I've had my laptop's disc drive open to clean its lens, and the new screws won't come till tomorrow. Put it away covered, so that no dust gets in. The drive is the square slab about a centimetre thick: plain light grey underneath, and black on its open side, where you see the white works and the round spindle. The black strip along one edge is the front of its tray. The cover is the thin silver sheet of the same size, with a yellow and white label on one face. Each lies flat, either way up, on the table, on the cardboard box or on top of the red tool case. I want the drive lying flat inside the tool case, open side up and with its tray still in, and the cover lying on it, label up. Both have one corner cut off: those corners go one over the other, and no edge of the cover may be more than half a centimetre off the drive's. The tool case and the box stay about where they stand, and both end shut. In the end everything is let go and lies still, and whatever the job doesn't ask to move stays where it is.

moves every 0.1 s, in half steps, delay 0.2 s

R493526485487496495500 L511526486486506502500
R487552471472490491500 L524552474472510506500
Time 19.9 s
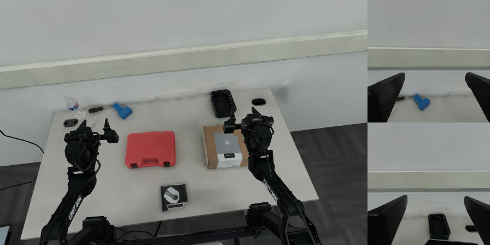C556 R552671386491499600600502509080 L406672374496501600600498504080

R486566464464488488500 L531566466464512507500
R486566463464488488500 L531566466464512507500
R486566463465490489500 L531566466465514505500
R486566463465490489500 L529564467465514505500
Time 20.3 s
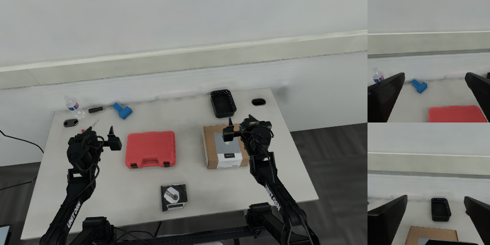C556 R550681380486519597599498515080 L411681369502520598600501498080

R486564463466488487500 L530562465466514507500
R487564462464488488500 L530562465464512507500
R493540479479494492500 L519540478477508503500
R492540477480494494500 L517536479479508503500
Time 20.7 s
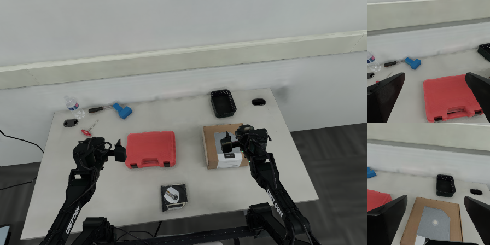C556 R547694372481543588597495523080 L417694362510543590599503488080

R491550469472492491500 L523550472472510506500
R492542477477494493500 L520540480478508505500
R491542475477492493500 L517538479479508503500
R489552470472490491500 L523550472473510503500
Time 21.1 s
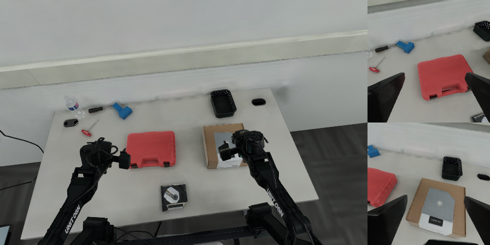C556 R545703366479558578595494530080 L421703357514558580598504481080

R492538477480494494500 L518538477478508505500
R492540477479494492500 L517538479478508505500
R491552469472492491500 L523550472472510506500
R491538475480492494500 L518540477477508503500
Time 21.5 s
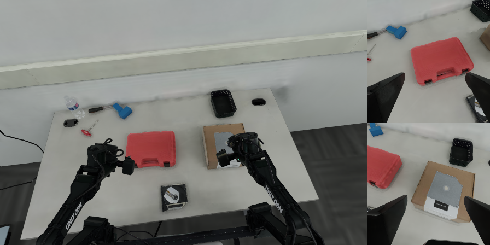C556 R543711361478570568593495536080 L424710352516570570597503475080

R495536478482494493500 L513534481482506504500
R492538477479494492500 L517536479480506504500
R493540475477494493500 L518540477477508503500
R498524486487496495500 L509524485486504502500
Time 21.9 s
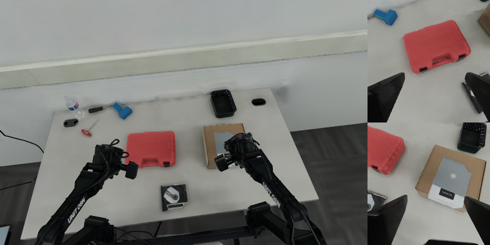C556 R541718356479581555591496541080 L428718348517580558595502469080

R497518488490496498500 L506520489490504502500
R495518489489496496500 L510518489490504502500
R497520488489496496500 L510522487488504503500
R498518490490498498500 L507518490490502502500
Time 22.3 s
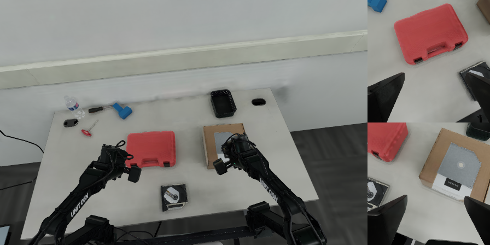C556 R540724353480586546590497544080 L430723345518586549594500466080

R498514490492498497500 L505514491492502501500
R499512492492498497500 L505512491494502501500
R498510495495498498500 L504510494494502501500
R498510496495500498500 L506512493494502501500
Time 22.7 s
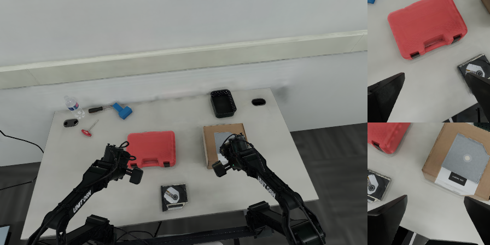C556 R540727350481590540589498546080 L431726343517589543593500464080

R499512494495498498500 L506512493494502501500
R500508496 L504508494
R501504497 L501504497
hold
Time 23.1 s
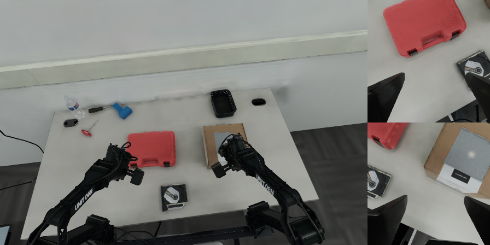C556 R539729349481591537588499547080 L432728342517590540593499463080

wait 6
R471502513499500507500 L485504520501500488500
R443504525498502516500 L470510540502500479500
R431504531501502522500 L462514548502502475500
R432508530500502520500 L466518550504502474500
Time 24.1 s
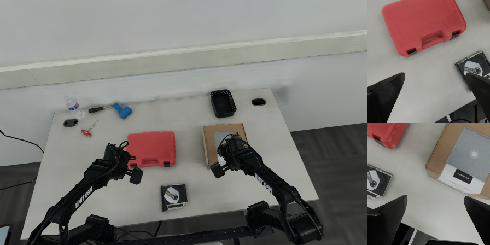C556 R536730351479591536588501548080 L430729344522589539593494463080

R434512529499500518500 L463526554504502474500
R435510531501502517500 L461530555504502474500
R458508519500502511500 L475518533502502484500
R458510519500500511500 L476524530502500484500
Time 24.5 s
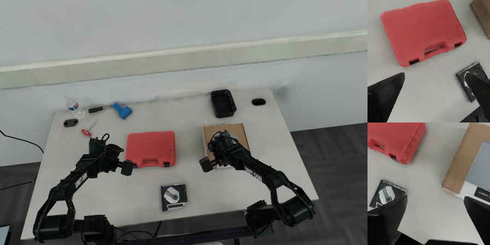C556 R523732357468587536588513546080 L423734354538583540590477463080

R449514523499500513500 L470536540502500479500
R435516527501500517500 L463540549505500476500
R458510519501500513500 L477524532502502486500
R458514519500500511500 L479532527502500484500
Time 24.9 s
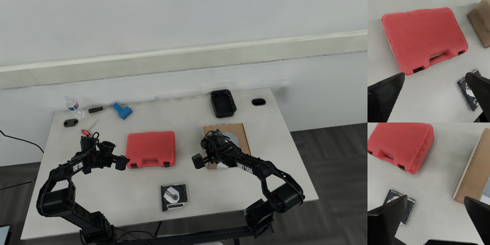C556 R513735361461584537587520546080 L417740361549577541586465463080

R448520525499500513500 L476544535503500477500
R436524529501502517500 L470552540503500472500
R436526529500502520500 L479554531504502474500
R438530528499502518500 L485558520504502474500
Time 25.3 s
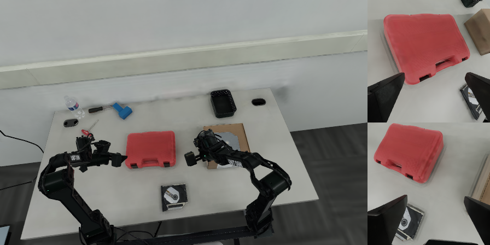C556 R503738366454580537585528545080 L412747368559568543580453463080

R438530528499500518500 L489558516503502472500
R442532526500500520500 L491532510502500484500
R445534524501500522500 L497512503
R454534520500502520500
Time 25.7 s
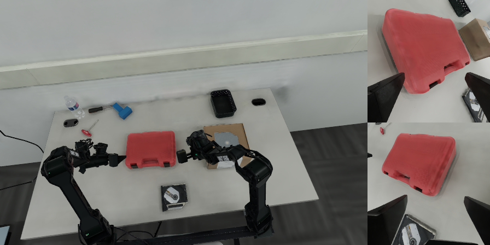C556 R491745371445574538581538544080 L409758372571556543571441461080

R465524515499500513500
R479524512500500511500
R484524507501500513500
R487524506501502513500
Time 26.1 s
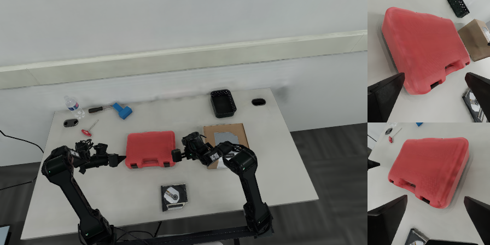C556 R483751375437567538577547543080 L409759372571555543570440461080

R490520502498502510500
R491514504499500507500
R493512503501500506500
R493510503501500506500
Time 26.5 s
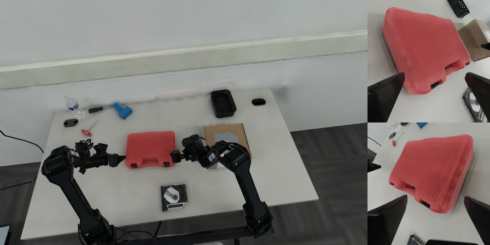C556 R480756376433563539574553543080 L409759372571555543570440461080

R495508502
R495506502501500506500
R495508502501500506500
R496506502
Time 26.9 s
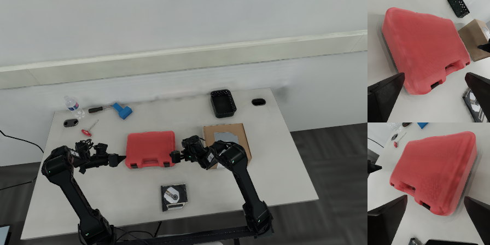C556 R479758376430560539572555542080 L409759372571555543570440461080

hold
hold
hold
hold
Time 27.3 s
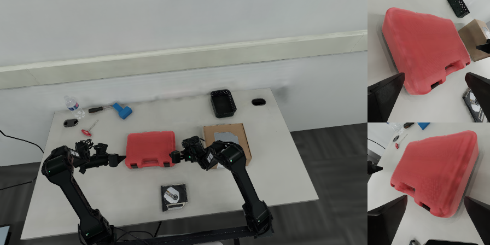C556 R479759377429559539570557543080 L409759372571555543570440461080

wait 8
R493520499 L506520499
R486542498 L513544499
R480552496 L517554499
R481550497501500502500 L515554500501498502500
R480532496 L517536499
R479516498 L522520499
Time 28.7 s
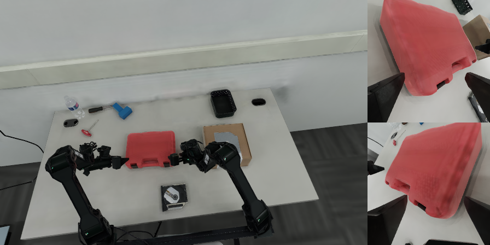C556 R476767376429558539570557543080 L412767372571555544570440461080

R480504500 L520508500
R482502499 L518502501
R484500498 L515500500
R484500498 L515500500
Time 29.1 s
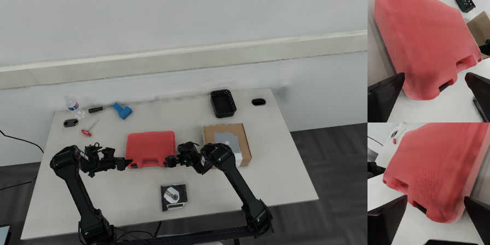C556 R472770376428558539570557543080 L415771372570556544571441461080

R488488499 L512488501
R493474499 L509478500
R496464500 L507466501
R495456502 L507458506
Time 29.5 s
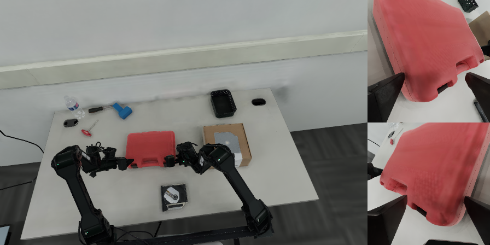C556 R471770376430559541572556541080 L416770372569557545573442463081

R494454505 L507458506
R494454507 L506456508
R493454510 L507458510
R494454511 L507458515
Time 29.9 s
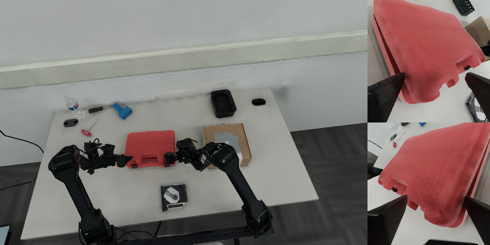C556 R472763378431560540572556541080 L416762374569557545573442463081

R492470508 L506474508
R494486501 L506488504
R515494500 L484498498
R535494500 L462498497
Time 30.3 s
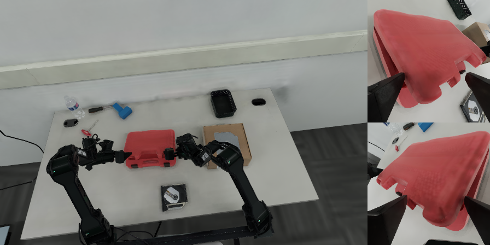C556 R472757380431560540572556540080 L416757376569557545572442463081

R537468490 L469450494499488492500
R535454480 L485408491493474490500
R526440475 L499390494492466486500
R525440473 L501396493492466486500
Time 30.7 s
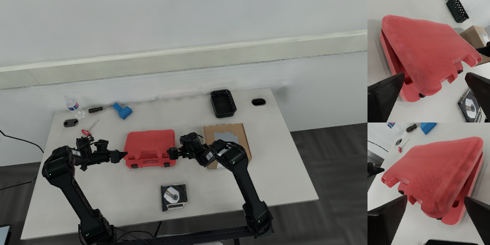C556 R477752378429558540570558542080 L412750375569555547572439466081

R518464486 L508410494492466486500
R506490493 L514422496490466487500
L510456498494478492500
L513462501493478490500
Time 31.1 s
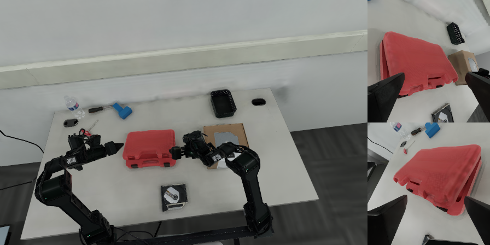C556 R480743375428558539570558543080 L412730374561552560571431488081

L518458501492472488500
L525458502491464484500
L529468502492464486500
L532482503491464484500
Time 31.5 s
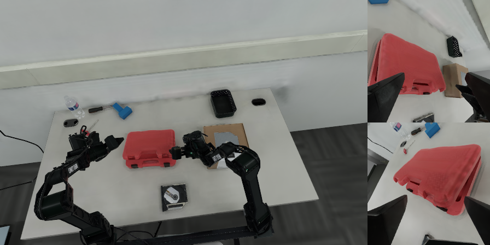C556 R480743375428558539570558543080 L416722374553552567567425505081

L533490505491464484500
L535506504491464484500
L537514505491464484500
L539528504489464485500
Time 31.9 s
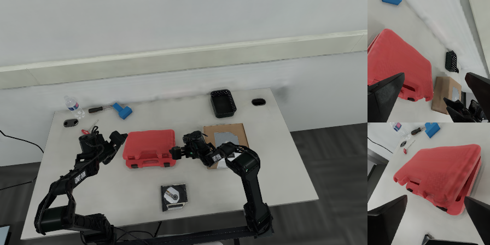C556 R480743375428558539570558543080 L422719375540552576555421525081

L538536507489464485500
L538550507492464486500
L539558504492464486500
L523538503494478492500
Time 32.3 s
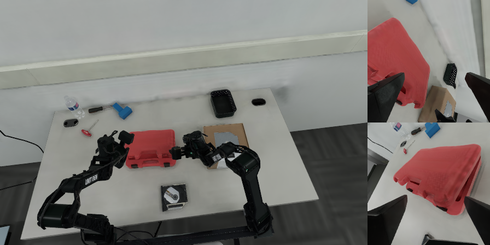C556 R480743375428558539570558543080 L430725376525555580540419543081

L519540503494480492500
L524554505493476490500
L526552504495476489500
L520554504496480491500
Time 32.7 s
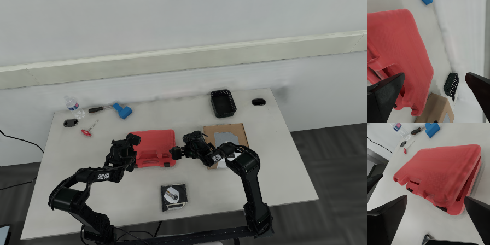C556 R480743375428558539570558543080 L435735376514558581526419553081

L521562502494478492500
L522564501494478492500
L514540502497486493500
L507532506498488495500
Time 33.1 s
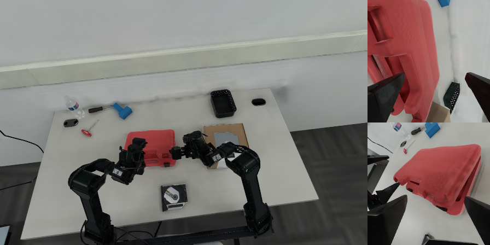C556 R480743375428558539570558543080 L440746377505560580512420559081

L508534503497490497500
L509534500498490496500
L507526501498492496500
L507520501498492496500
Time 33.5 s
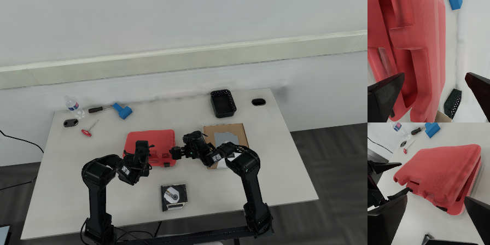C556 R480743375428558539570558543080 L441754377500562579505422562081

L505518502498494496500
L503514501
L503512501499496498500
L503510501
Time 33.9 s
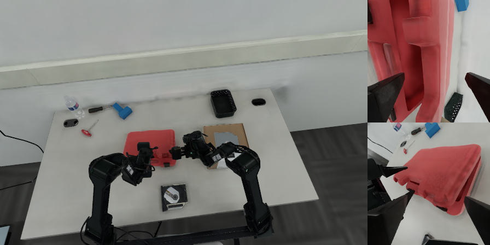C556 R480743375428558539570558543080 L443758377498563578500422563081

L503512501
L503512501499496498500
L503506501
hold
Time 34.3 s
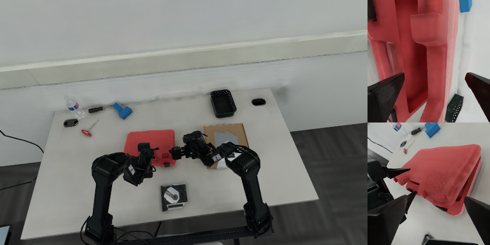C556 R480743375428558539570558543080 L443761377497563577499423563081

hold
hold
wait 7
R504518485506490489480 L497506517
R505536467511480480480 L494510536
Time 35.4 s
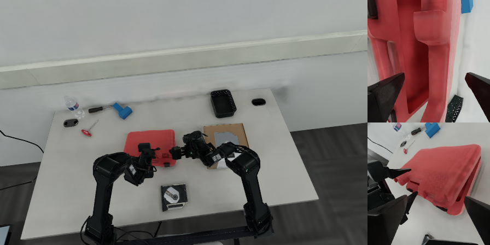C556 R480743375428558539570558543080 L443761377496563577497423563081

R507546457513474475488 L494512544
R508546455514474476500 L497512543
R511546451514474476500 L499492538
R514544448514474476500 L500470529
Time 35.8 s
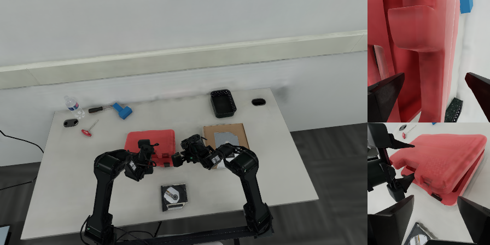C556 R481749368431564533569545556061 L442763384496563577497423563081

R514540452513474479500 L498450529
R513536455510476483500 L499436533
R509526467507482486500 L499446527
R511524471507482486500 L498448534
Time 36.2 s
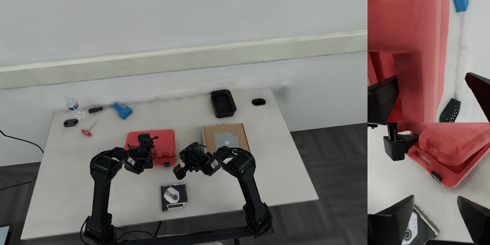C556 R484758357435572526563530572061 L442757389496564576498423564081

R511528466507480486500 L500444544
R511526466508480488500 L499444547
R515528465508480488500 L500448550
R516528462507478486500 L498452555
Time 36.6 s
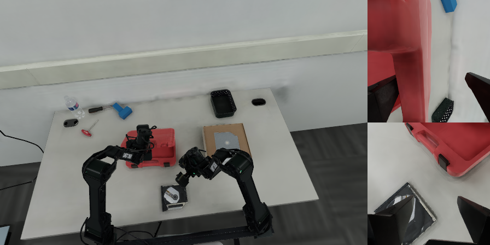C556 R486763350439577521554521581061 L442747397496564576497423564081

R514524467505480487500 L499458551
R513524466505478487500 L498466554
R514526463509474485500 L497468563503500501500
R510520474507480490500 L497476547
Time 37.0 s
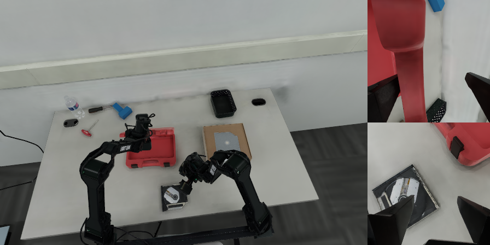C556 R489768343443581515543514589061 L441739407496564577497423564081

R513520475507480490500 L498482549
R516522471506476489500 L495484562
R511518475504480489500 L499484551
R511518475504476489500 L498492540
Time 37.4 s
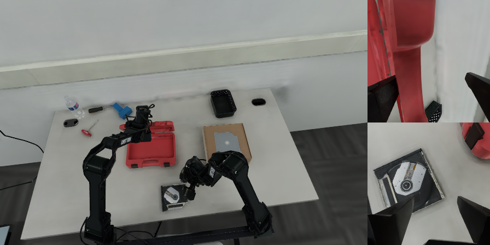C556 R492772337447584510529507595061 L441736418496564577498423564081

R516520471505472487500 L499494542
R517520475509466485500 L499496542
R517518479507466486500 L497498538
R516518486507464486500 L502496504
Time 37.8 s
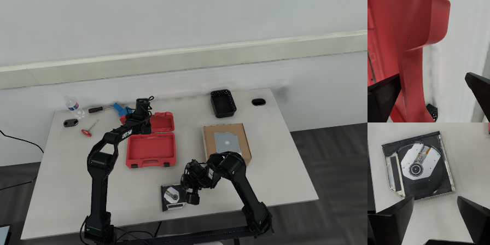C556 R495776331453588503511502599061 L440734427495564577498423564081

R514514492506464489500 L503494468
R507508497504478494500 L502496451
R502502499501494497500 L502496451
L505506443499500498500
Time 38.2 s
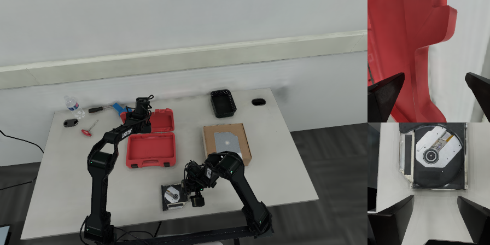C556 R498779328461592496487499599061 L440734426496563577498423563081

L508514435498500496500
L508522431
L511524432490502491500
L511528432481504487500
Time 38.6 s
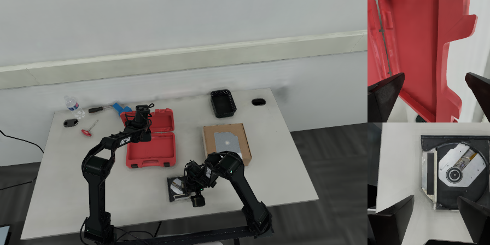C556 R498779328461592496486499599061 L441735414496564577498423564081

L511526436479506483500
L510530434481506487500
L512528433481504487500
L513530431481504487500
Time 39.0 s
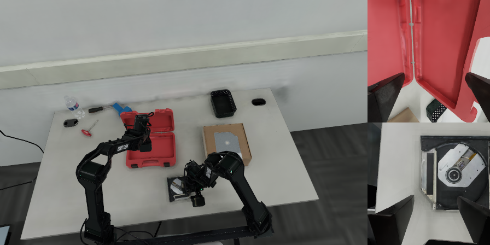C556 R498779328461592496486499599061 L443740400504572569493431572081

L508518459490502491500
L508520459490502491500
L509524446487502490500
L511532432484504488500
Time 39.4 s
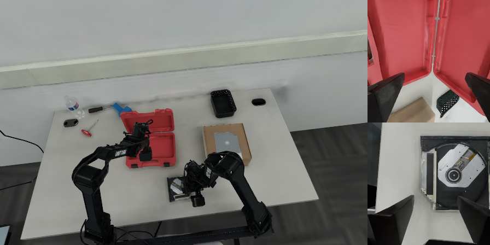C556 R498779328461592496486499599061 L445745389511579561490440579081

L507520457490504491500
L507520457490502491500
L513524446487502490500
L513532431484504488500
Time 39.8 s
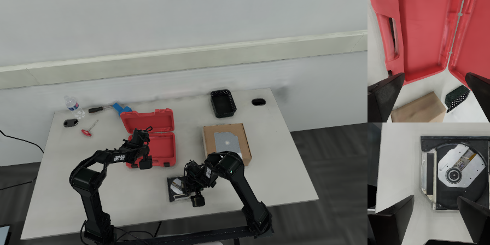C556 R498779328461592496486499599061 L447749379517583554488448584081

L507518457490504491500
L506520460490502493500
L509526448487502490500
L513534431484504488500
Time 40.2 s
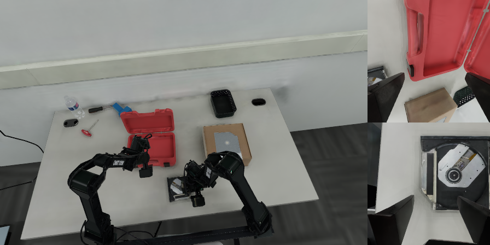C556 R498779328461592496486499599061 L449754369524586546487456589081

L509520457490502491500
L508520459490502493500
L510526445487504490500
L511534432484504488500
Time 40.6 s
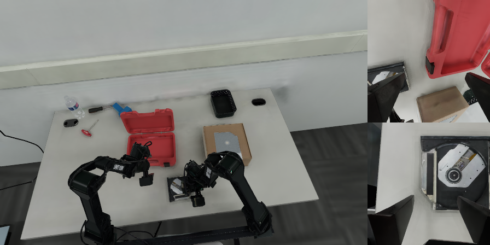C556 R498779328461592496486499599061 L450759358530588538486465592081

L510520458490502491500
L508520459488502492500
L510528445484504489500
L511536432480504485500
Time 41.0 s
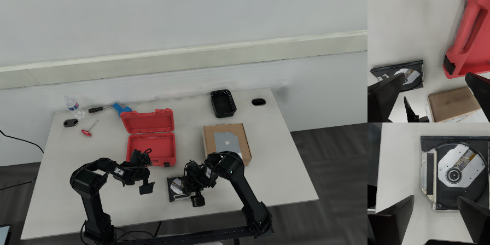C556 R498779328461592496486499599061 L452763348536588530485474595081

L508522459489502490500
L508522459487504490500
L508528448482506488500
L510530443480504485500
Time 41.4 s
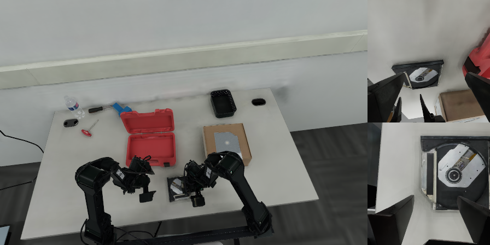C556 R498779328461592496486499599061 L454769338543588520486485598081

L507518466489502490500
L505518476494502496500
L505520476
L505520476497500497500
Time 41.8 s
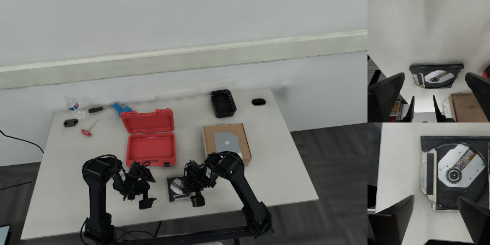C556 R498779328461592496486499599061 L455773330550586510487495599081

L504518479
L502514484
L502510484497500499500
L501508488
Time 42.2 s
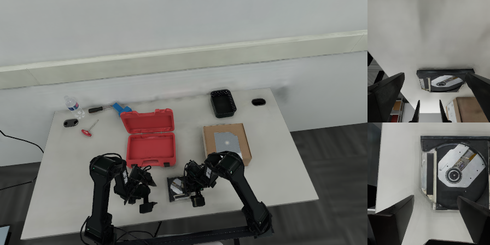C556 R498779328461592496486499599061 L456777325551586509488497599081

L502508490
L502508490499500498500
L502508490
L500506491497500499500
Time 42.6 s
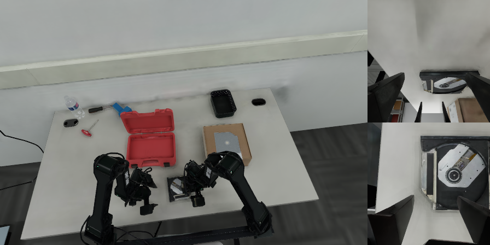C556 R498779328461592496486499599061 L457778324551585508488498599081

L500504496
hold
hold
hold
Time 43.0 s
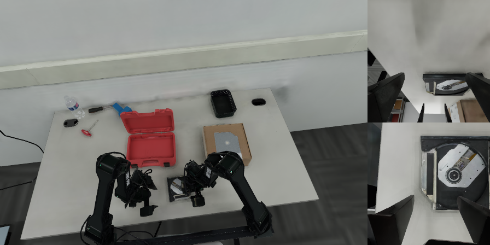C556 R498779328461592496486499599061 L457780322552585507488499599081

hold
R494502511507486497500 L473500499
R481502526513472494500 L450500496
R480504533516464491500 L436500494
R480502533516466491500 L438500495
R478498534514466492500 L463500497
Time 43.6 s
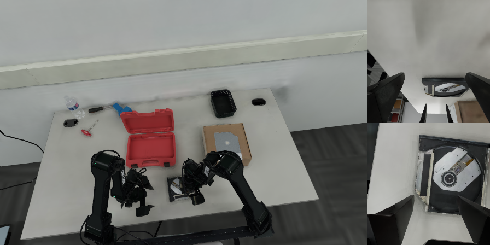C556 R496780331464593496474494596061 L450780322552585507487499599081

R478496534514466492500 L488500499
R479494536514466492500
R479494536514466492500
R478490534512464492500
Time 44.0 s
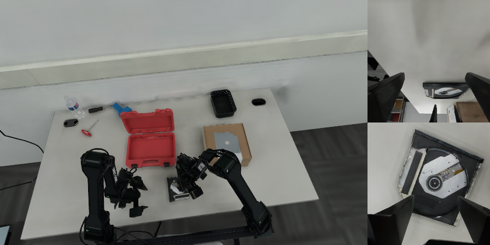C556 R492779338470595497451488586061 L444780322552585507488499599081

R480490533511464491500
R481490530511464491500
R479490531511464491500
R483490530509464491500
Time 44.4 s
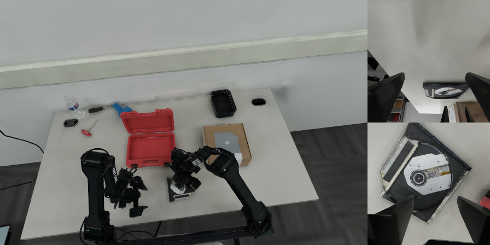C556 R488778345476597497430485570061 L444780322552585507488499599081

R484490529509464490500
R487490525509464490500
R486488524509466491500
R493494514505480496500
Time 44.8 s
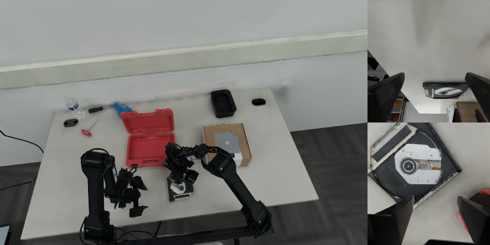C556 R485776351483598498414486549061 L444780322552585507488499599081

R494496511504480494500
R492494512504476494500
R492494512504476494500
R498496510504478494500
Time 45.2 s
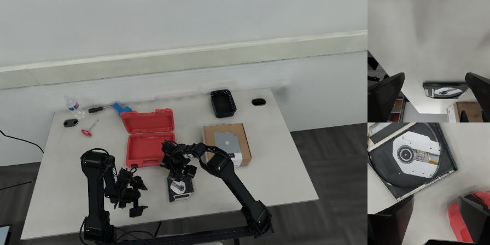C556 R483775355487599499406488532061 L444780322552585507488499599081

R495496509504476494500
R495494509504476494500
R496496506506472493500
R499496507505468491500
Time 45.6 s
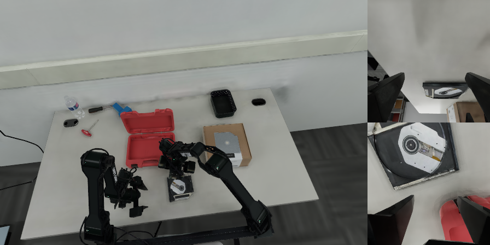C556 R483773356491600499401492515061 L444780322552585507488499599081

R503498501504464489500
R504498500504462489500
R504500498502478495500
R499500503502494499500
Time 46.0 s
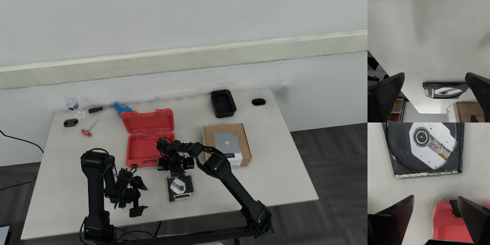C556 R483773357497600500400497492061 L444780322552585507488499599081

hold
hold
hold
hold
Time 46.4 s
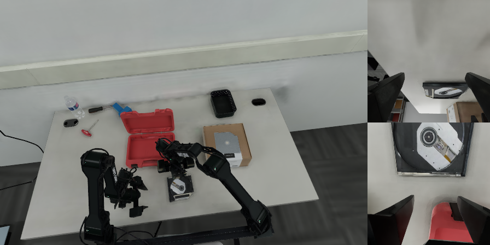C556 R483773357499600500401499486061 L444780322552585507488499599081

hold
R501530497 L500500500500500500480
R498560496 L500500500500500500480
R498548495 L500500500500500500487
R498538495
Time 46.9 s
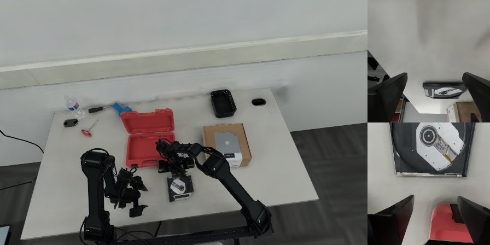C556 R483776357499600500401499486061 L444780322552585507488499599068

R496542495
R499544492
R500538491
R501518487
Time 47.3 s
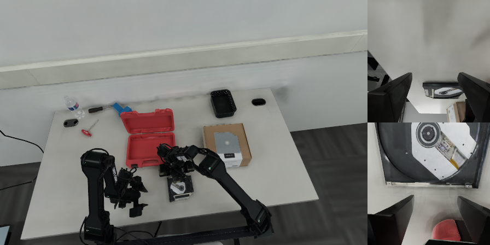C556 R483786356499600500401499486061 L444780322552585507488499599060

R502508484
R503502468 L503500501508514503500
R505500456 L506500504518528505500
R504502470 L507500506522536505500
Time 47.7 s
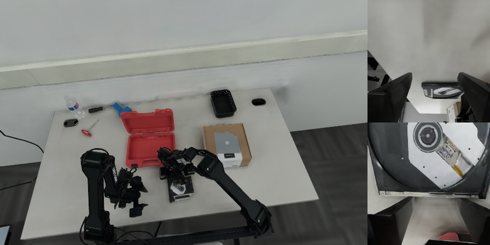C556 R484789353499600500401499486061 L444780322552585507489499599060

R501500488 L509500509522536505500
R498490510 L510500507520536504500
R496482520 L510500507520536504500
R496464520 L510500507520536504500
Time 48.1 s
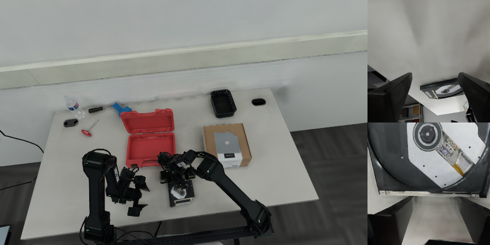C556 R484789349499600501401499486061 L446780322551586507513485598060

R499450513 L510500507520534506500
R500464509495514504500 L511498504520534506500
R501482508495528509500 L511498506520536504500
R507492501494536511500 L510498507520536504500
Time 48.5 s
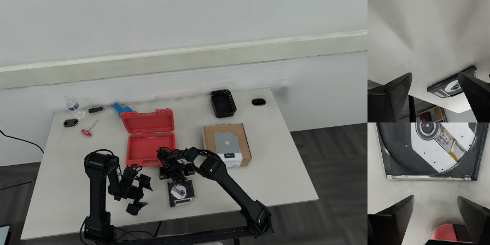C556 R484782352499600500401499487061 L448779324550587506536473589060

R510494498494536511500 L510496509520536504500
R515494495491536510500 L512496508520536504500
R518494492491536510500 L513498505520536504500
R522496490491536510500 L513498505520536504500
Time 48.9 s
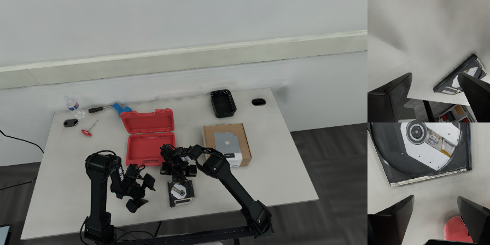C556 R485780352492600498401492511061 L450779325549587505558463573060

R521496488491536510500 L512496508520536504500
R528496483490536511500 L512496508520536504500
R529496482490536511500 L511498506520536504500
R531498482490536511500 L513496505520536504500
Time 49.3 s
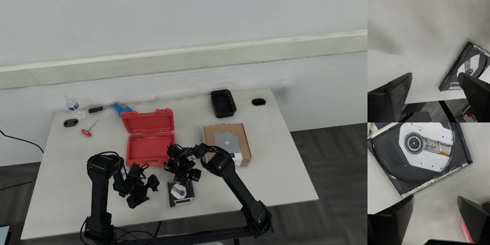C556 R490779350485599495408487537061 L452778327548588505574456551060

R529496481489536509500 L512496508520536504500
R531498477489534509500 L512496508520536504500
R532498479489534509500 L511498506518536505500
R531498477487536510500 L513496505519536503500
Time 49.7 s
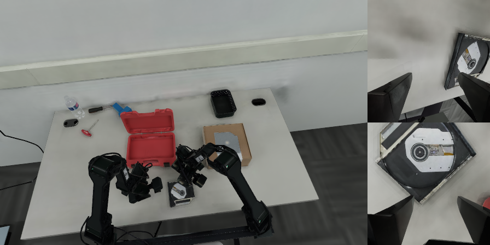C556 R495779346477597494421485560061 L455778328547588505585453524060

R530500478487536510500 L513498505517536503500
R529502476487534510500 L511498506518536505500
R526500480487534510500 L513496505520536504500
R525502478484534509500 L511496506520536504500
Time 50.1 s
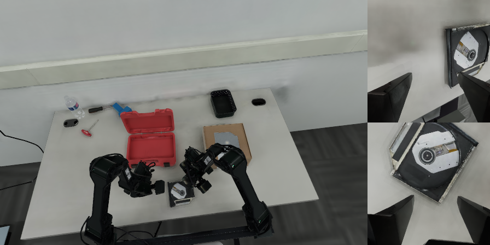C556 R501778341469595493440486579061 L458777329546589504589454496060

R521502479484534509500 L511498506517536503500
R518502481485534511500 L511498506517536503500
R514504483485534511500 L512498503519536503500
R507504486484534509500 L512498503520538504500
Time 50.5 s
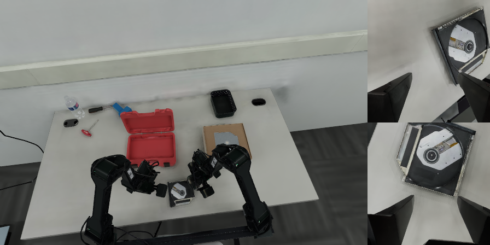C556 R506778337461592493462491592061 L460776330545589503585458468060

R503504488484534509500 L510500502520538504500
R501502493490520507500 L510500502518538505500
R501502497497506503500 L510500502517536503500
L511500504517536503500
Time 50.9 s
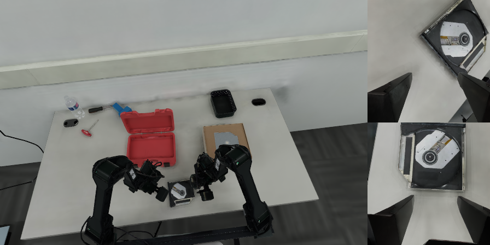C556 R507779335454589495485498599061 L462776330544590503574466442060

L510502502517536503500
L509504500517538503500
L508504499518538505500
L506504499518536505500
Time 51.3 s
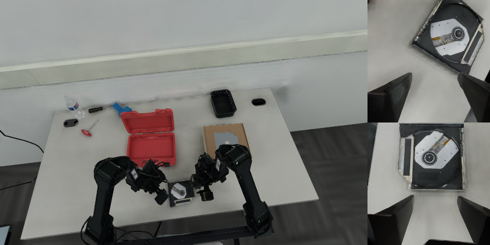C556 R507779335453588495486499599061 L464776331543590502557475422060

L506504499517536503500
L504506500517536503500
L506504499517538503500
L505506498517538503500
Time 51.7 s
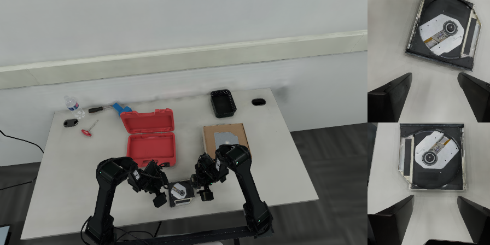C556 R507779334453588494486499599061 L466777330541591502536486408060

L505508498517536503500
L502504499510522502500
L500502500505508502500
hold
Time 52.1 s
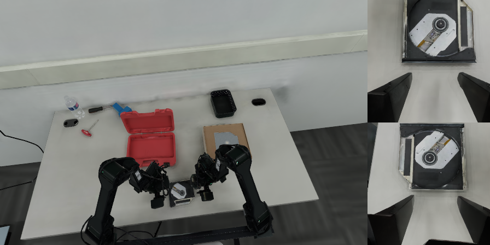C556 R507779334453588494486499599061 L467778330540591502512497401060

hold
hold
hold
R494520496 L507520497
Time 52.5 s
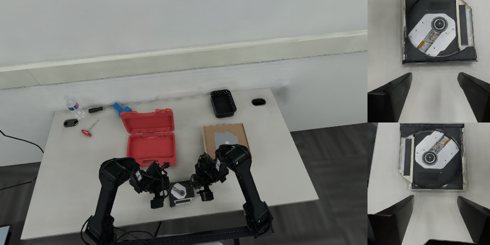C556 R507779334453588494486499599061 L467779330540592503510499401060

R490542493 L514540496
R489542494 L515544495
R489534496 L512536497499498498500
R491522500 L505526498
R496518500 L503518501
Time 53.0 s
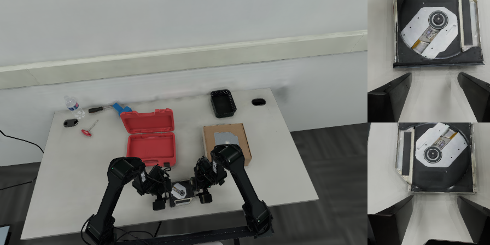C556 R505786333453588494486499599061 L469785329540592503510499401060

R495508502 L504510500
R495502502 L510502502
L510500502
L509500500
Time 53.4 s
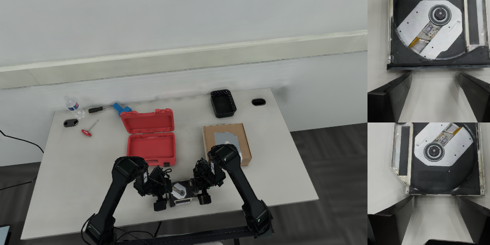C556 R505789333453588494486499599061 L469789329540592503511498401060

L510500502
L512498503
R500498500 L511496504
L512496503
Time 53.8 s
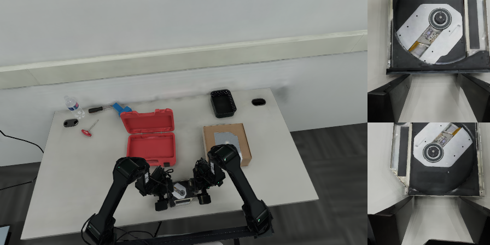C556 R505789333454588495486499599061 L471789329539592503511498401060

L512490501500500496500
R497496499 L511484504500496491500
L508478503496488482500
L503476503490480474500
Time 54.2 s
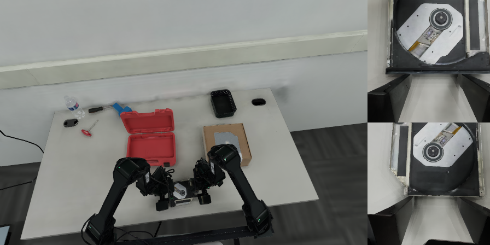C556 R505789333454589495486499599061 L471788329539592503513497401060

L503476503488474473500
L504480500487472475500
L504484500483472477500
L506484499479476477500
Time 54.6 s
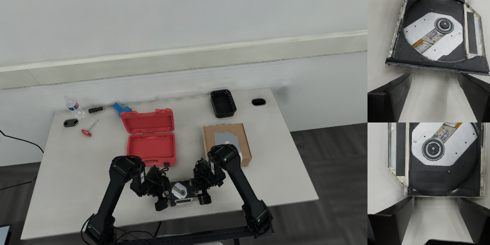C556 R505789333454589495486499599061 L471784328552585503526488404060

L512488501479496479500
L513492505482514480500
L516494506486530482500
R496498502 L517496508485534487500
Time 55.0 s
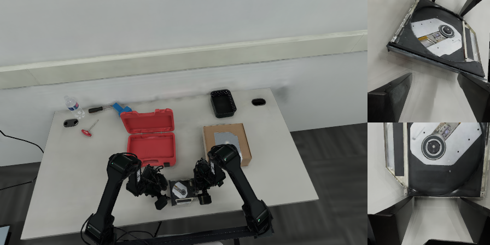C556 R505789333455589495486499599061 L471782328563578498534470411060

L512494508486536489500
R496498500 L510490507486536489500
L501482506484526488500
L492476508480518489500
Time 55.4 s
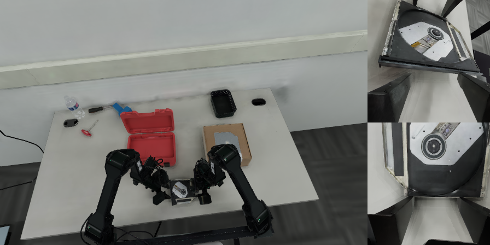C556 R505789333455589495486499599061 L474782328567570474510457410060

L498480505476496500500
L507484506475480509500
L511486506475472513500
L510484509474472511500
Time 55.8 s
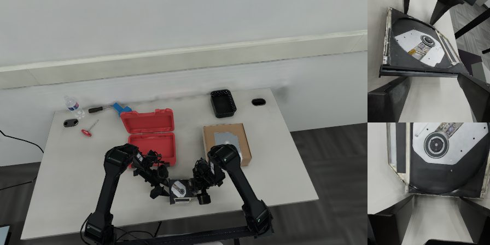C556 R504788333453588494486499599061 L473778330567563461503444417060

L510486507474472511500
L511488506474472511500
L510488509476472511500
L510486507476470511500
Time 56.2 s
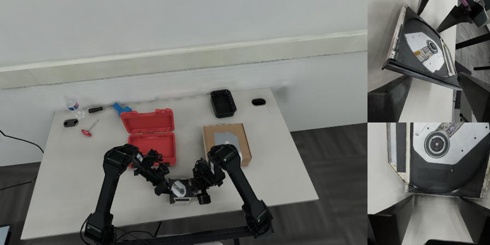C556 R504788333453588495486499599061 L475775331569562463524432431060

L512486508475470509500
L513488510475470509500
L511490510475470509500
L511490510475470507500
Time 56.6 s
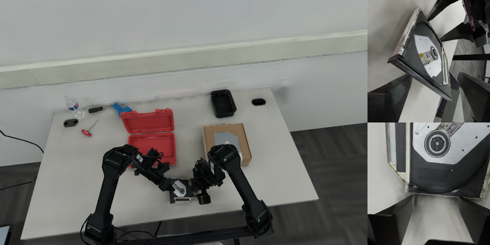C556 R504788333453588495486498599061 L477773333571562467543424450060

L513490510476468506500
L514488511476468506500
L514490511476468506500
L515490513478470505500
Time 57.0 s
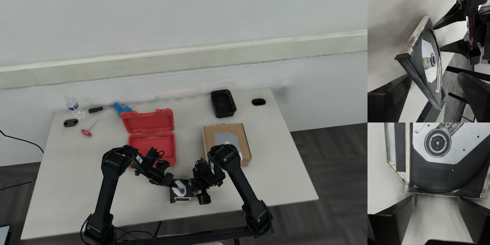C556 R504788333453588495486499599061 L479772335574561473555421474060

L512494508488482503500
L511496506493490503500
L511500504495492502500
L511498506492488501500
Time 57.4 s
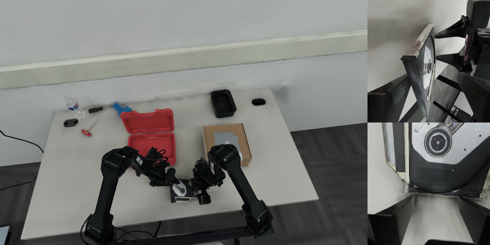C556 R504788333453588495486499599061 L482770337576561478561421494060

L511498506492488501500
L512500503493490503500
L511500504495492502500
L505500502
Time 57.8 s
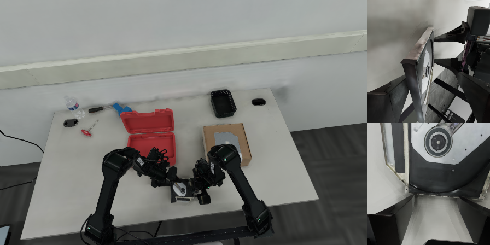C556 R504788333453588495486499599061 L484770338577561481563422502060

L503498503
hold
hold
hold
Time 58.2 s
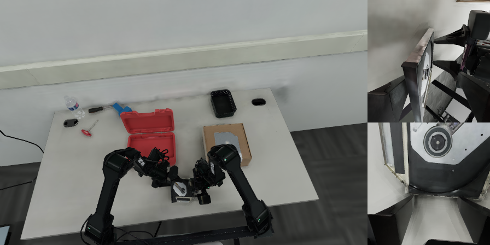C556 R504788333453588495486499599061 L484770338576562482564423506060

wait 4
L499500498500500500460
L498498501500500500460
L500500500500500500460
L500500500500500500472
L500500500500500500485
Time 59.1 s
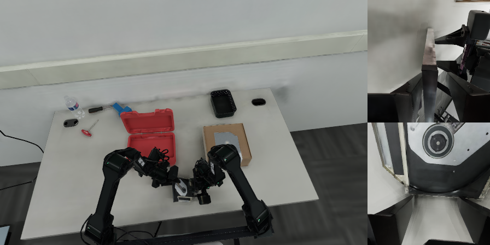C556 R504788333453588495486499599061 L485770338576562482564423506021

L500500500500500500490
L500500500500500500490
L500500500500500500490
R521490504 L499486498
R543480507 L500468500
R549474496491514504500 L500462500
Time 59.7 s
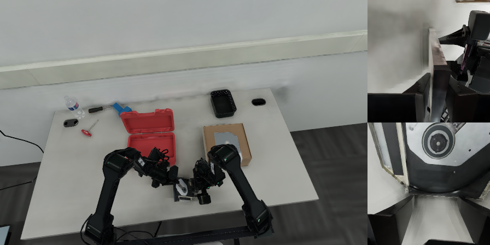C556 R505788333453588495486499599061 L484770338576562482564423506011

R550476480483528506500 L499464498
R545472478480534509500 L485468485512506508490
R542470481480534509500 L468470473526510515490
R536466488480534509500 L462476469533512520490
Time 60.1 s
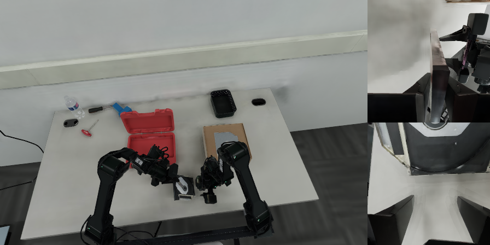C556 R513783332449586494498505600061 L484763338576563482564423504011

R532464492480534509500 L462476473533512520490
R529462500478532510500 L466474478532512518490
R527460501477532508500 L466476482532512518490
R521456508477532508500 L470478487530512519490
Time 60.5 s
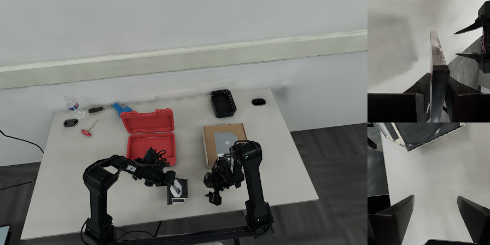C556 R520775330443582496521519596061 L477757333566574491572433483011

R518456507475532509500 L471478489531512521490
R514454516476532511500 L473478494531512521490
R512452521476532511500 L475480498533512520490
R504452524476530511500 L480478500532512518490
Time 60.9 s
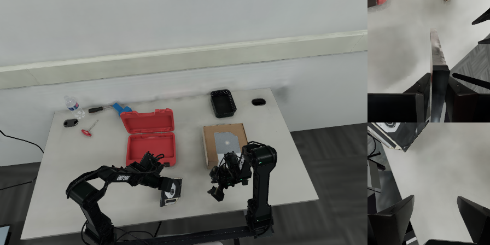C556 R523766332437578497540536584061 L472752330556583503578449463011

R502454525474530510500 L481480502530510519490
R498454529472528510500 L484480509531510521490
R496454530473528512500 L485480511531512521490
R491454533473528512500 L490482511531512521490
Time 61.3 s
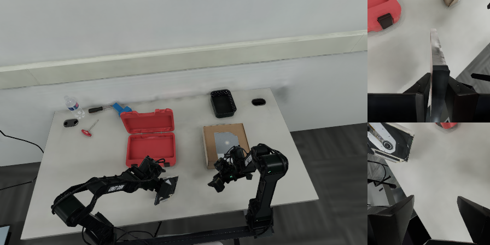C556 R524756337431572498553552567061 L468748330545588517579469447011

R489456535472528510500 L492482512531510521490
R482456539472526510500 L495482518531510521490
R480458539473526512500 L496482521531510521490
R476462539471526513500 L502484523532510523490
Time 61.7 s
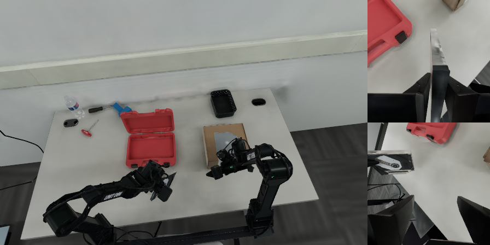C556 R522747345426567500560567544061 L466744332535588533576493436011

R472464541470526511500 L505482526534508522490
R468470541468524512500 L508484527534506522490
R466474541468522512500 L510486528532506523490
R461480541468522512500 L514488531530506524490
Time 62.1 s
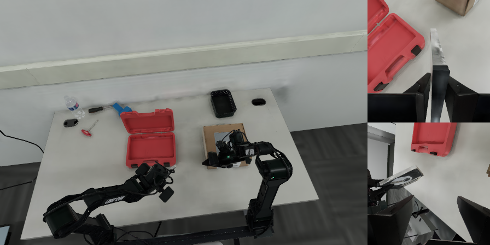C556 R517740354421561501560578518061 L467741337525583550570519432011

R459482540468522512500 L516490532530506524490
R454490540468522512500 L521492532532506523490
R450494540468522512500 L524492533532504523490
R446502537466520513500 L529494535532502523490
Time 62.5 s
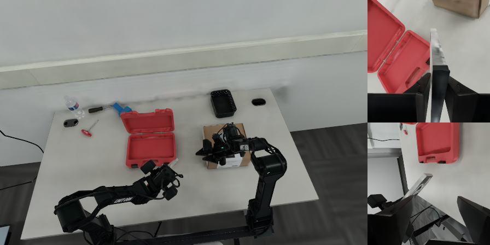C556 R509736363416554502554584491061 L470739343516574566562544435011

R447506534468518512500 L530496533530500524490
R465508520479512507500 L518498520520500515490
R488504508493504503500 L520502520517500514490
L524504524520498515490
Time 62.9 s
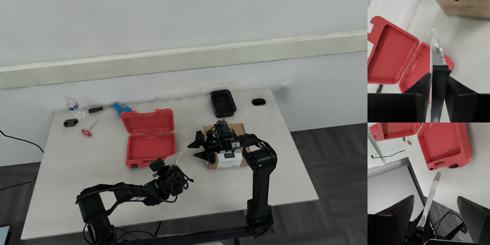C556 R499737370412548503544583466061 L476739349508561579551566445011

L524502524520498515490
L519502518515498513490
L517502514511498510490
L514504511510498509490
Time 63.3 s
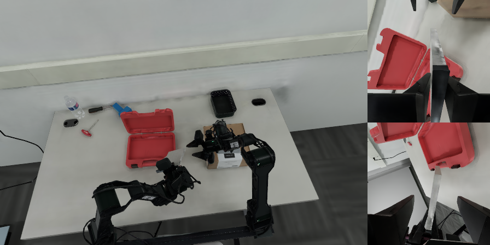C556 R498737370412547503543583465061 L481740353502551586545576453011

L510502509510498507490
L508502508507498506490
L509500509506498504490
L510502507506500504490
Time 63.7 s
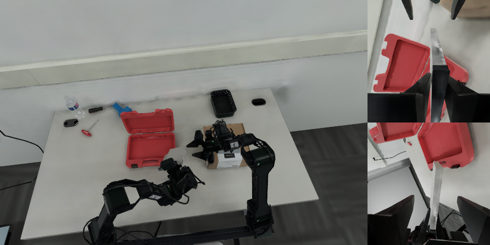C556 R498737370412547503543583465061 L483741355499546589541581459011

L508502508507500506490
L504502505504500505490
hold
hold
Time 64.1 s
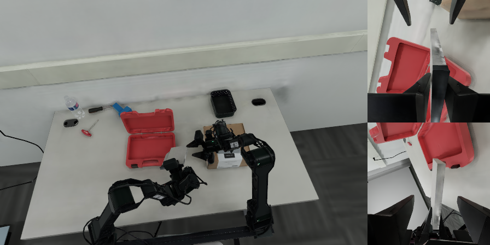C556 R498737370412547503543583465061 L485741356498542591538584462011

hold
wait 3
R486506502500500500485
R472512501500502500485
R478510501500500500491
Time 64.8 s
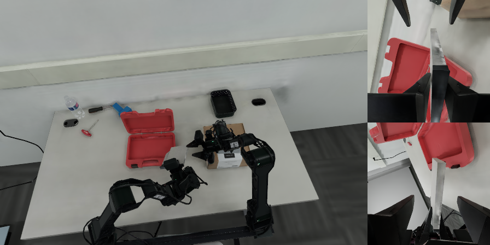C556 R498737371412547503543583465058 L485741357498542591537585462011

R484510498
R481510502
R478510499
R487504501
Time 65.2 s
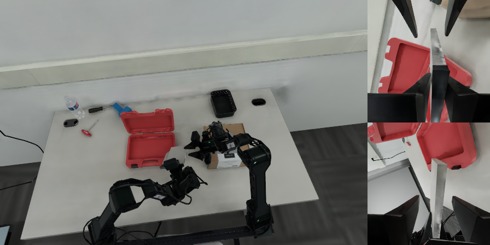C556 R494740371412547503543583465046 L485741357498542591537585462011

R491504500
R491504500
R489506500
R488506499
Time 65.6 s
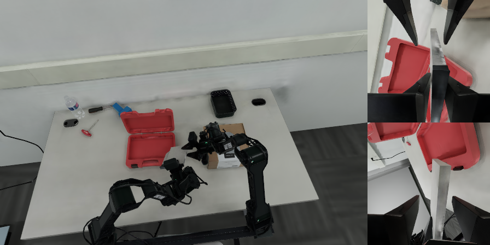C556 R491741371412547503543583465046 L485741357498542591537585462011

R489506500
R489504500
R495502502
hold
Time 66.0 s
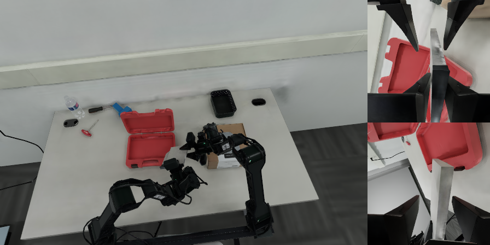C556 R489742371412548503544583465046 L485741357498542591537585462011

hold
hold
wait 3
R500500500500500500460
R499500498500500500460
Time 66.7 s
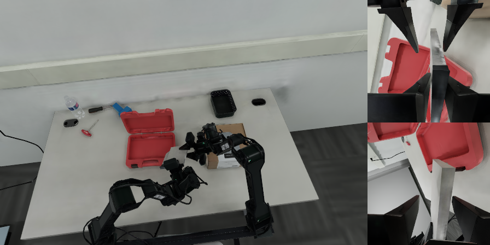C556 R488742371412548503543583465046 L485741357498542591537585462011

R500500500500500500468
R500500500500500500488
R500498500500500500489
R500498500500500500489
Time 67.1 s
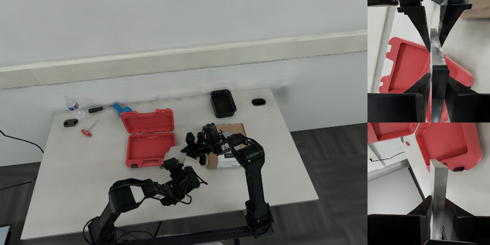C556 R488743371412548504544583464012 L485741357497541591538585463011

R500500500500500500489
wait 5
L500500500500500500540
L500500500500500500540
L500500500500500500540
L501498502502498499540
L501498502502498499528
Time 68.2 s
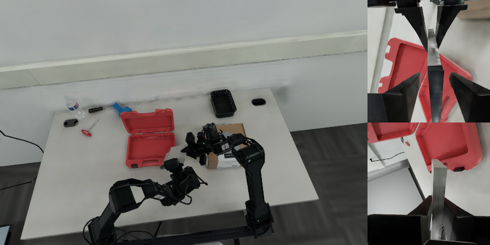C556 R488743371412548504544583464011 L485741356498542591538585462044

L500500500500500500515
L500500500
hold
hold
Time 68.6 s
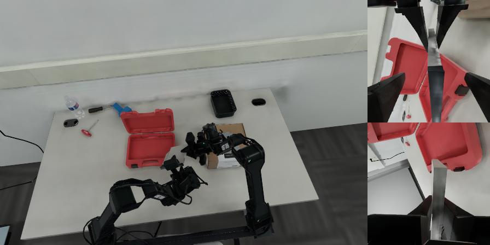C556 R488743371412548504544583464011 L485741357497541591538585463079

hold
L502490479
L504482459
L502480446
L499480448
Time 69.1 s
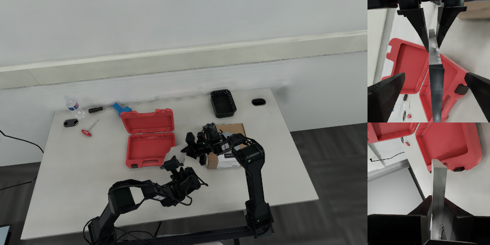C556 R488743371412548504544583464011 L486740354498541591537585462079

R528500509512500492490 L500488470
R557498520522500486490 L499496492
R555500521522500486490
R553500520523500483490
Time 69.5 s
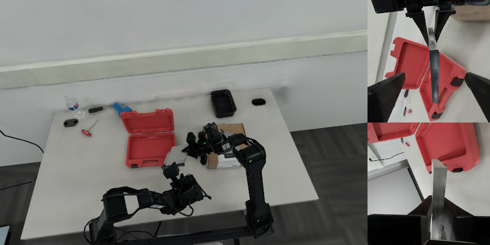C556 R492742372414550505546583468011 L486737346497541591538585463079

R559496524530498480490
R562496527536498477490 L472504501491492489500
R554500524535498476490 L445506505482486480500
R544500520533498476490 L432508509477484473500
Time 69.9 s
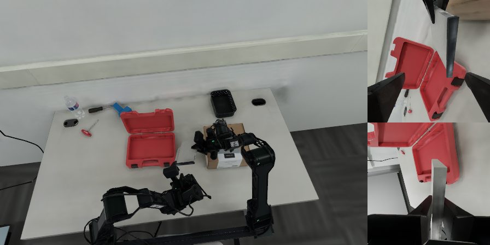C556 R504742376420559515557581485011 L485737346497542591539584462079

R538498522534498478490 L431506511477484473500
R528498518534498478490 L429502517479482472500
R521498517534498478490 L429502517479482472500
R511498510522498486490 L457500512488488483500
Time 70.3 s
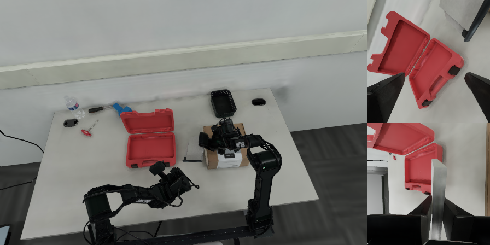C556 R512741380430566527569572504011 L472737348495556583557570456079

R505498506522500486490 L457502512486488484500
R501496508528500483490 L445498518484486479500
R501500506521500488490 L458500514488488483500
R494498507523498488490 L460498513490488483500
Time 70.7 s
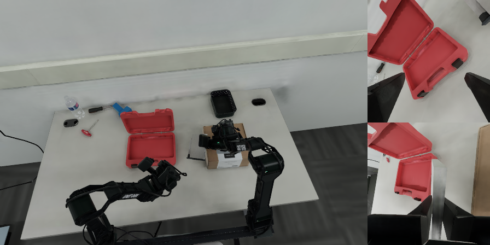C556 R514741382437568538577562518011 L461737352496565576571556456079

R488498503528498483490 L447496519486484478500
R477496503534500478490 L437496526481480471500
R473496503536502477490 L441496524481480473500
R463498495534502478490 L448494525483478472500
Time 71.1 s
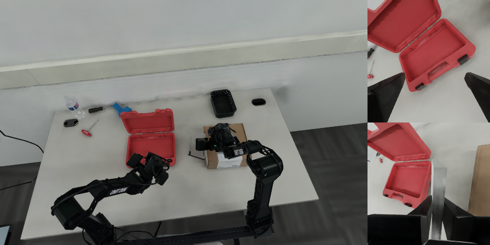C556 R512741383444566550583548529011 L451737355498573568582540460079

R457498493534502478490 L452492524485478472500
R447498489534502478490 L458492523485478472500
R441498485534504478490 L461492522485480472500
R436500480532506479490 L472492521486480473500
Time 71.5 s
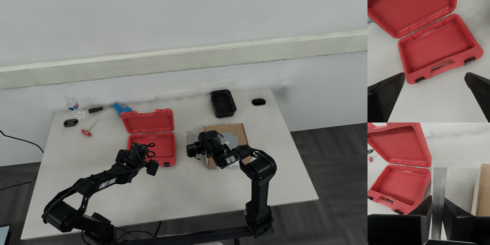C556 R504740382454560565588526539011 L440736360502580559594519471079

R436502478529506482490 L480494518486480473500
R451500484521504488490 L488496512490486483500
R453500484518504487490 L491496509491486484500
R445502481520506487490 L497496508490486483500
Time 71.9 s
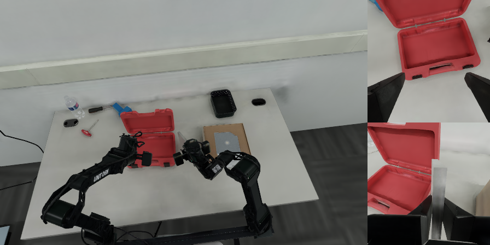C556 R492741378462551577591505541011 L435734364509585552599499484079

R439502477522506486490 L496494511491484480500
R441502476520506487490 L501496506490486483500
R438504475518508487490 L507496506490486483500
R435502472518508487490 L509496505490486483500
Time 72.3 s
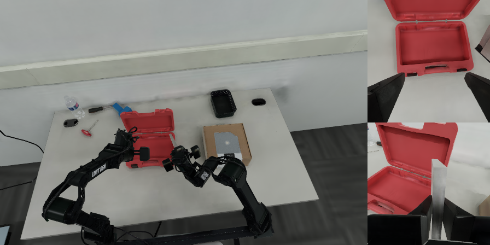C556 R481742374469543585592490539011 L434733366514587548599487494079

R457502482512506492490 L507496506494490487500
R459504481512506492490 L510496502494490487500
R447506473513506490490 L516496502493488485500
R438504469515508489490 L521494502493486484500
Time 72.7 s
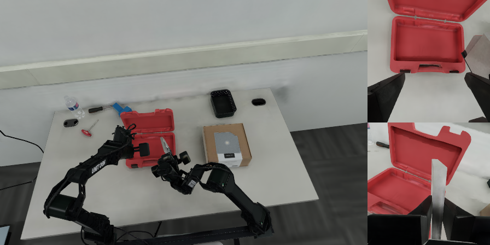C556 R470743369475535590592479534011 L435733367519588544597477504079

R453502479512506492490 L514496502494490487500
R467504484510506493490 L513498501495492489500
R468504483508504494490 L517500499495492489500
R468502483506504495490 L517498499496492491500
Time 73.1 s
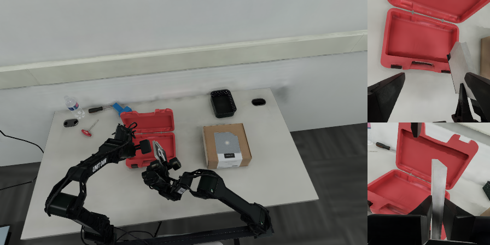C556 R459744365480528594591470528011 L438732367523588542594469513079

R475504487505504496490 L514498498497494493500
R483504490505504496490 L511498500498496495500
R486502493505504496490 L509500500498496495500
R487500495 L506500499498496495500
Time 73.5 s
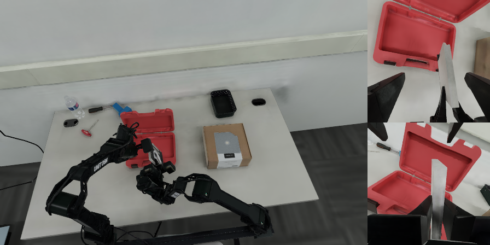C556 R453745362483525595590466525011 L441732367526587541592464518079

R489500496 L504498500
R490500493504502498490 L506500499499498498500
R491500495 L506498499498498496500
R491500495 L506500499
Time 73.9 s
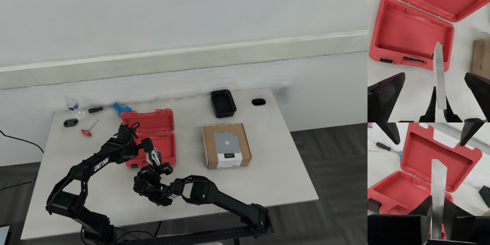C556 R451745360484523596590464524011 L443732367528587540590462520079

R492500497 L503498501501498497500
hold
hold
hold
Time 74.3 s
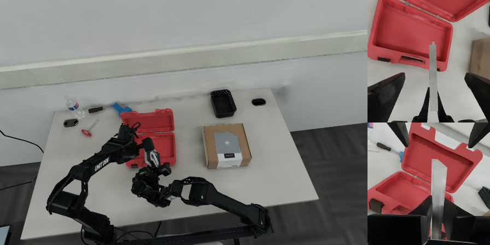C556 R449746360485522596590463523011 L443732367529587540589461521079

hold
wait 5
L505514506498500501465
L510526513500500500465
L511530515500500500477
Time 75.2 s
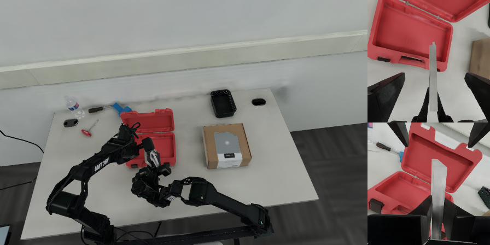C556 R449746360485522596590462523011 L443732367528587540589461522074

L508524514500500500495
L508520508
L505510506
L502510505
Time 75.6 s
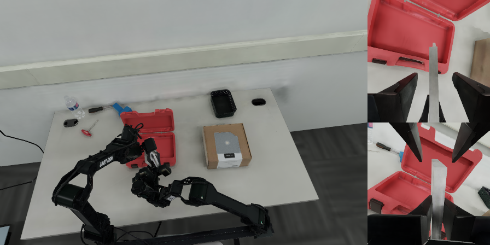C556 R449746360485522596590462523011 L445737369529587540589461522045

L503510507
L505510506
L505508506
L505510506
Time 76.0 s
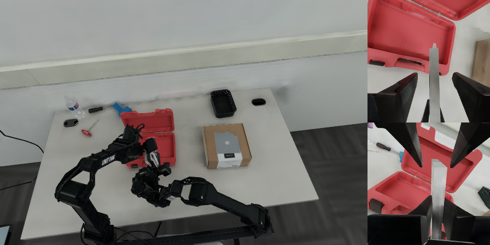C556 R449746360485522596590462523011 L446739370529587540589461522045

L502510505
L503508503
hold
hold
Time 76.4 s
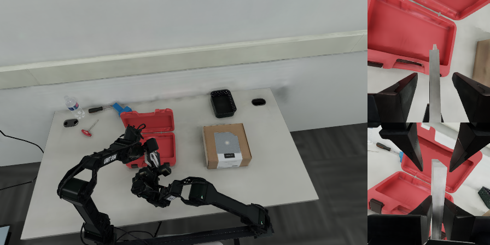C556 R449746360485522596590463523011 L446741371529587540589461522045

hold
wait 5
L500498500500500500460
L499500498500500500460
L500500500502500499468
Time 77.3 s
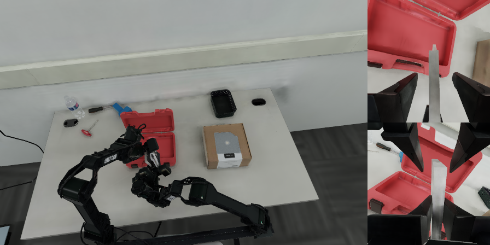C556 R449746360485522596590462523011 L447742371529587540589461522039

L500500500500500500488
L500498500500500500490
L502498499500500500490
L500500500500500500490
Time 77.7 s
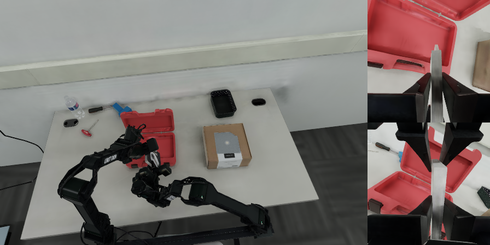C556 R450745360486522597590462522011 L446742371528587540589461522011

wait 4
R500498500502500499540
R500498500502500499540
R499502498500500500540
R502502499500500500540
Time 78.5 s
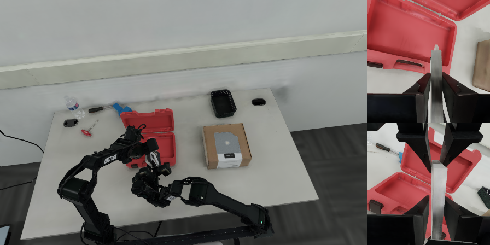C556 R449745360485521597590463522028 L446742371528587540589461522011

R503502501500500500528
R502500499499500498514
hold
hold
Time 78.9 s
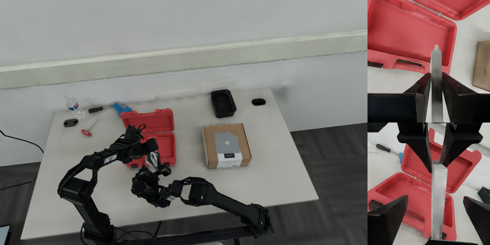C556 R449745360485521597590463522079 L446742371528587540589461522011

hold
hold
R504496480
R507492457
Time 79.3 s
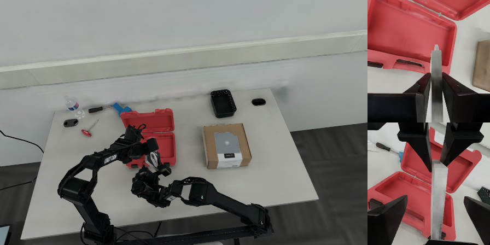C556 R450745359485522596590462522079 L446742371528587540589461522011

R508490444
R510492445
R513496459488492497500 L500498515508502488490
R513500475474484496500 L501492532516504477490
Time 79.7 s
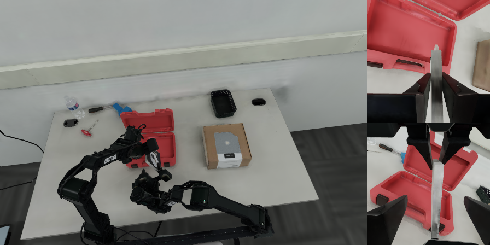C556 R451743351485521596590462523079 L446742371528587540589461522011

R515506495470482496500 L500502555518506477490
R518512507474482496500 L506514567515506480490
R519510513481486497500 L505518561512504484490
R520510520481486497500 L507520560513504485490
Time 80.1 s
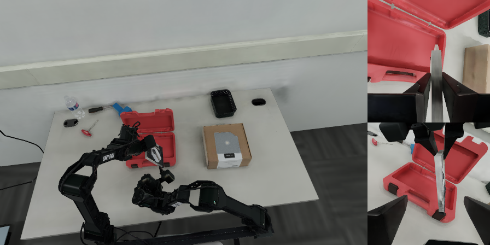C556 R453743347477537590587466536079 L447742379540579547584448516011

R523514527479484496500 L506528563512504484490
R523514531479486496500 L506526558511504484490
R527516541479484496500 L505534550514504483490
R533520549476482495500 L507546545517504479490
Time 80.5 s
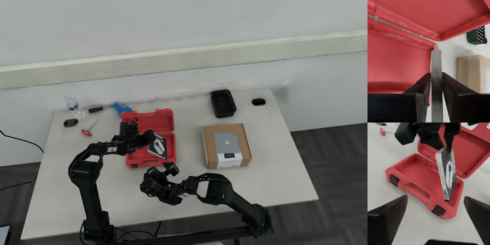C556 R458745352469550581582471549079 L448747391550570552578438510011

R526516539480486496500 L505536531514504483490
R528516538481486497500 L502512514506502493490
R532520547479484496500 L502500504
R529518546480486496500
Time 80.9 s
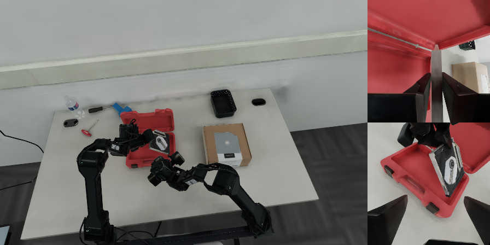C556 R463748360463562569577478560079 L449754398558559556570428502011

R527516541480488496500
R526516539481486497500
R525516537481488497500
R518512525488492497500
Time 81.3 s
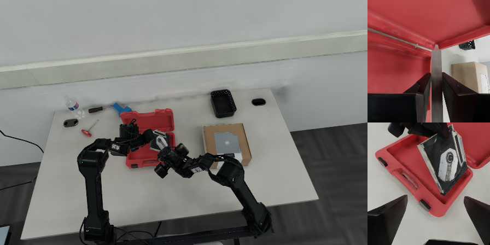C556 R469752369458572556571487570079 L449755398558559556570428503011

R513510518490492498500
R514510516490492498500
R514508516490492498500
R509508511490494498500
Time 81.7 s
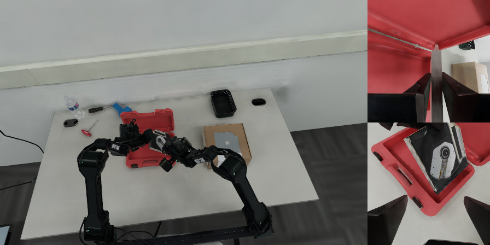C556 R472754374456577547566493575079 L449754398558559556570428502011

R506506508493496499500
R509504509495496498500
R508506508495496498500
R507506506495496498500
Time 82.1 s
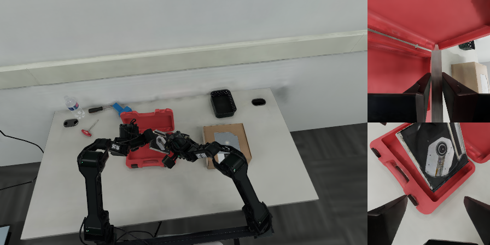C556 R474755377455580541564497577079 L449754398558559556570428502011

R508506508495496498500
R504504505
hold
hold
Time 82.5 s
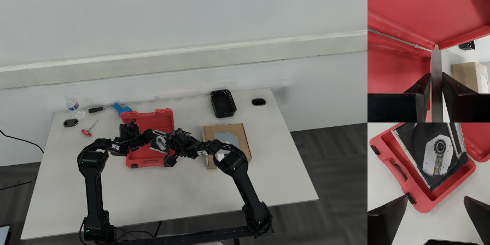C556 R476755378455581537562499579079 L449754398558559556570428502011

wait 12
L506516504
L509530505
L510532507
L507524506
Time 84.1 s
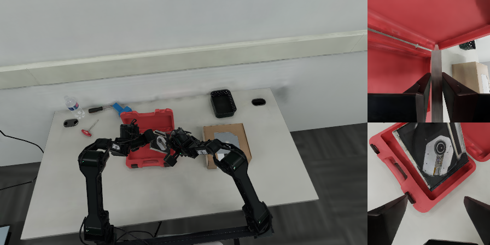C556 R476756378455582536561499579079 L450756399558559556570429502011

L504520505
L503516503
L502514504
L503512501
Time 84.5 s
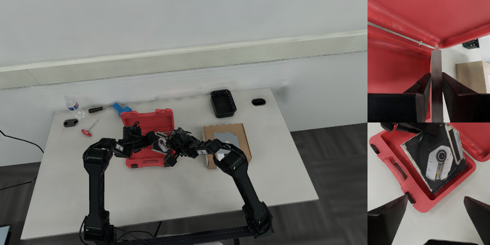C556 R476756378455582536561499579079 L451762399558559556570429502011

L501510502
L499510503
L499510503
L500508500
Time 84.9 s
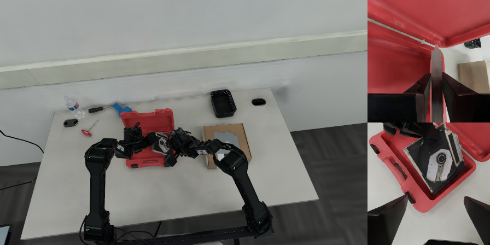C556 R476756378455582536561499579079 L451764399558559556570429502011

hold
hold
hold
hold
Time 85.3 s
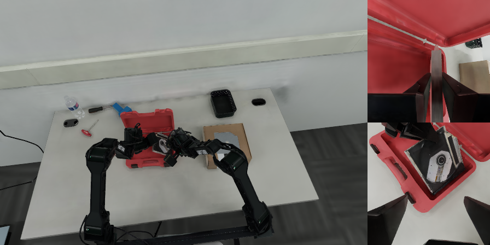C556 R476756378455582536561499579079 L451765399558559556570429502011

R500500500501500502483 L500500500500500500540
R500500500500500500483 L500502500500500500540
R529500502496496491489 L493510499500500500540
R558498507494490483500 L489516500500500500540
R577496511494488476500 L488522497500502500528
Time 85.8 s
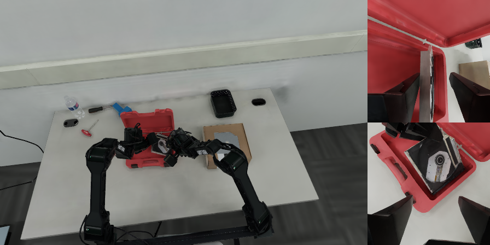C556 R477756378455582536561499579063 L451766399558559556570429502044

R575496510495490478500 L488520499500502500515
R572494509496490480500 L489518500
R576494512496490480500 L489520500
R550496508496494486500 L493516499
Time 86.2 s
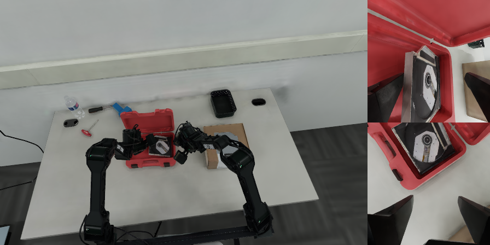C556 R491755380465589529554494584062 L449769399559558556570428502079

R548496505496494486500 L496514500
R560494506495492485500 L494516501
R575494510496490482500 L494522496
R549498507496494486500 L497514499
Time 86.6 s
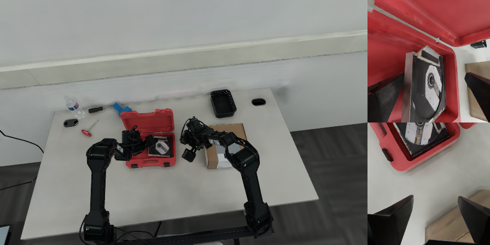C556 R502754381473593523549492587062 L447772399559558556570428502079

R547494507496494486500 L496514500
R561494510495492485500 L496518500
R578496509496490480500 L495524498
R549496507499494487500 L497514499
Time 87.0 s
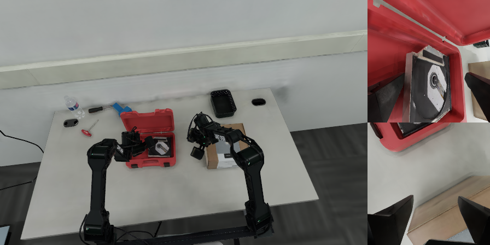C556 R514753382481596519543491590062 L446775399559558556570428502079

R549494507497494488500 L497508499
R562494507495492485500 L492504501
R577494510494490481500 L491508500
R549496507496494486500 L494504501
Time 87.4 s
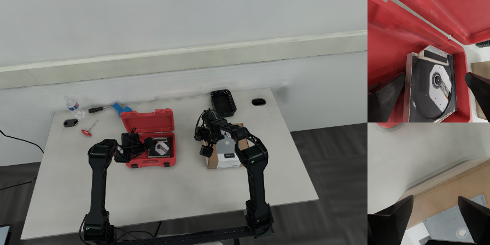C556 R525752384490598516537489592062 L445778399559558556569428502079

R549496507496494486500 L494504496
R561496510496492482500 L492502497
R576492512496490480500 L488502499
R551496506496494486500 L490502498
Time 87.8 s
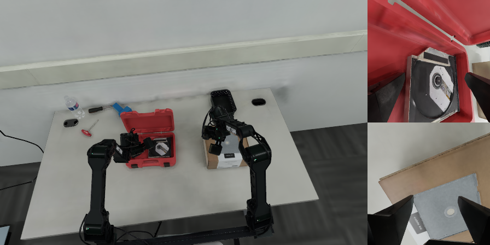C556 R537750385499599512530489595062 L444778399559558556569428501080

R549496507496494486500 L491488500
R561496508496490480500 L488478499
R575494510494488476500 L489474496
R572496509493488475500 L489472496
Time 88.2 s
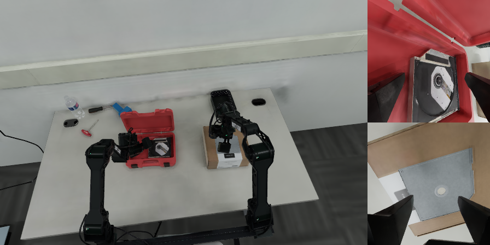C556 R549749387510599509523489597062 L442777399559558556569428501080

R562498507494488476500 L491474495
R553496507493490479500 L490478498
R533498505496494486500 L495486498
R526500504496494486500 L498496496
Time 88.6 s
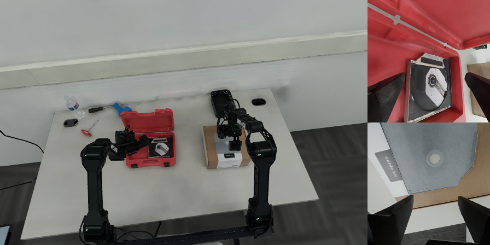C556 R563749388525597506513491599062 L440771399559558556569428501080

R527500501495494485500 L500502496
R526502504495492485500
R521500504497494488500 L501502497
R517502503498496490500
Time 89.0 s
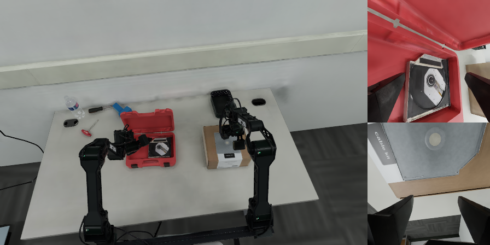C556 R568748389534594504507493600062 L439770399559558556569428502080

R512500501499498494500
R511504500496494491500
R511506500494492487500
R514506502494492483500
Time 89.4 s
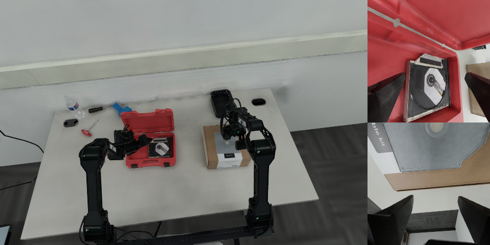C556 R572749389540592503504495600062 L439770399559558556569428502080

R512506501494492483500
R507504501498496490500
hold
hold
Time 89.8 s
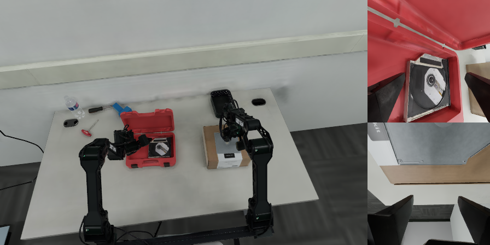C556 R574750389549587502497499600062 L439770399559558556569428502080

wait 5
R496530502
R491558504
R495546502500502500500
R496524502
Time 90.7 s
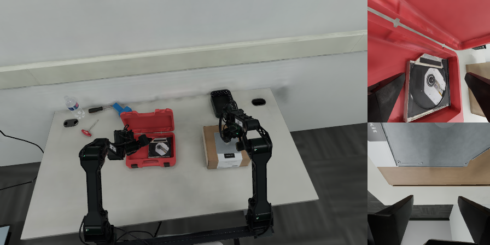C556 R574753390550587503497499600062 L439770399559558556569428502080

R497516503
R495520502
R496520502
R492514501
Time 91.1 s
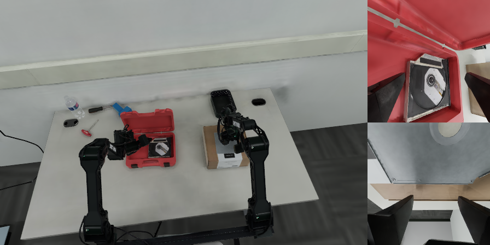C556 R573759389550587502498499600062 L439770399559558556569428502080

R490512498
R487506499
R484504498
R462504499
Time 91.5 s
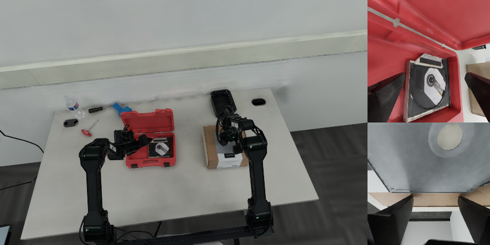C556 R572761390551586503498498600062 L439770399559558556569428502080

R446504498
R437504495
R437504495
R439504496
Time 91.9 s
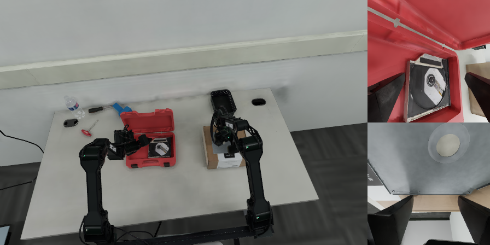C556 R564761390551586503498498600062 L439770399559558556569428502080

R439504496499500503500
R437504497
R439502496
R463502497
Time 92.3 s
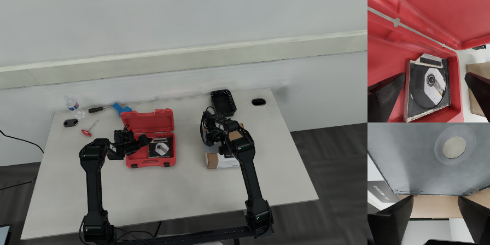C556 R552761390551586503497498600062 L439770399559558556569428502080

R488504497
R513500499
R524494500
R526472499
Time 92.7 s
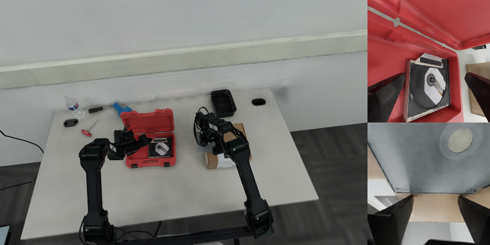C556 R546761389550586503497498600062 L439770399559558556569428502080

R521452497
R505454502514510502500
R497472499523522503500
R486484498528528505500
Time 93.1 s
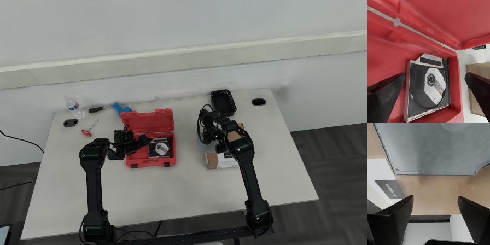C556 R550755389549587503499497600062 L439770399559558556569428502080

R480482500530528504500
R475484498528528505500
R471484498528528503500
R463484497530528504500
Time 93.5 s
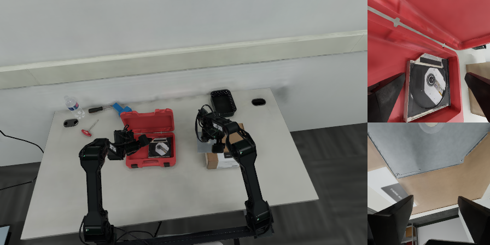C556 R546752389549587511517478596062 L439770399559558556569428502080

R461486496530528504500
R458488495528528505500
R455486498528528505500
R453488497528528503500
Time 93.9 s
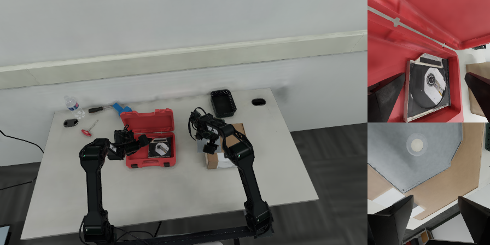C556 R539749389550584520535459584062 L439770399559558556569428502080

R453490497530528504500
R454494494530528504500
R456494494528528503500
R456496495528528503500
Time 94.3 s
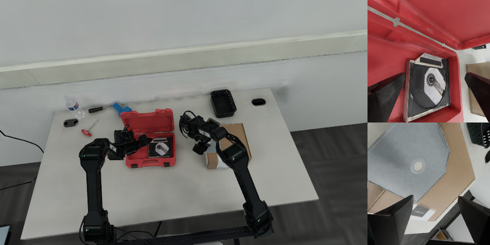C556 R529747389553580527551444566062 L439770399559558556569428502080

R461496496528528503500
R477498497516518502500
R482498499516516502500
R482500499516516502500
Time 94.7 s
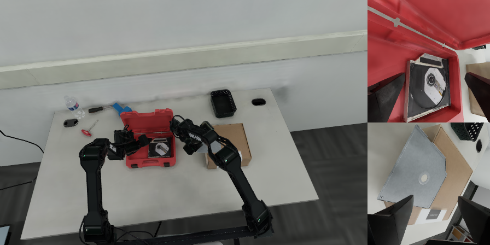C556 R521746388557575532562435543062 L439770399559558556569428502080

R479502498519518503500
R488500499510510502500
R492500501512510501500
R489502500513512501500
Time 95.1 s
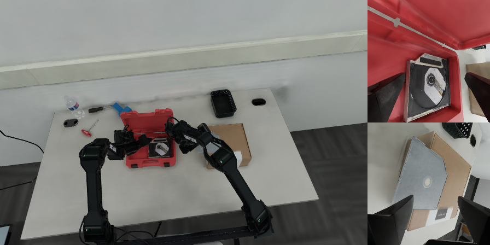C556 R517746388560573534567431529062 L439770399559558556569428502080

R488502499516514502500
R491500500512514501500
R493504499519520503500
R493506499526524504500
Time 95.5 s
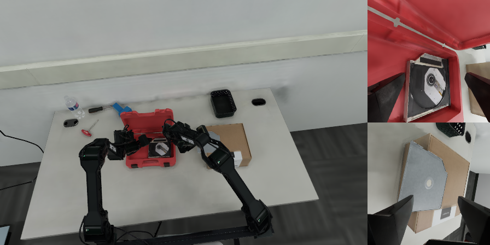C556 R515746388562570536569430517062 L439770399559558556569428502080

R496506500518516501500
R498502501504506500500
hold
hold
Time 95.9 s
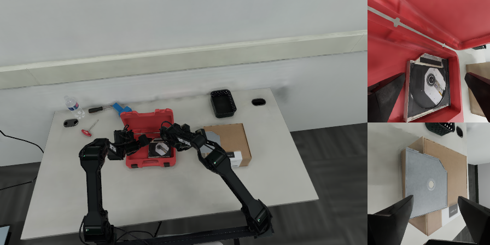C556 R514747388566566537571430499062 L439770399559558556569428502080

hold
hold
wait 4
R499522507500500500518
R496544511500500500518
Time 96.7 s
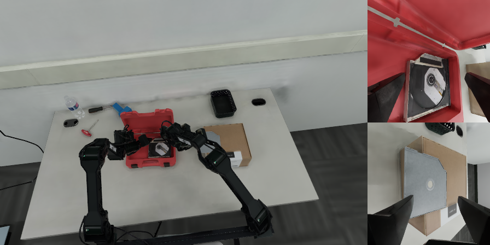C556 R515747389566566536571429500062 L439770399559558556569428502080

R499554513500500500511
R502552514
R514534516
R525520517
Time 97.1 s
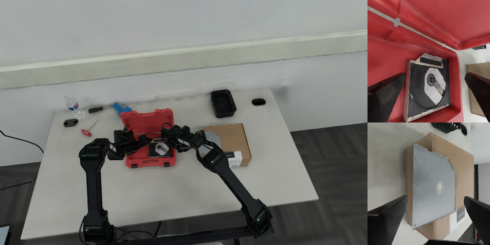C556 R514755390566566536571430500080 L439770399559558556569428502080

R530512519
R532510518
R518502512
R506496504
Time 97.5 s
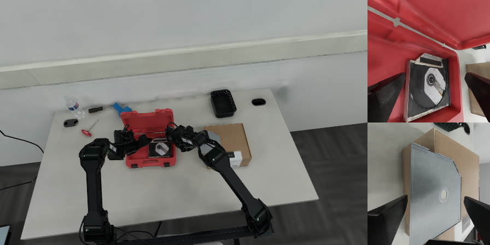C556 R520760393566566535571430500080 L439770399559558556569428502080

R500488500
R503482501
R506474499
R507466501
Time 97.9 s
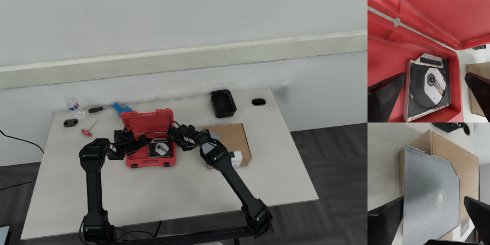C556 R521759394565567536571430500080 L439770399559558556569428502080

R511464500
R512462501501502497500
R511464500
R510464498
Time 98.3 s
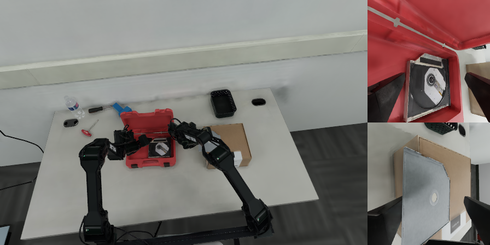C556 R522753395566566536571430500080 L439770399559558556569428502080

R512464497
R511464500
R507478501
R504492498
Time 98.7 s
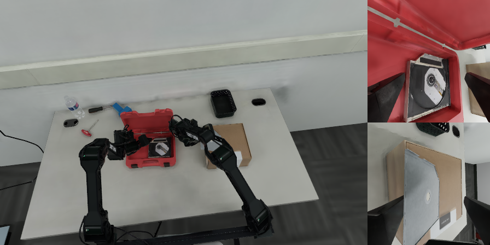C556 R524746395566566536571429499080 L439770399559558556569428502080

hold
hold
hold
hold
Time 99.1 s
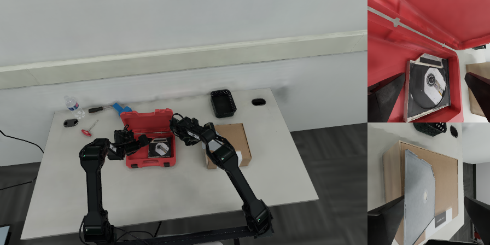C556 R525744394567566535570429500080 L439770399559558556569428502080

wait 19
R501500502501500502460 L502500499500500500465
R501500502500500500460 L502500499500500500465
R500502500500500500460 L500502500498500501477
R500500500500500500460 L500500500500500500495
R498500501500498500465
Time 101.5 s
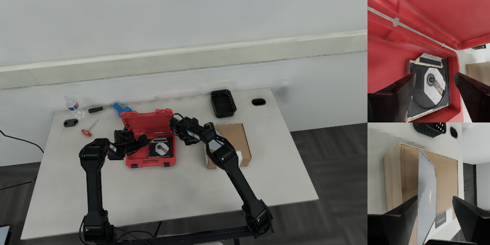C556 R525744395566566536571429499041 L439770399559558556569428502048

R500498500500500500482
hold
hold
hold
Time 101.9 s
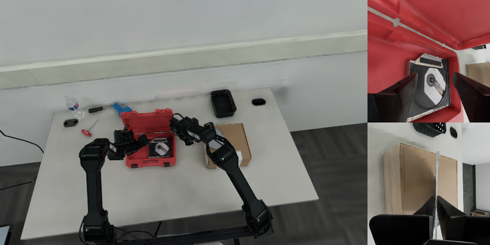C556 R525743395567565536570429500003 L439770399559558556569428502046

R500486500
R499472498
R500462500
R502462499
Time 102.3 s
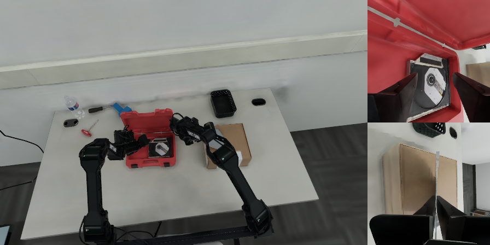C556 R525742395566566536570429499002 L439770399559558556569428502046

R531470501499504512499
R555474502496508526499
R554484504495508524499
R552482503496510526499 L503492501509512505500
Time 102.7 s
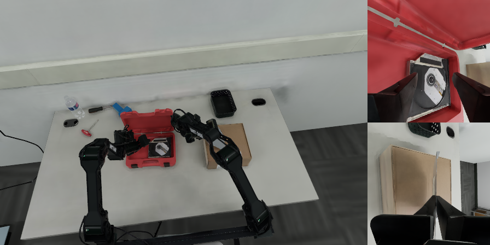C556 R528735394564569534574433499001 L439770399559558556569428502046

R558480498496510530499 L505482502520522511500
R546484499499508522499 L505486502515518509500
R538488501499508522499 L507486497515518509500
R540484497496510530499 L511480495519524509500
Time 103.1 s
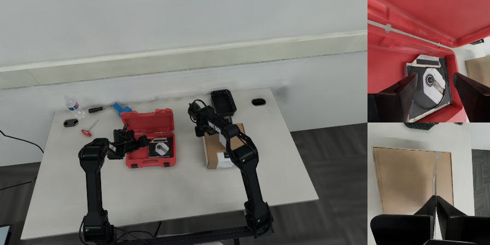C556 R540731395551582527586448494001 L440768399562556555572431490046

R550484495495512537499 L512474492527528512500
R546484495495512537499 L513472490527528512500
R536488493495512537499 L513472485527528512500
R530488493495512537499 L516470482527528512500
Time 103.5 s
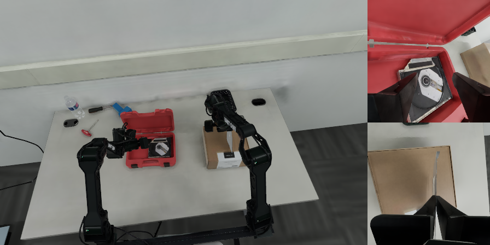C556 R548729394534592521594468488001 L442763398567553552573439468046

R523490488494512536499 L517470479529528511500
R517490488497512537499 L519470478529528511500
R511496486495512537499 L520470476528526509500
R505496487495512537499 L520468476530526508500
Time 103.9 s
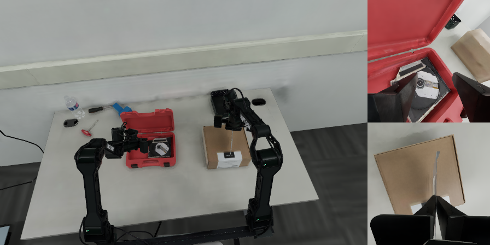C556 R554726392511598515598492479001 L445757395573548549568453443046

R497498484495512537499 L518470472531524510500
R493498484495512537499 L520470471531524510500
R486500482495512537499 L522468471531524510500
R481502482495514537499 L521470469530526508500
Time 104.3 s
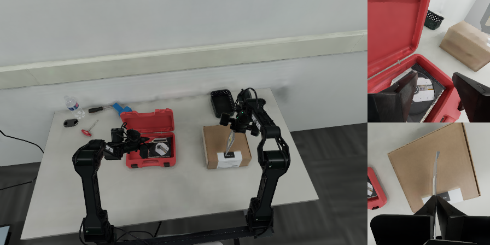C556 R554726390486598512594517470001 L449751390579543544558471424046

R474504481493514538499 L521470469532524508500
R468504482493512538499 L521470469532524508500
R463504481495512537499 L521472469534522507500
R461504480495514537499 L521474469534522507500
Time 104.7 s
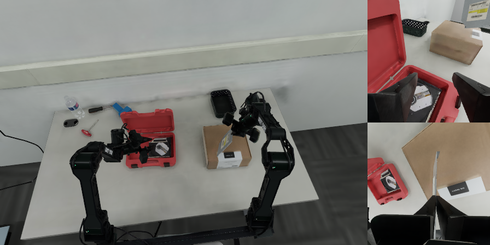C556 R550726386462592511583539460001 L453744384584538539545493411046

R453508479495514537499 L521476469534522507500
R447508480496512539499 L520476471534522507500
R440508479494512540499 L517480470534522507500
R436508478493512538499 L519480470533522505500
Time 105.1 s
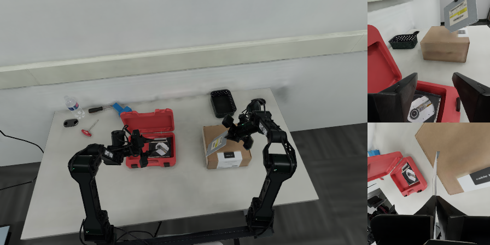C556 R541727382441579513566557451002 L458739377588533534530516406046

R431508478495512537499 L517480475535520504500
R430510481496512535499 L515484476533518505500
R455506487497508523499 L510490487521512504500
R455504487496506521499 L510494487519510503500
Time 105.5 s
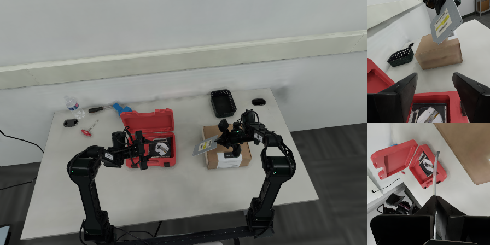C556 R528729378423562517544570443002 L461734372592528528516539409046

R442508482496508526499 L511494486525514502500
R444508483495506524499 L510494487522512501500
R447504489497508523499 L507496490522512501500
R441508487497508523499 L508498488522512501500
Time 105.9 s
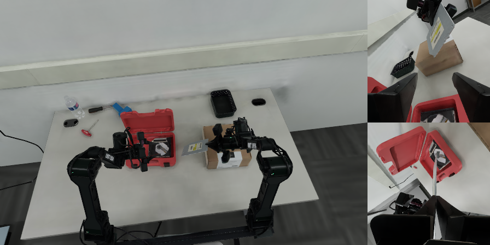C556 R517730376415548521527574439002 L463733369594525524507554416046

R438508484496508526499 L508498488523512503500
R466502493498504514499 L504500494513506501500
R476504495498504510499 L503502497509504500500
R472506495498504510499 L503502497509506500500
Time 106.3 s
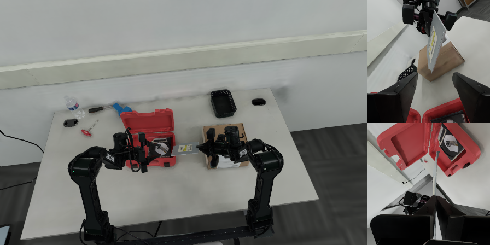C556 R506731373410535525512577437002 L465732367595523521501566425046

R466504493499504512499 L503500497512506501500
R474502496498504510499 L501500497509504500500
R483504497497504508499 L502502499507502501500
R485504496499502507499 L501502497506504499500
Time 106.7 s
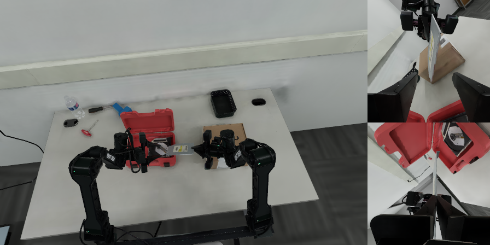C556 R501732372408529527505576435002 L465732367596521519498571430045

R486502498500502504499
R488502499500502504499 L502500499504502500500
R488502499
R488502497498502505499 L502502499504502500500
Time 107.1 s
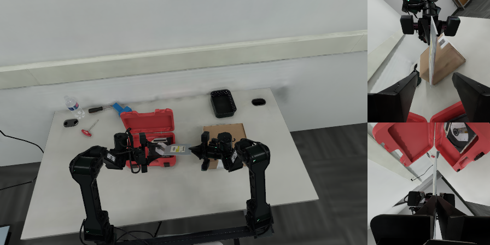C556 R498733371407525528501576435002 L465732366596521518497574432045

R488500499
R496500500
hold
hold
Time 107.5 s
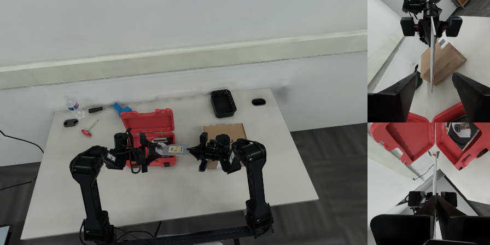C556 R496733371407523529498575434002 L465732366596520518496576435045

hold
hold
L514502502
L528506505
L533506505
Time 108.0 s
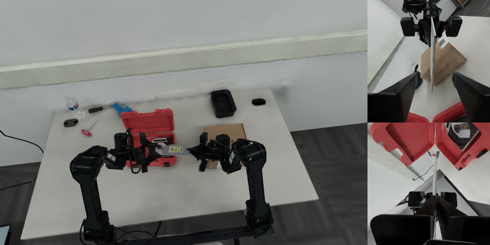C556 R496733371407523529498575434002 L466732366596520518496575435045

L527504507
L524504505
L512504503
L510502502
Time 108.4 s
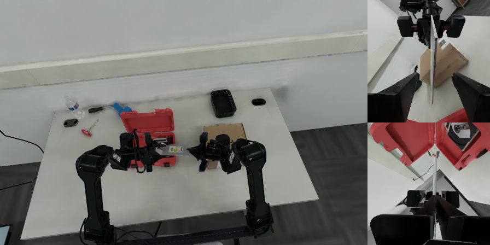C556 R496733371407523529498575434002 L472733367596520517496575435045

L510502502
L512502503
L512502501
L512502503
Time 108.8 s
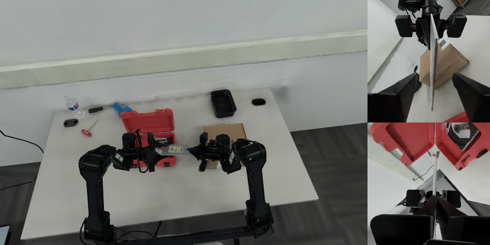C556 R496733371407523529498575434002 L474734368596520517496575435045

L511502504
L506500504
hold
hold
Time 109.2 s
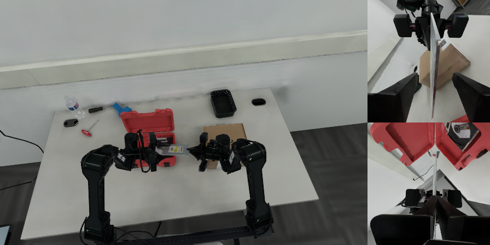C556 R496733371407523529498575434002 L476735368596521517496575435045

hold
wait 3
L500500500500500500460
L500500500500500500460
L499500498500500500468
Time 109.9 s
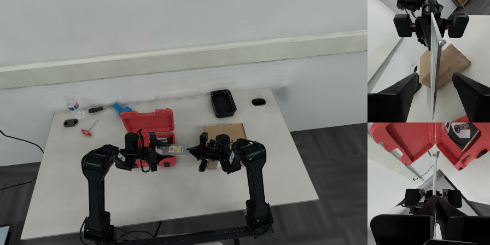C556 R496733371407523529498575434002 L476734368596520517496576435039

L500500500500500500488
hold
hold
hold
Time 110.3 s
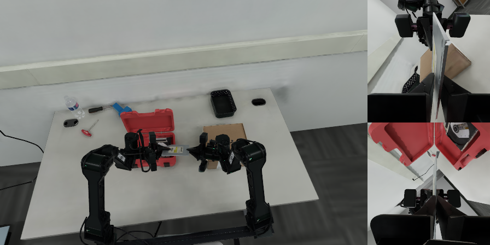C556 R496734371407524529499575434001 L476734368596520518496576435002

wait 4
R498500501500500500540
R500500500500500500540
R500500500500500500540
R499500498500500500540 L499496503
R499502498500500500536
R502502499500500500522
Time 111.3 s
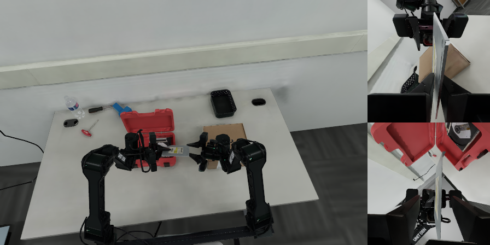C556 R496733371407523529498575434051 L476735368596521517496575434002

R500502500500500500507
hold
hold
hold
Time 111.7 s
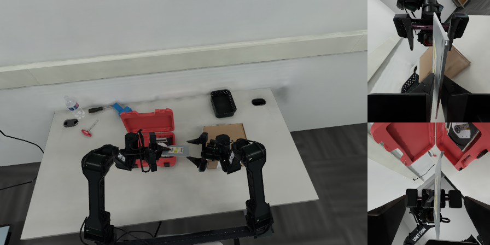C556 R496733371407523529498575434080 L476735368596521517496575434002

R521494493
R543492488
R554490483
R551490482
R536480488509490491500 L488502503509502511499
R523472492519480483500 L477504508521506521499
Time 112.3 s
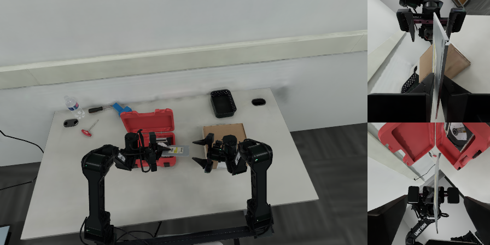C556 R504732369407523530498575434080 L476735368596521517496575434002

R501484502524476480500 L464508518526508528499
R484498509522476481500 L457510526525506526499
R466510522525476482500 L448516536525506526499
R457522526525476482500 L444520540523506527499
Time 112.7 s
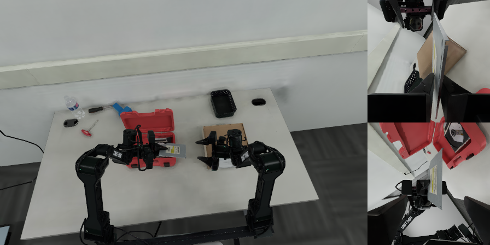C556 R507728368407530520514582445080 L471736371593532517482582445002

R470518516515486489500 L467512524514504516499
R468524516513490490500 L469512525513502514499
R458536523515486489500 L464518532514504518499
R456532524515484489500 L458518534515504519499
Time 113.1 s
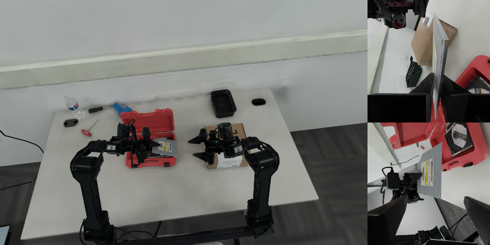C556 R499731371408537511530586459080 L462739377589542519469585457002

R457536521515486489500 L462520528512504517499
R452542526515486489500 L462520532516504517499
R448546525517484488500 L459520536517504519499
R452546526517484488500 L461520535517504519499
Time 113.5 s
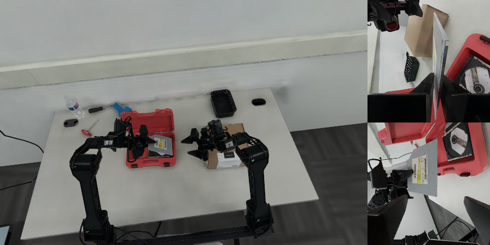C556 R491739376410543506540587472080 L455743383584550521458584467002

R452550526517484488500 L466520531514504518499
R452552526517484488500 L467522528514504518499
R470532516509492491500 L481512517509504511499
R479528512508492492500 L486512513509504511499
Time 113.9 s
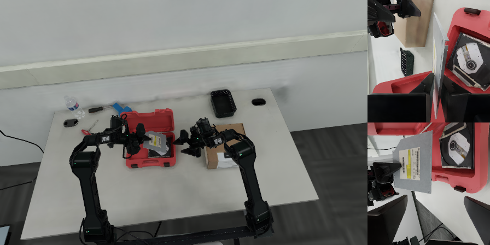C556 R481749380413550501550586487080 L447747390578558524446581478002

R478532514508492494500 L486514513509502511499
R475536513510490493500 L484514514511502510499
R480528509508492494500 L488510512509502509499
R485520511506494495500 L491508510506502508499
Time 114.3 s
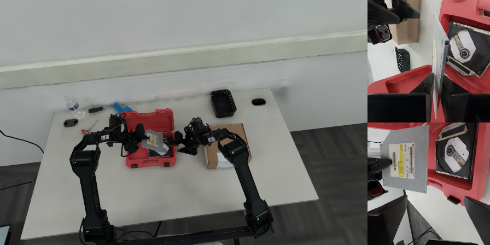C556 R476756383416555498555584496080 L444750393574562527440578485002

R488516508505494496500 L492506508505502506499
R494510505 L495504504
R496504502 L497508503505502506499
L497510503509502509499
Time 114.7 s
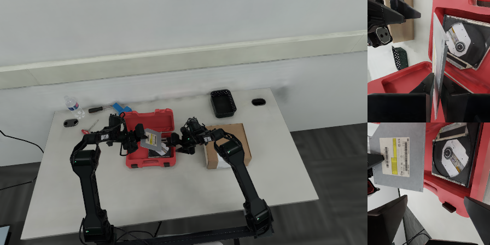C556 R473760384418557496557582502080 L442751395571564528436576488002

L497512503509502511499
L495512504509502509499
L497510503509502509499
L495510504508502508499
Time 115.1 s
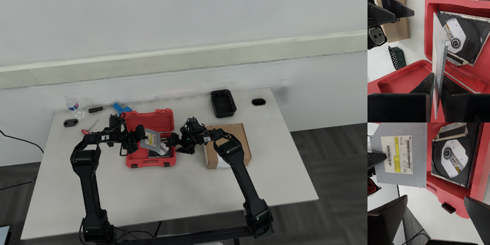C556 R473761385418558496558582502080 L441753395568567531432573493002

L497506503504502505499
hold
hold
hold
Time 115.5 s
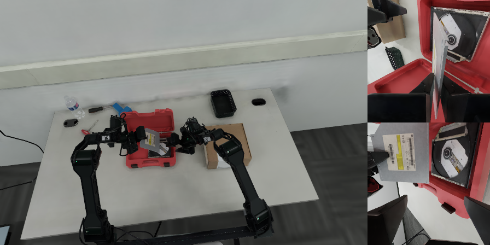C556 R473761385418558496558582502080 L440755396565568533429570497002

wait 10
L520514500
L539528500
L550536500498500501499
L544532500
L527522501
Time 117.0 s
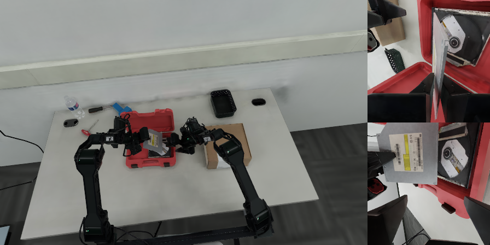C556 R473761385418558496558582502080 L445758396565568533428570497002

L522516501499502498499
L525514502
L525516502
L518512501
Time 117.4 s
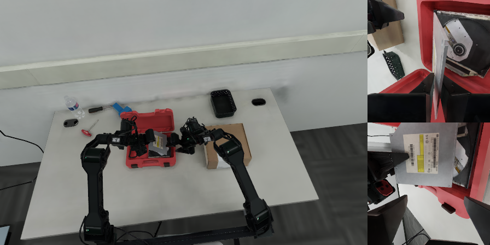C556 R473761385418558496558582502080 L451763396565569532428570497002

L509508500
L504508500
L502512499
L503512501
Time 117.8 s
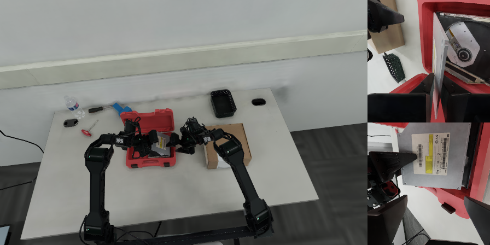C556 R473761385418558496558582502080 L454765396566568532429570498002

L501510502
L503512501
L502512499
L500508500
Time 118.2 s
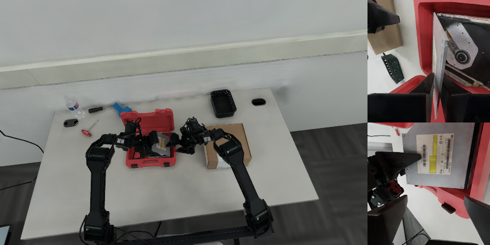C556 R473761385418558496558582502080 L454768396566568531429570497002

hold
hold
hold
hold
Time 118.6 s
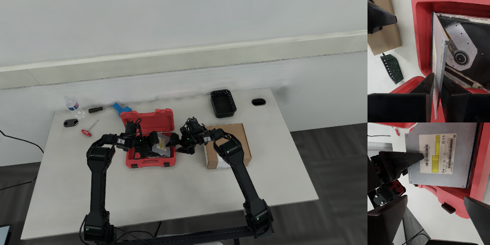C556 R473761385418558496558582502080 L454769396566568532429570498002

L502500499498500501540
L500498500500500500540
L499502498500500500540
L500500500500500500540
L498500501500500500536
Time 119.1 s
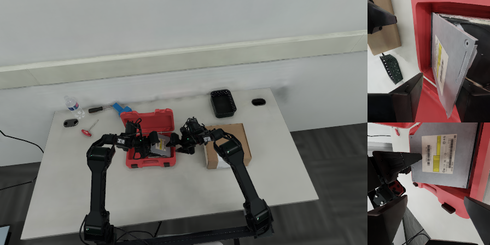C556 R473761385418558496558582502080 L454769396566569531428570497037

L500500500500500500522
L500500500500500500507
hold
hold
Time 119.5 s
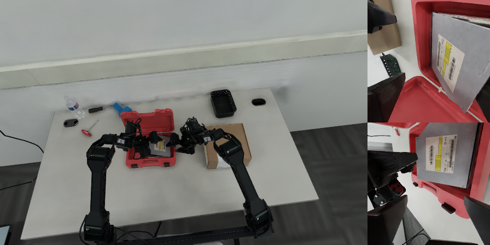C556 R473761385418558496558582502080 L454769396566569531428570497079

hold
L491512500
L484524498
L479532498
L482532499
L485528500
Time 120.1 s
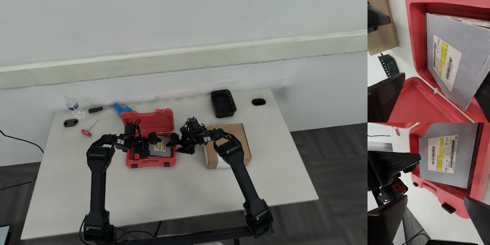C556 R473761385418558496558582502080 L452772396566569531429570497079

L483524501
L482514499
L479504498
L479500498
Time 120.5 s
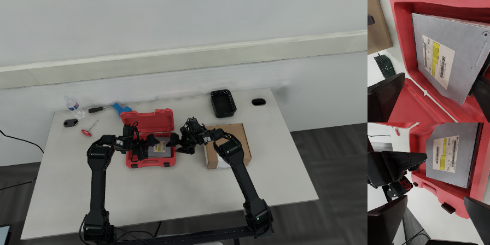C556 R473761385418558496558582502080 L449777396566568531429570497079

L479502498
L479502498
L480500500
L482482499
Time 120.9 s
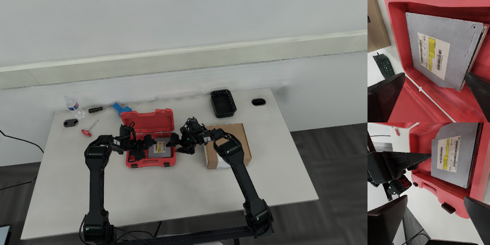C556 R473761385418558496558582502080 L445777396566568531429570497079

L482464499
L483454501
L486460498
L492474497
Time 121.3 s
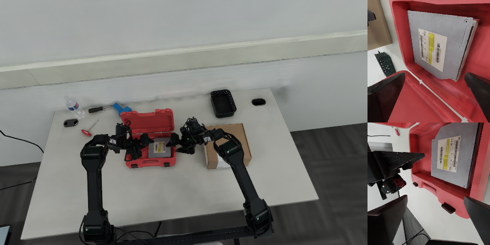C556 R473761385418558496558582502080 L441773396566568532429570497079

L497478499
L501480497
L501478497
L499482498
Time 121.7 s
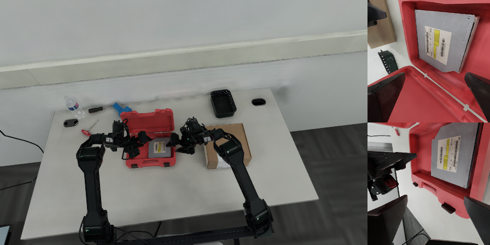C556 R473761385418558496558582502080 L440767396566568532429570497079

L501486497
L499488498
L502490499
L500488500
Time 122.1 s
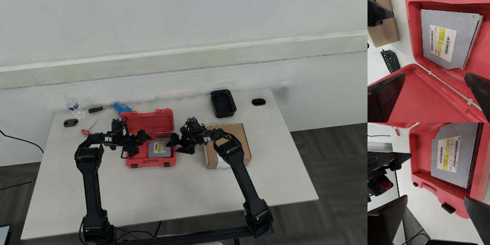C556 R473761385418558496558582502080 L440763396566568532429570497079

L500488500
L498492501
hold
hold
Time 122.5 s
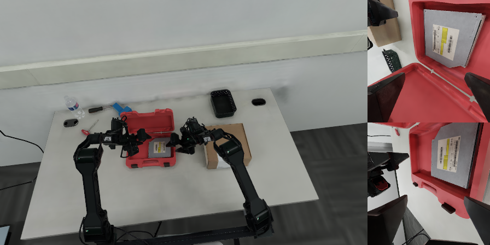C556 R473761385418558496558582502080 L440761396566568531429570497079

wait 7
R522482499 L501486502500490500500
R544460500 L502470504499480498500
R554446504 L500462504498476495500
R536466502 L499476503498484496500
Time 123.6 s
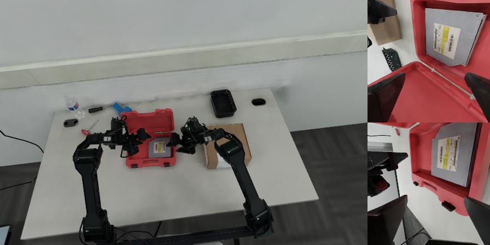C556 R475758384418558496558582502080 L440759396565568534429570494079

R536468502502500499500 L501478506498484496500
R545458502 L501474508498480496500
R554448504 L504466514498476496500
R534464502 L501480508498484496500
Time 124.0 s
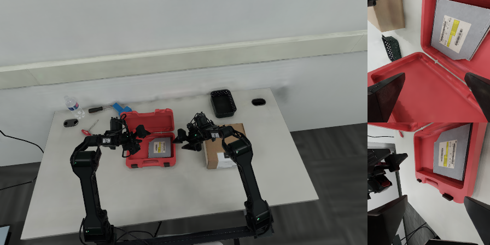C556 R483750385419558496558582502080 L440753397561567542432572484079

R532466499 L500480511498484496500
R543460498 L500476515498480496500
R556448503 L502470519498474496500
R538466501 L502482510500484496500
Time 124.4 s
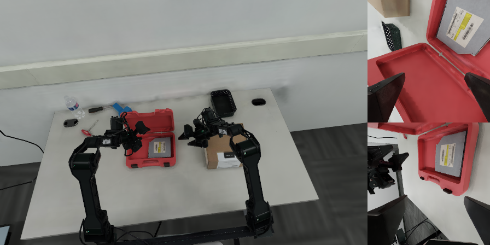C556 R492742386418558496558582502080 L440748400557566549436573475079

R511484500 L501480517498478495500
L500468530498468495500
L505464540497460493500
L501464541499462492500
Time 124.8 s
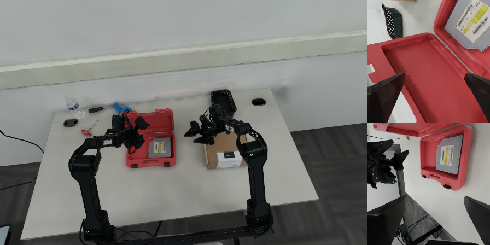C556 R498736386418557496557582503080 L441743404550566557443574464079

L503472540499462492500
L505478540499462492500
L503484540499462492500
L505488540498462490500
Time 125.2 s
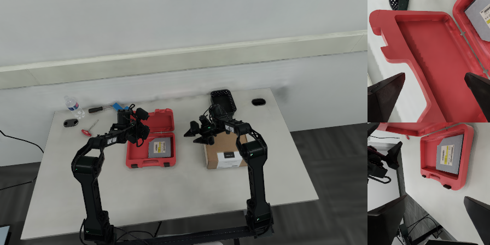C556 R497736386418557496557582503080 L442737412536564568458576450079

L503496536499462492500
L499502533497460493500
L498512529497460493500
L499516527499460492500
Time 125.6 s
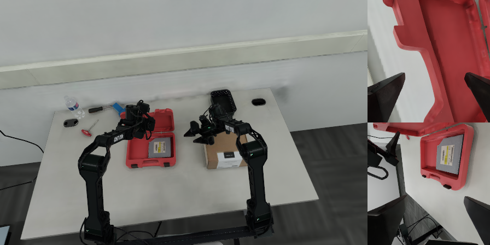C556 R497736386418557496557582503080 L443735420520564574477577440079

L500526520499462492500
L500532515497462493500
L501544506494478496500
L499558498492492497500
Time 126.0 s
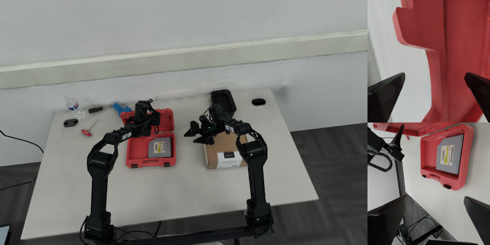C556 R497736386418557496557582503080 L443739425502564576497576436079

L501544469484500498500
L502518445479500498500
L503506429482500499500
L503512424485500500500
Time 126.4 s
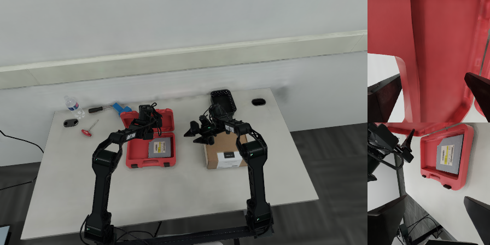C556 R497736386418557496557582503080 L443747422497570571503571430079

L504512435487500499500
L504518435487500499500
L504524430489502500500
L504524426491502500500
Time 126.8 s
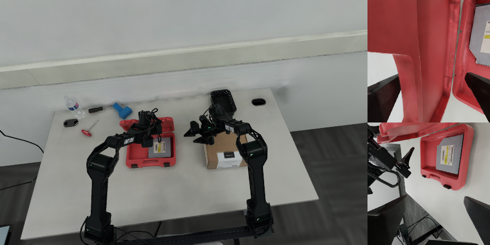C556 R497736386418557496557582503080 L443747409498576565503565424080

L504530426489500500500
L504532430487500499500
L506532436488500499500
L504538439488500499500
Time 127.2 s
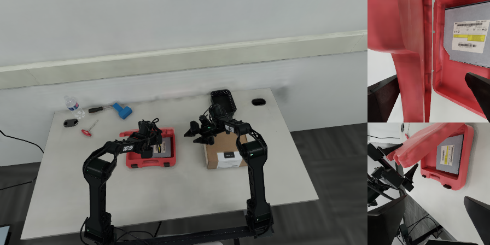C556 R497736386418557496557582503080 L444751395498581559503559419080

L503546437487500499500
L501544447487500501500
L502550451487500499500
L502558455488500499500
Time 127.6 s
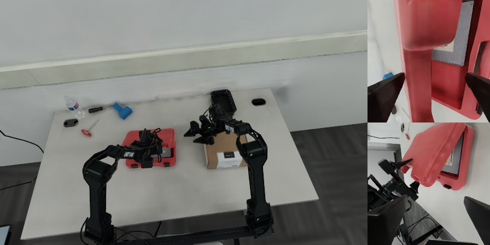C556 R497736386418557496557582503080 L445759382498585552503552415080

L503552462489500500500
L502544471494500501500
L501544478496500500500
L502540484
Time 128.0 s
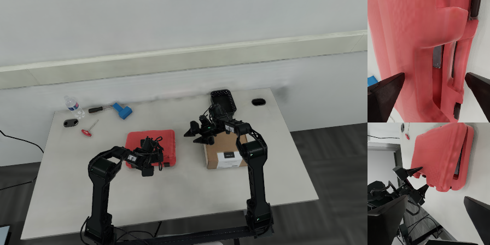C556 R497736386418557496557582503080 L445768374499589546503546411080

L499534487
L499528492
L501522493
L498514496
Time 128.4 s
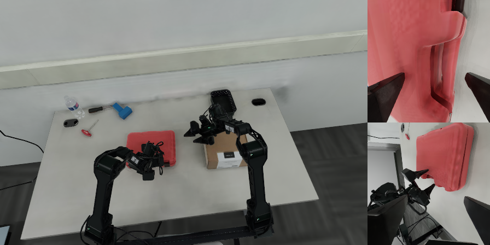C556 R497736386418557496557582503080 L445775371499590544503544410080

L501506497
L500480480
L502458464
L502450460
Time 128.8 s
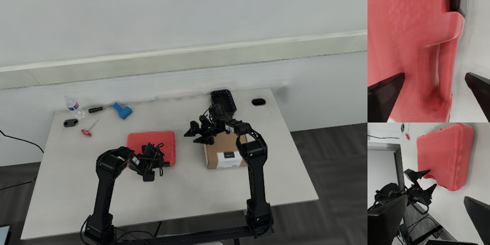C556 R497736386418557496557582503080 L445777371499589545503545411080

L501456467
L500466471
L500482485
L501484488
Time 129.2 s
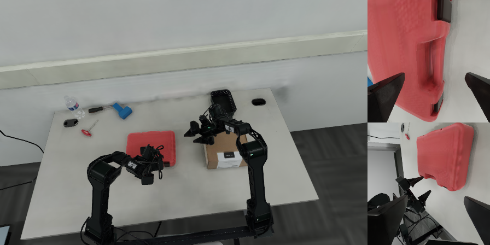C556 R497736386418557496557582503080 L446768364499590544503544410080

L501482487
L500482485
L499488487
L500490489
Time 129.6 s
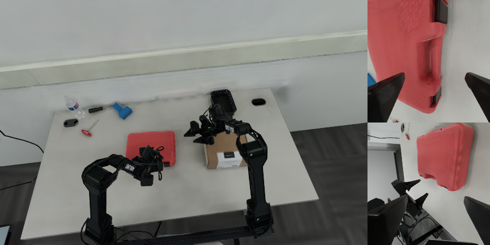C556 R497736386418557496557582503080 L446764361499590544503544410080

L499490492
L500490491
L501492493
L499494492
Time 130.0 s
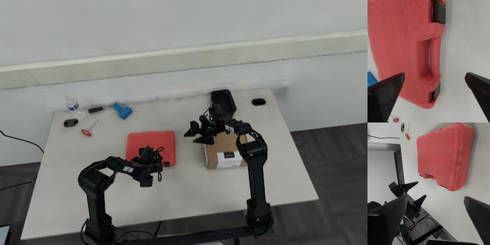C556 R497736386418557496557582503080 L446761360499590544503544410080

L498496495
L500498496
hold
hold
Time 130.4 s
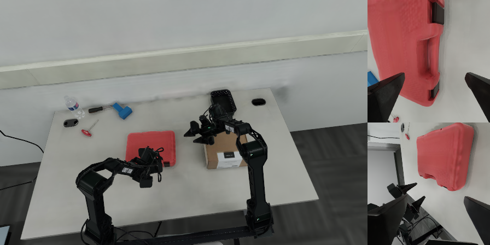C556 R497736386418557496557582503080 L446760359499590544503544410080

hold
hold
hold
hold
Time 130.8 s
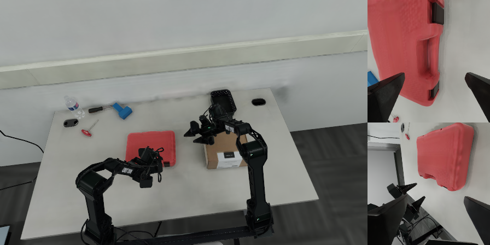C556 R497736386418557496557582503080 L446760358499590544503544410080

hold
hold
hold
hold
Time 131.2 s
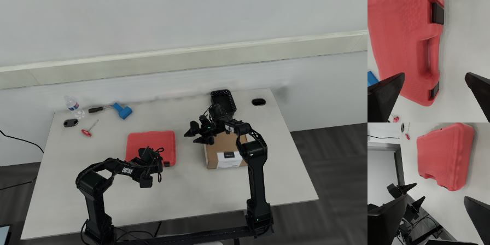C556 R497736386418557496557582503080 L446760358499590544503544410080

hold
hold
hold
hold
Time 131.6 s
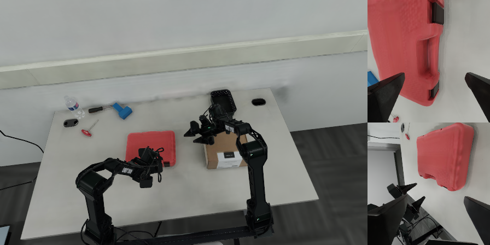C556 R497736386418557496557582503080 L446760358499590544503544410080

done
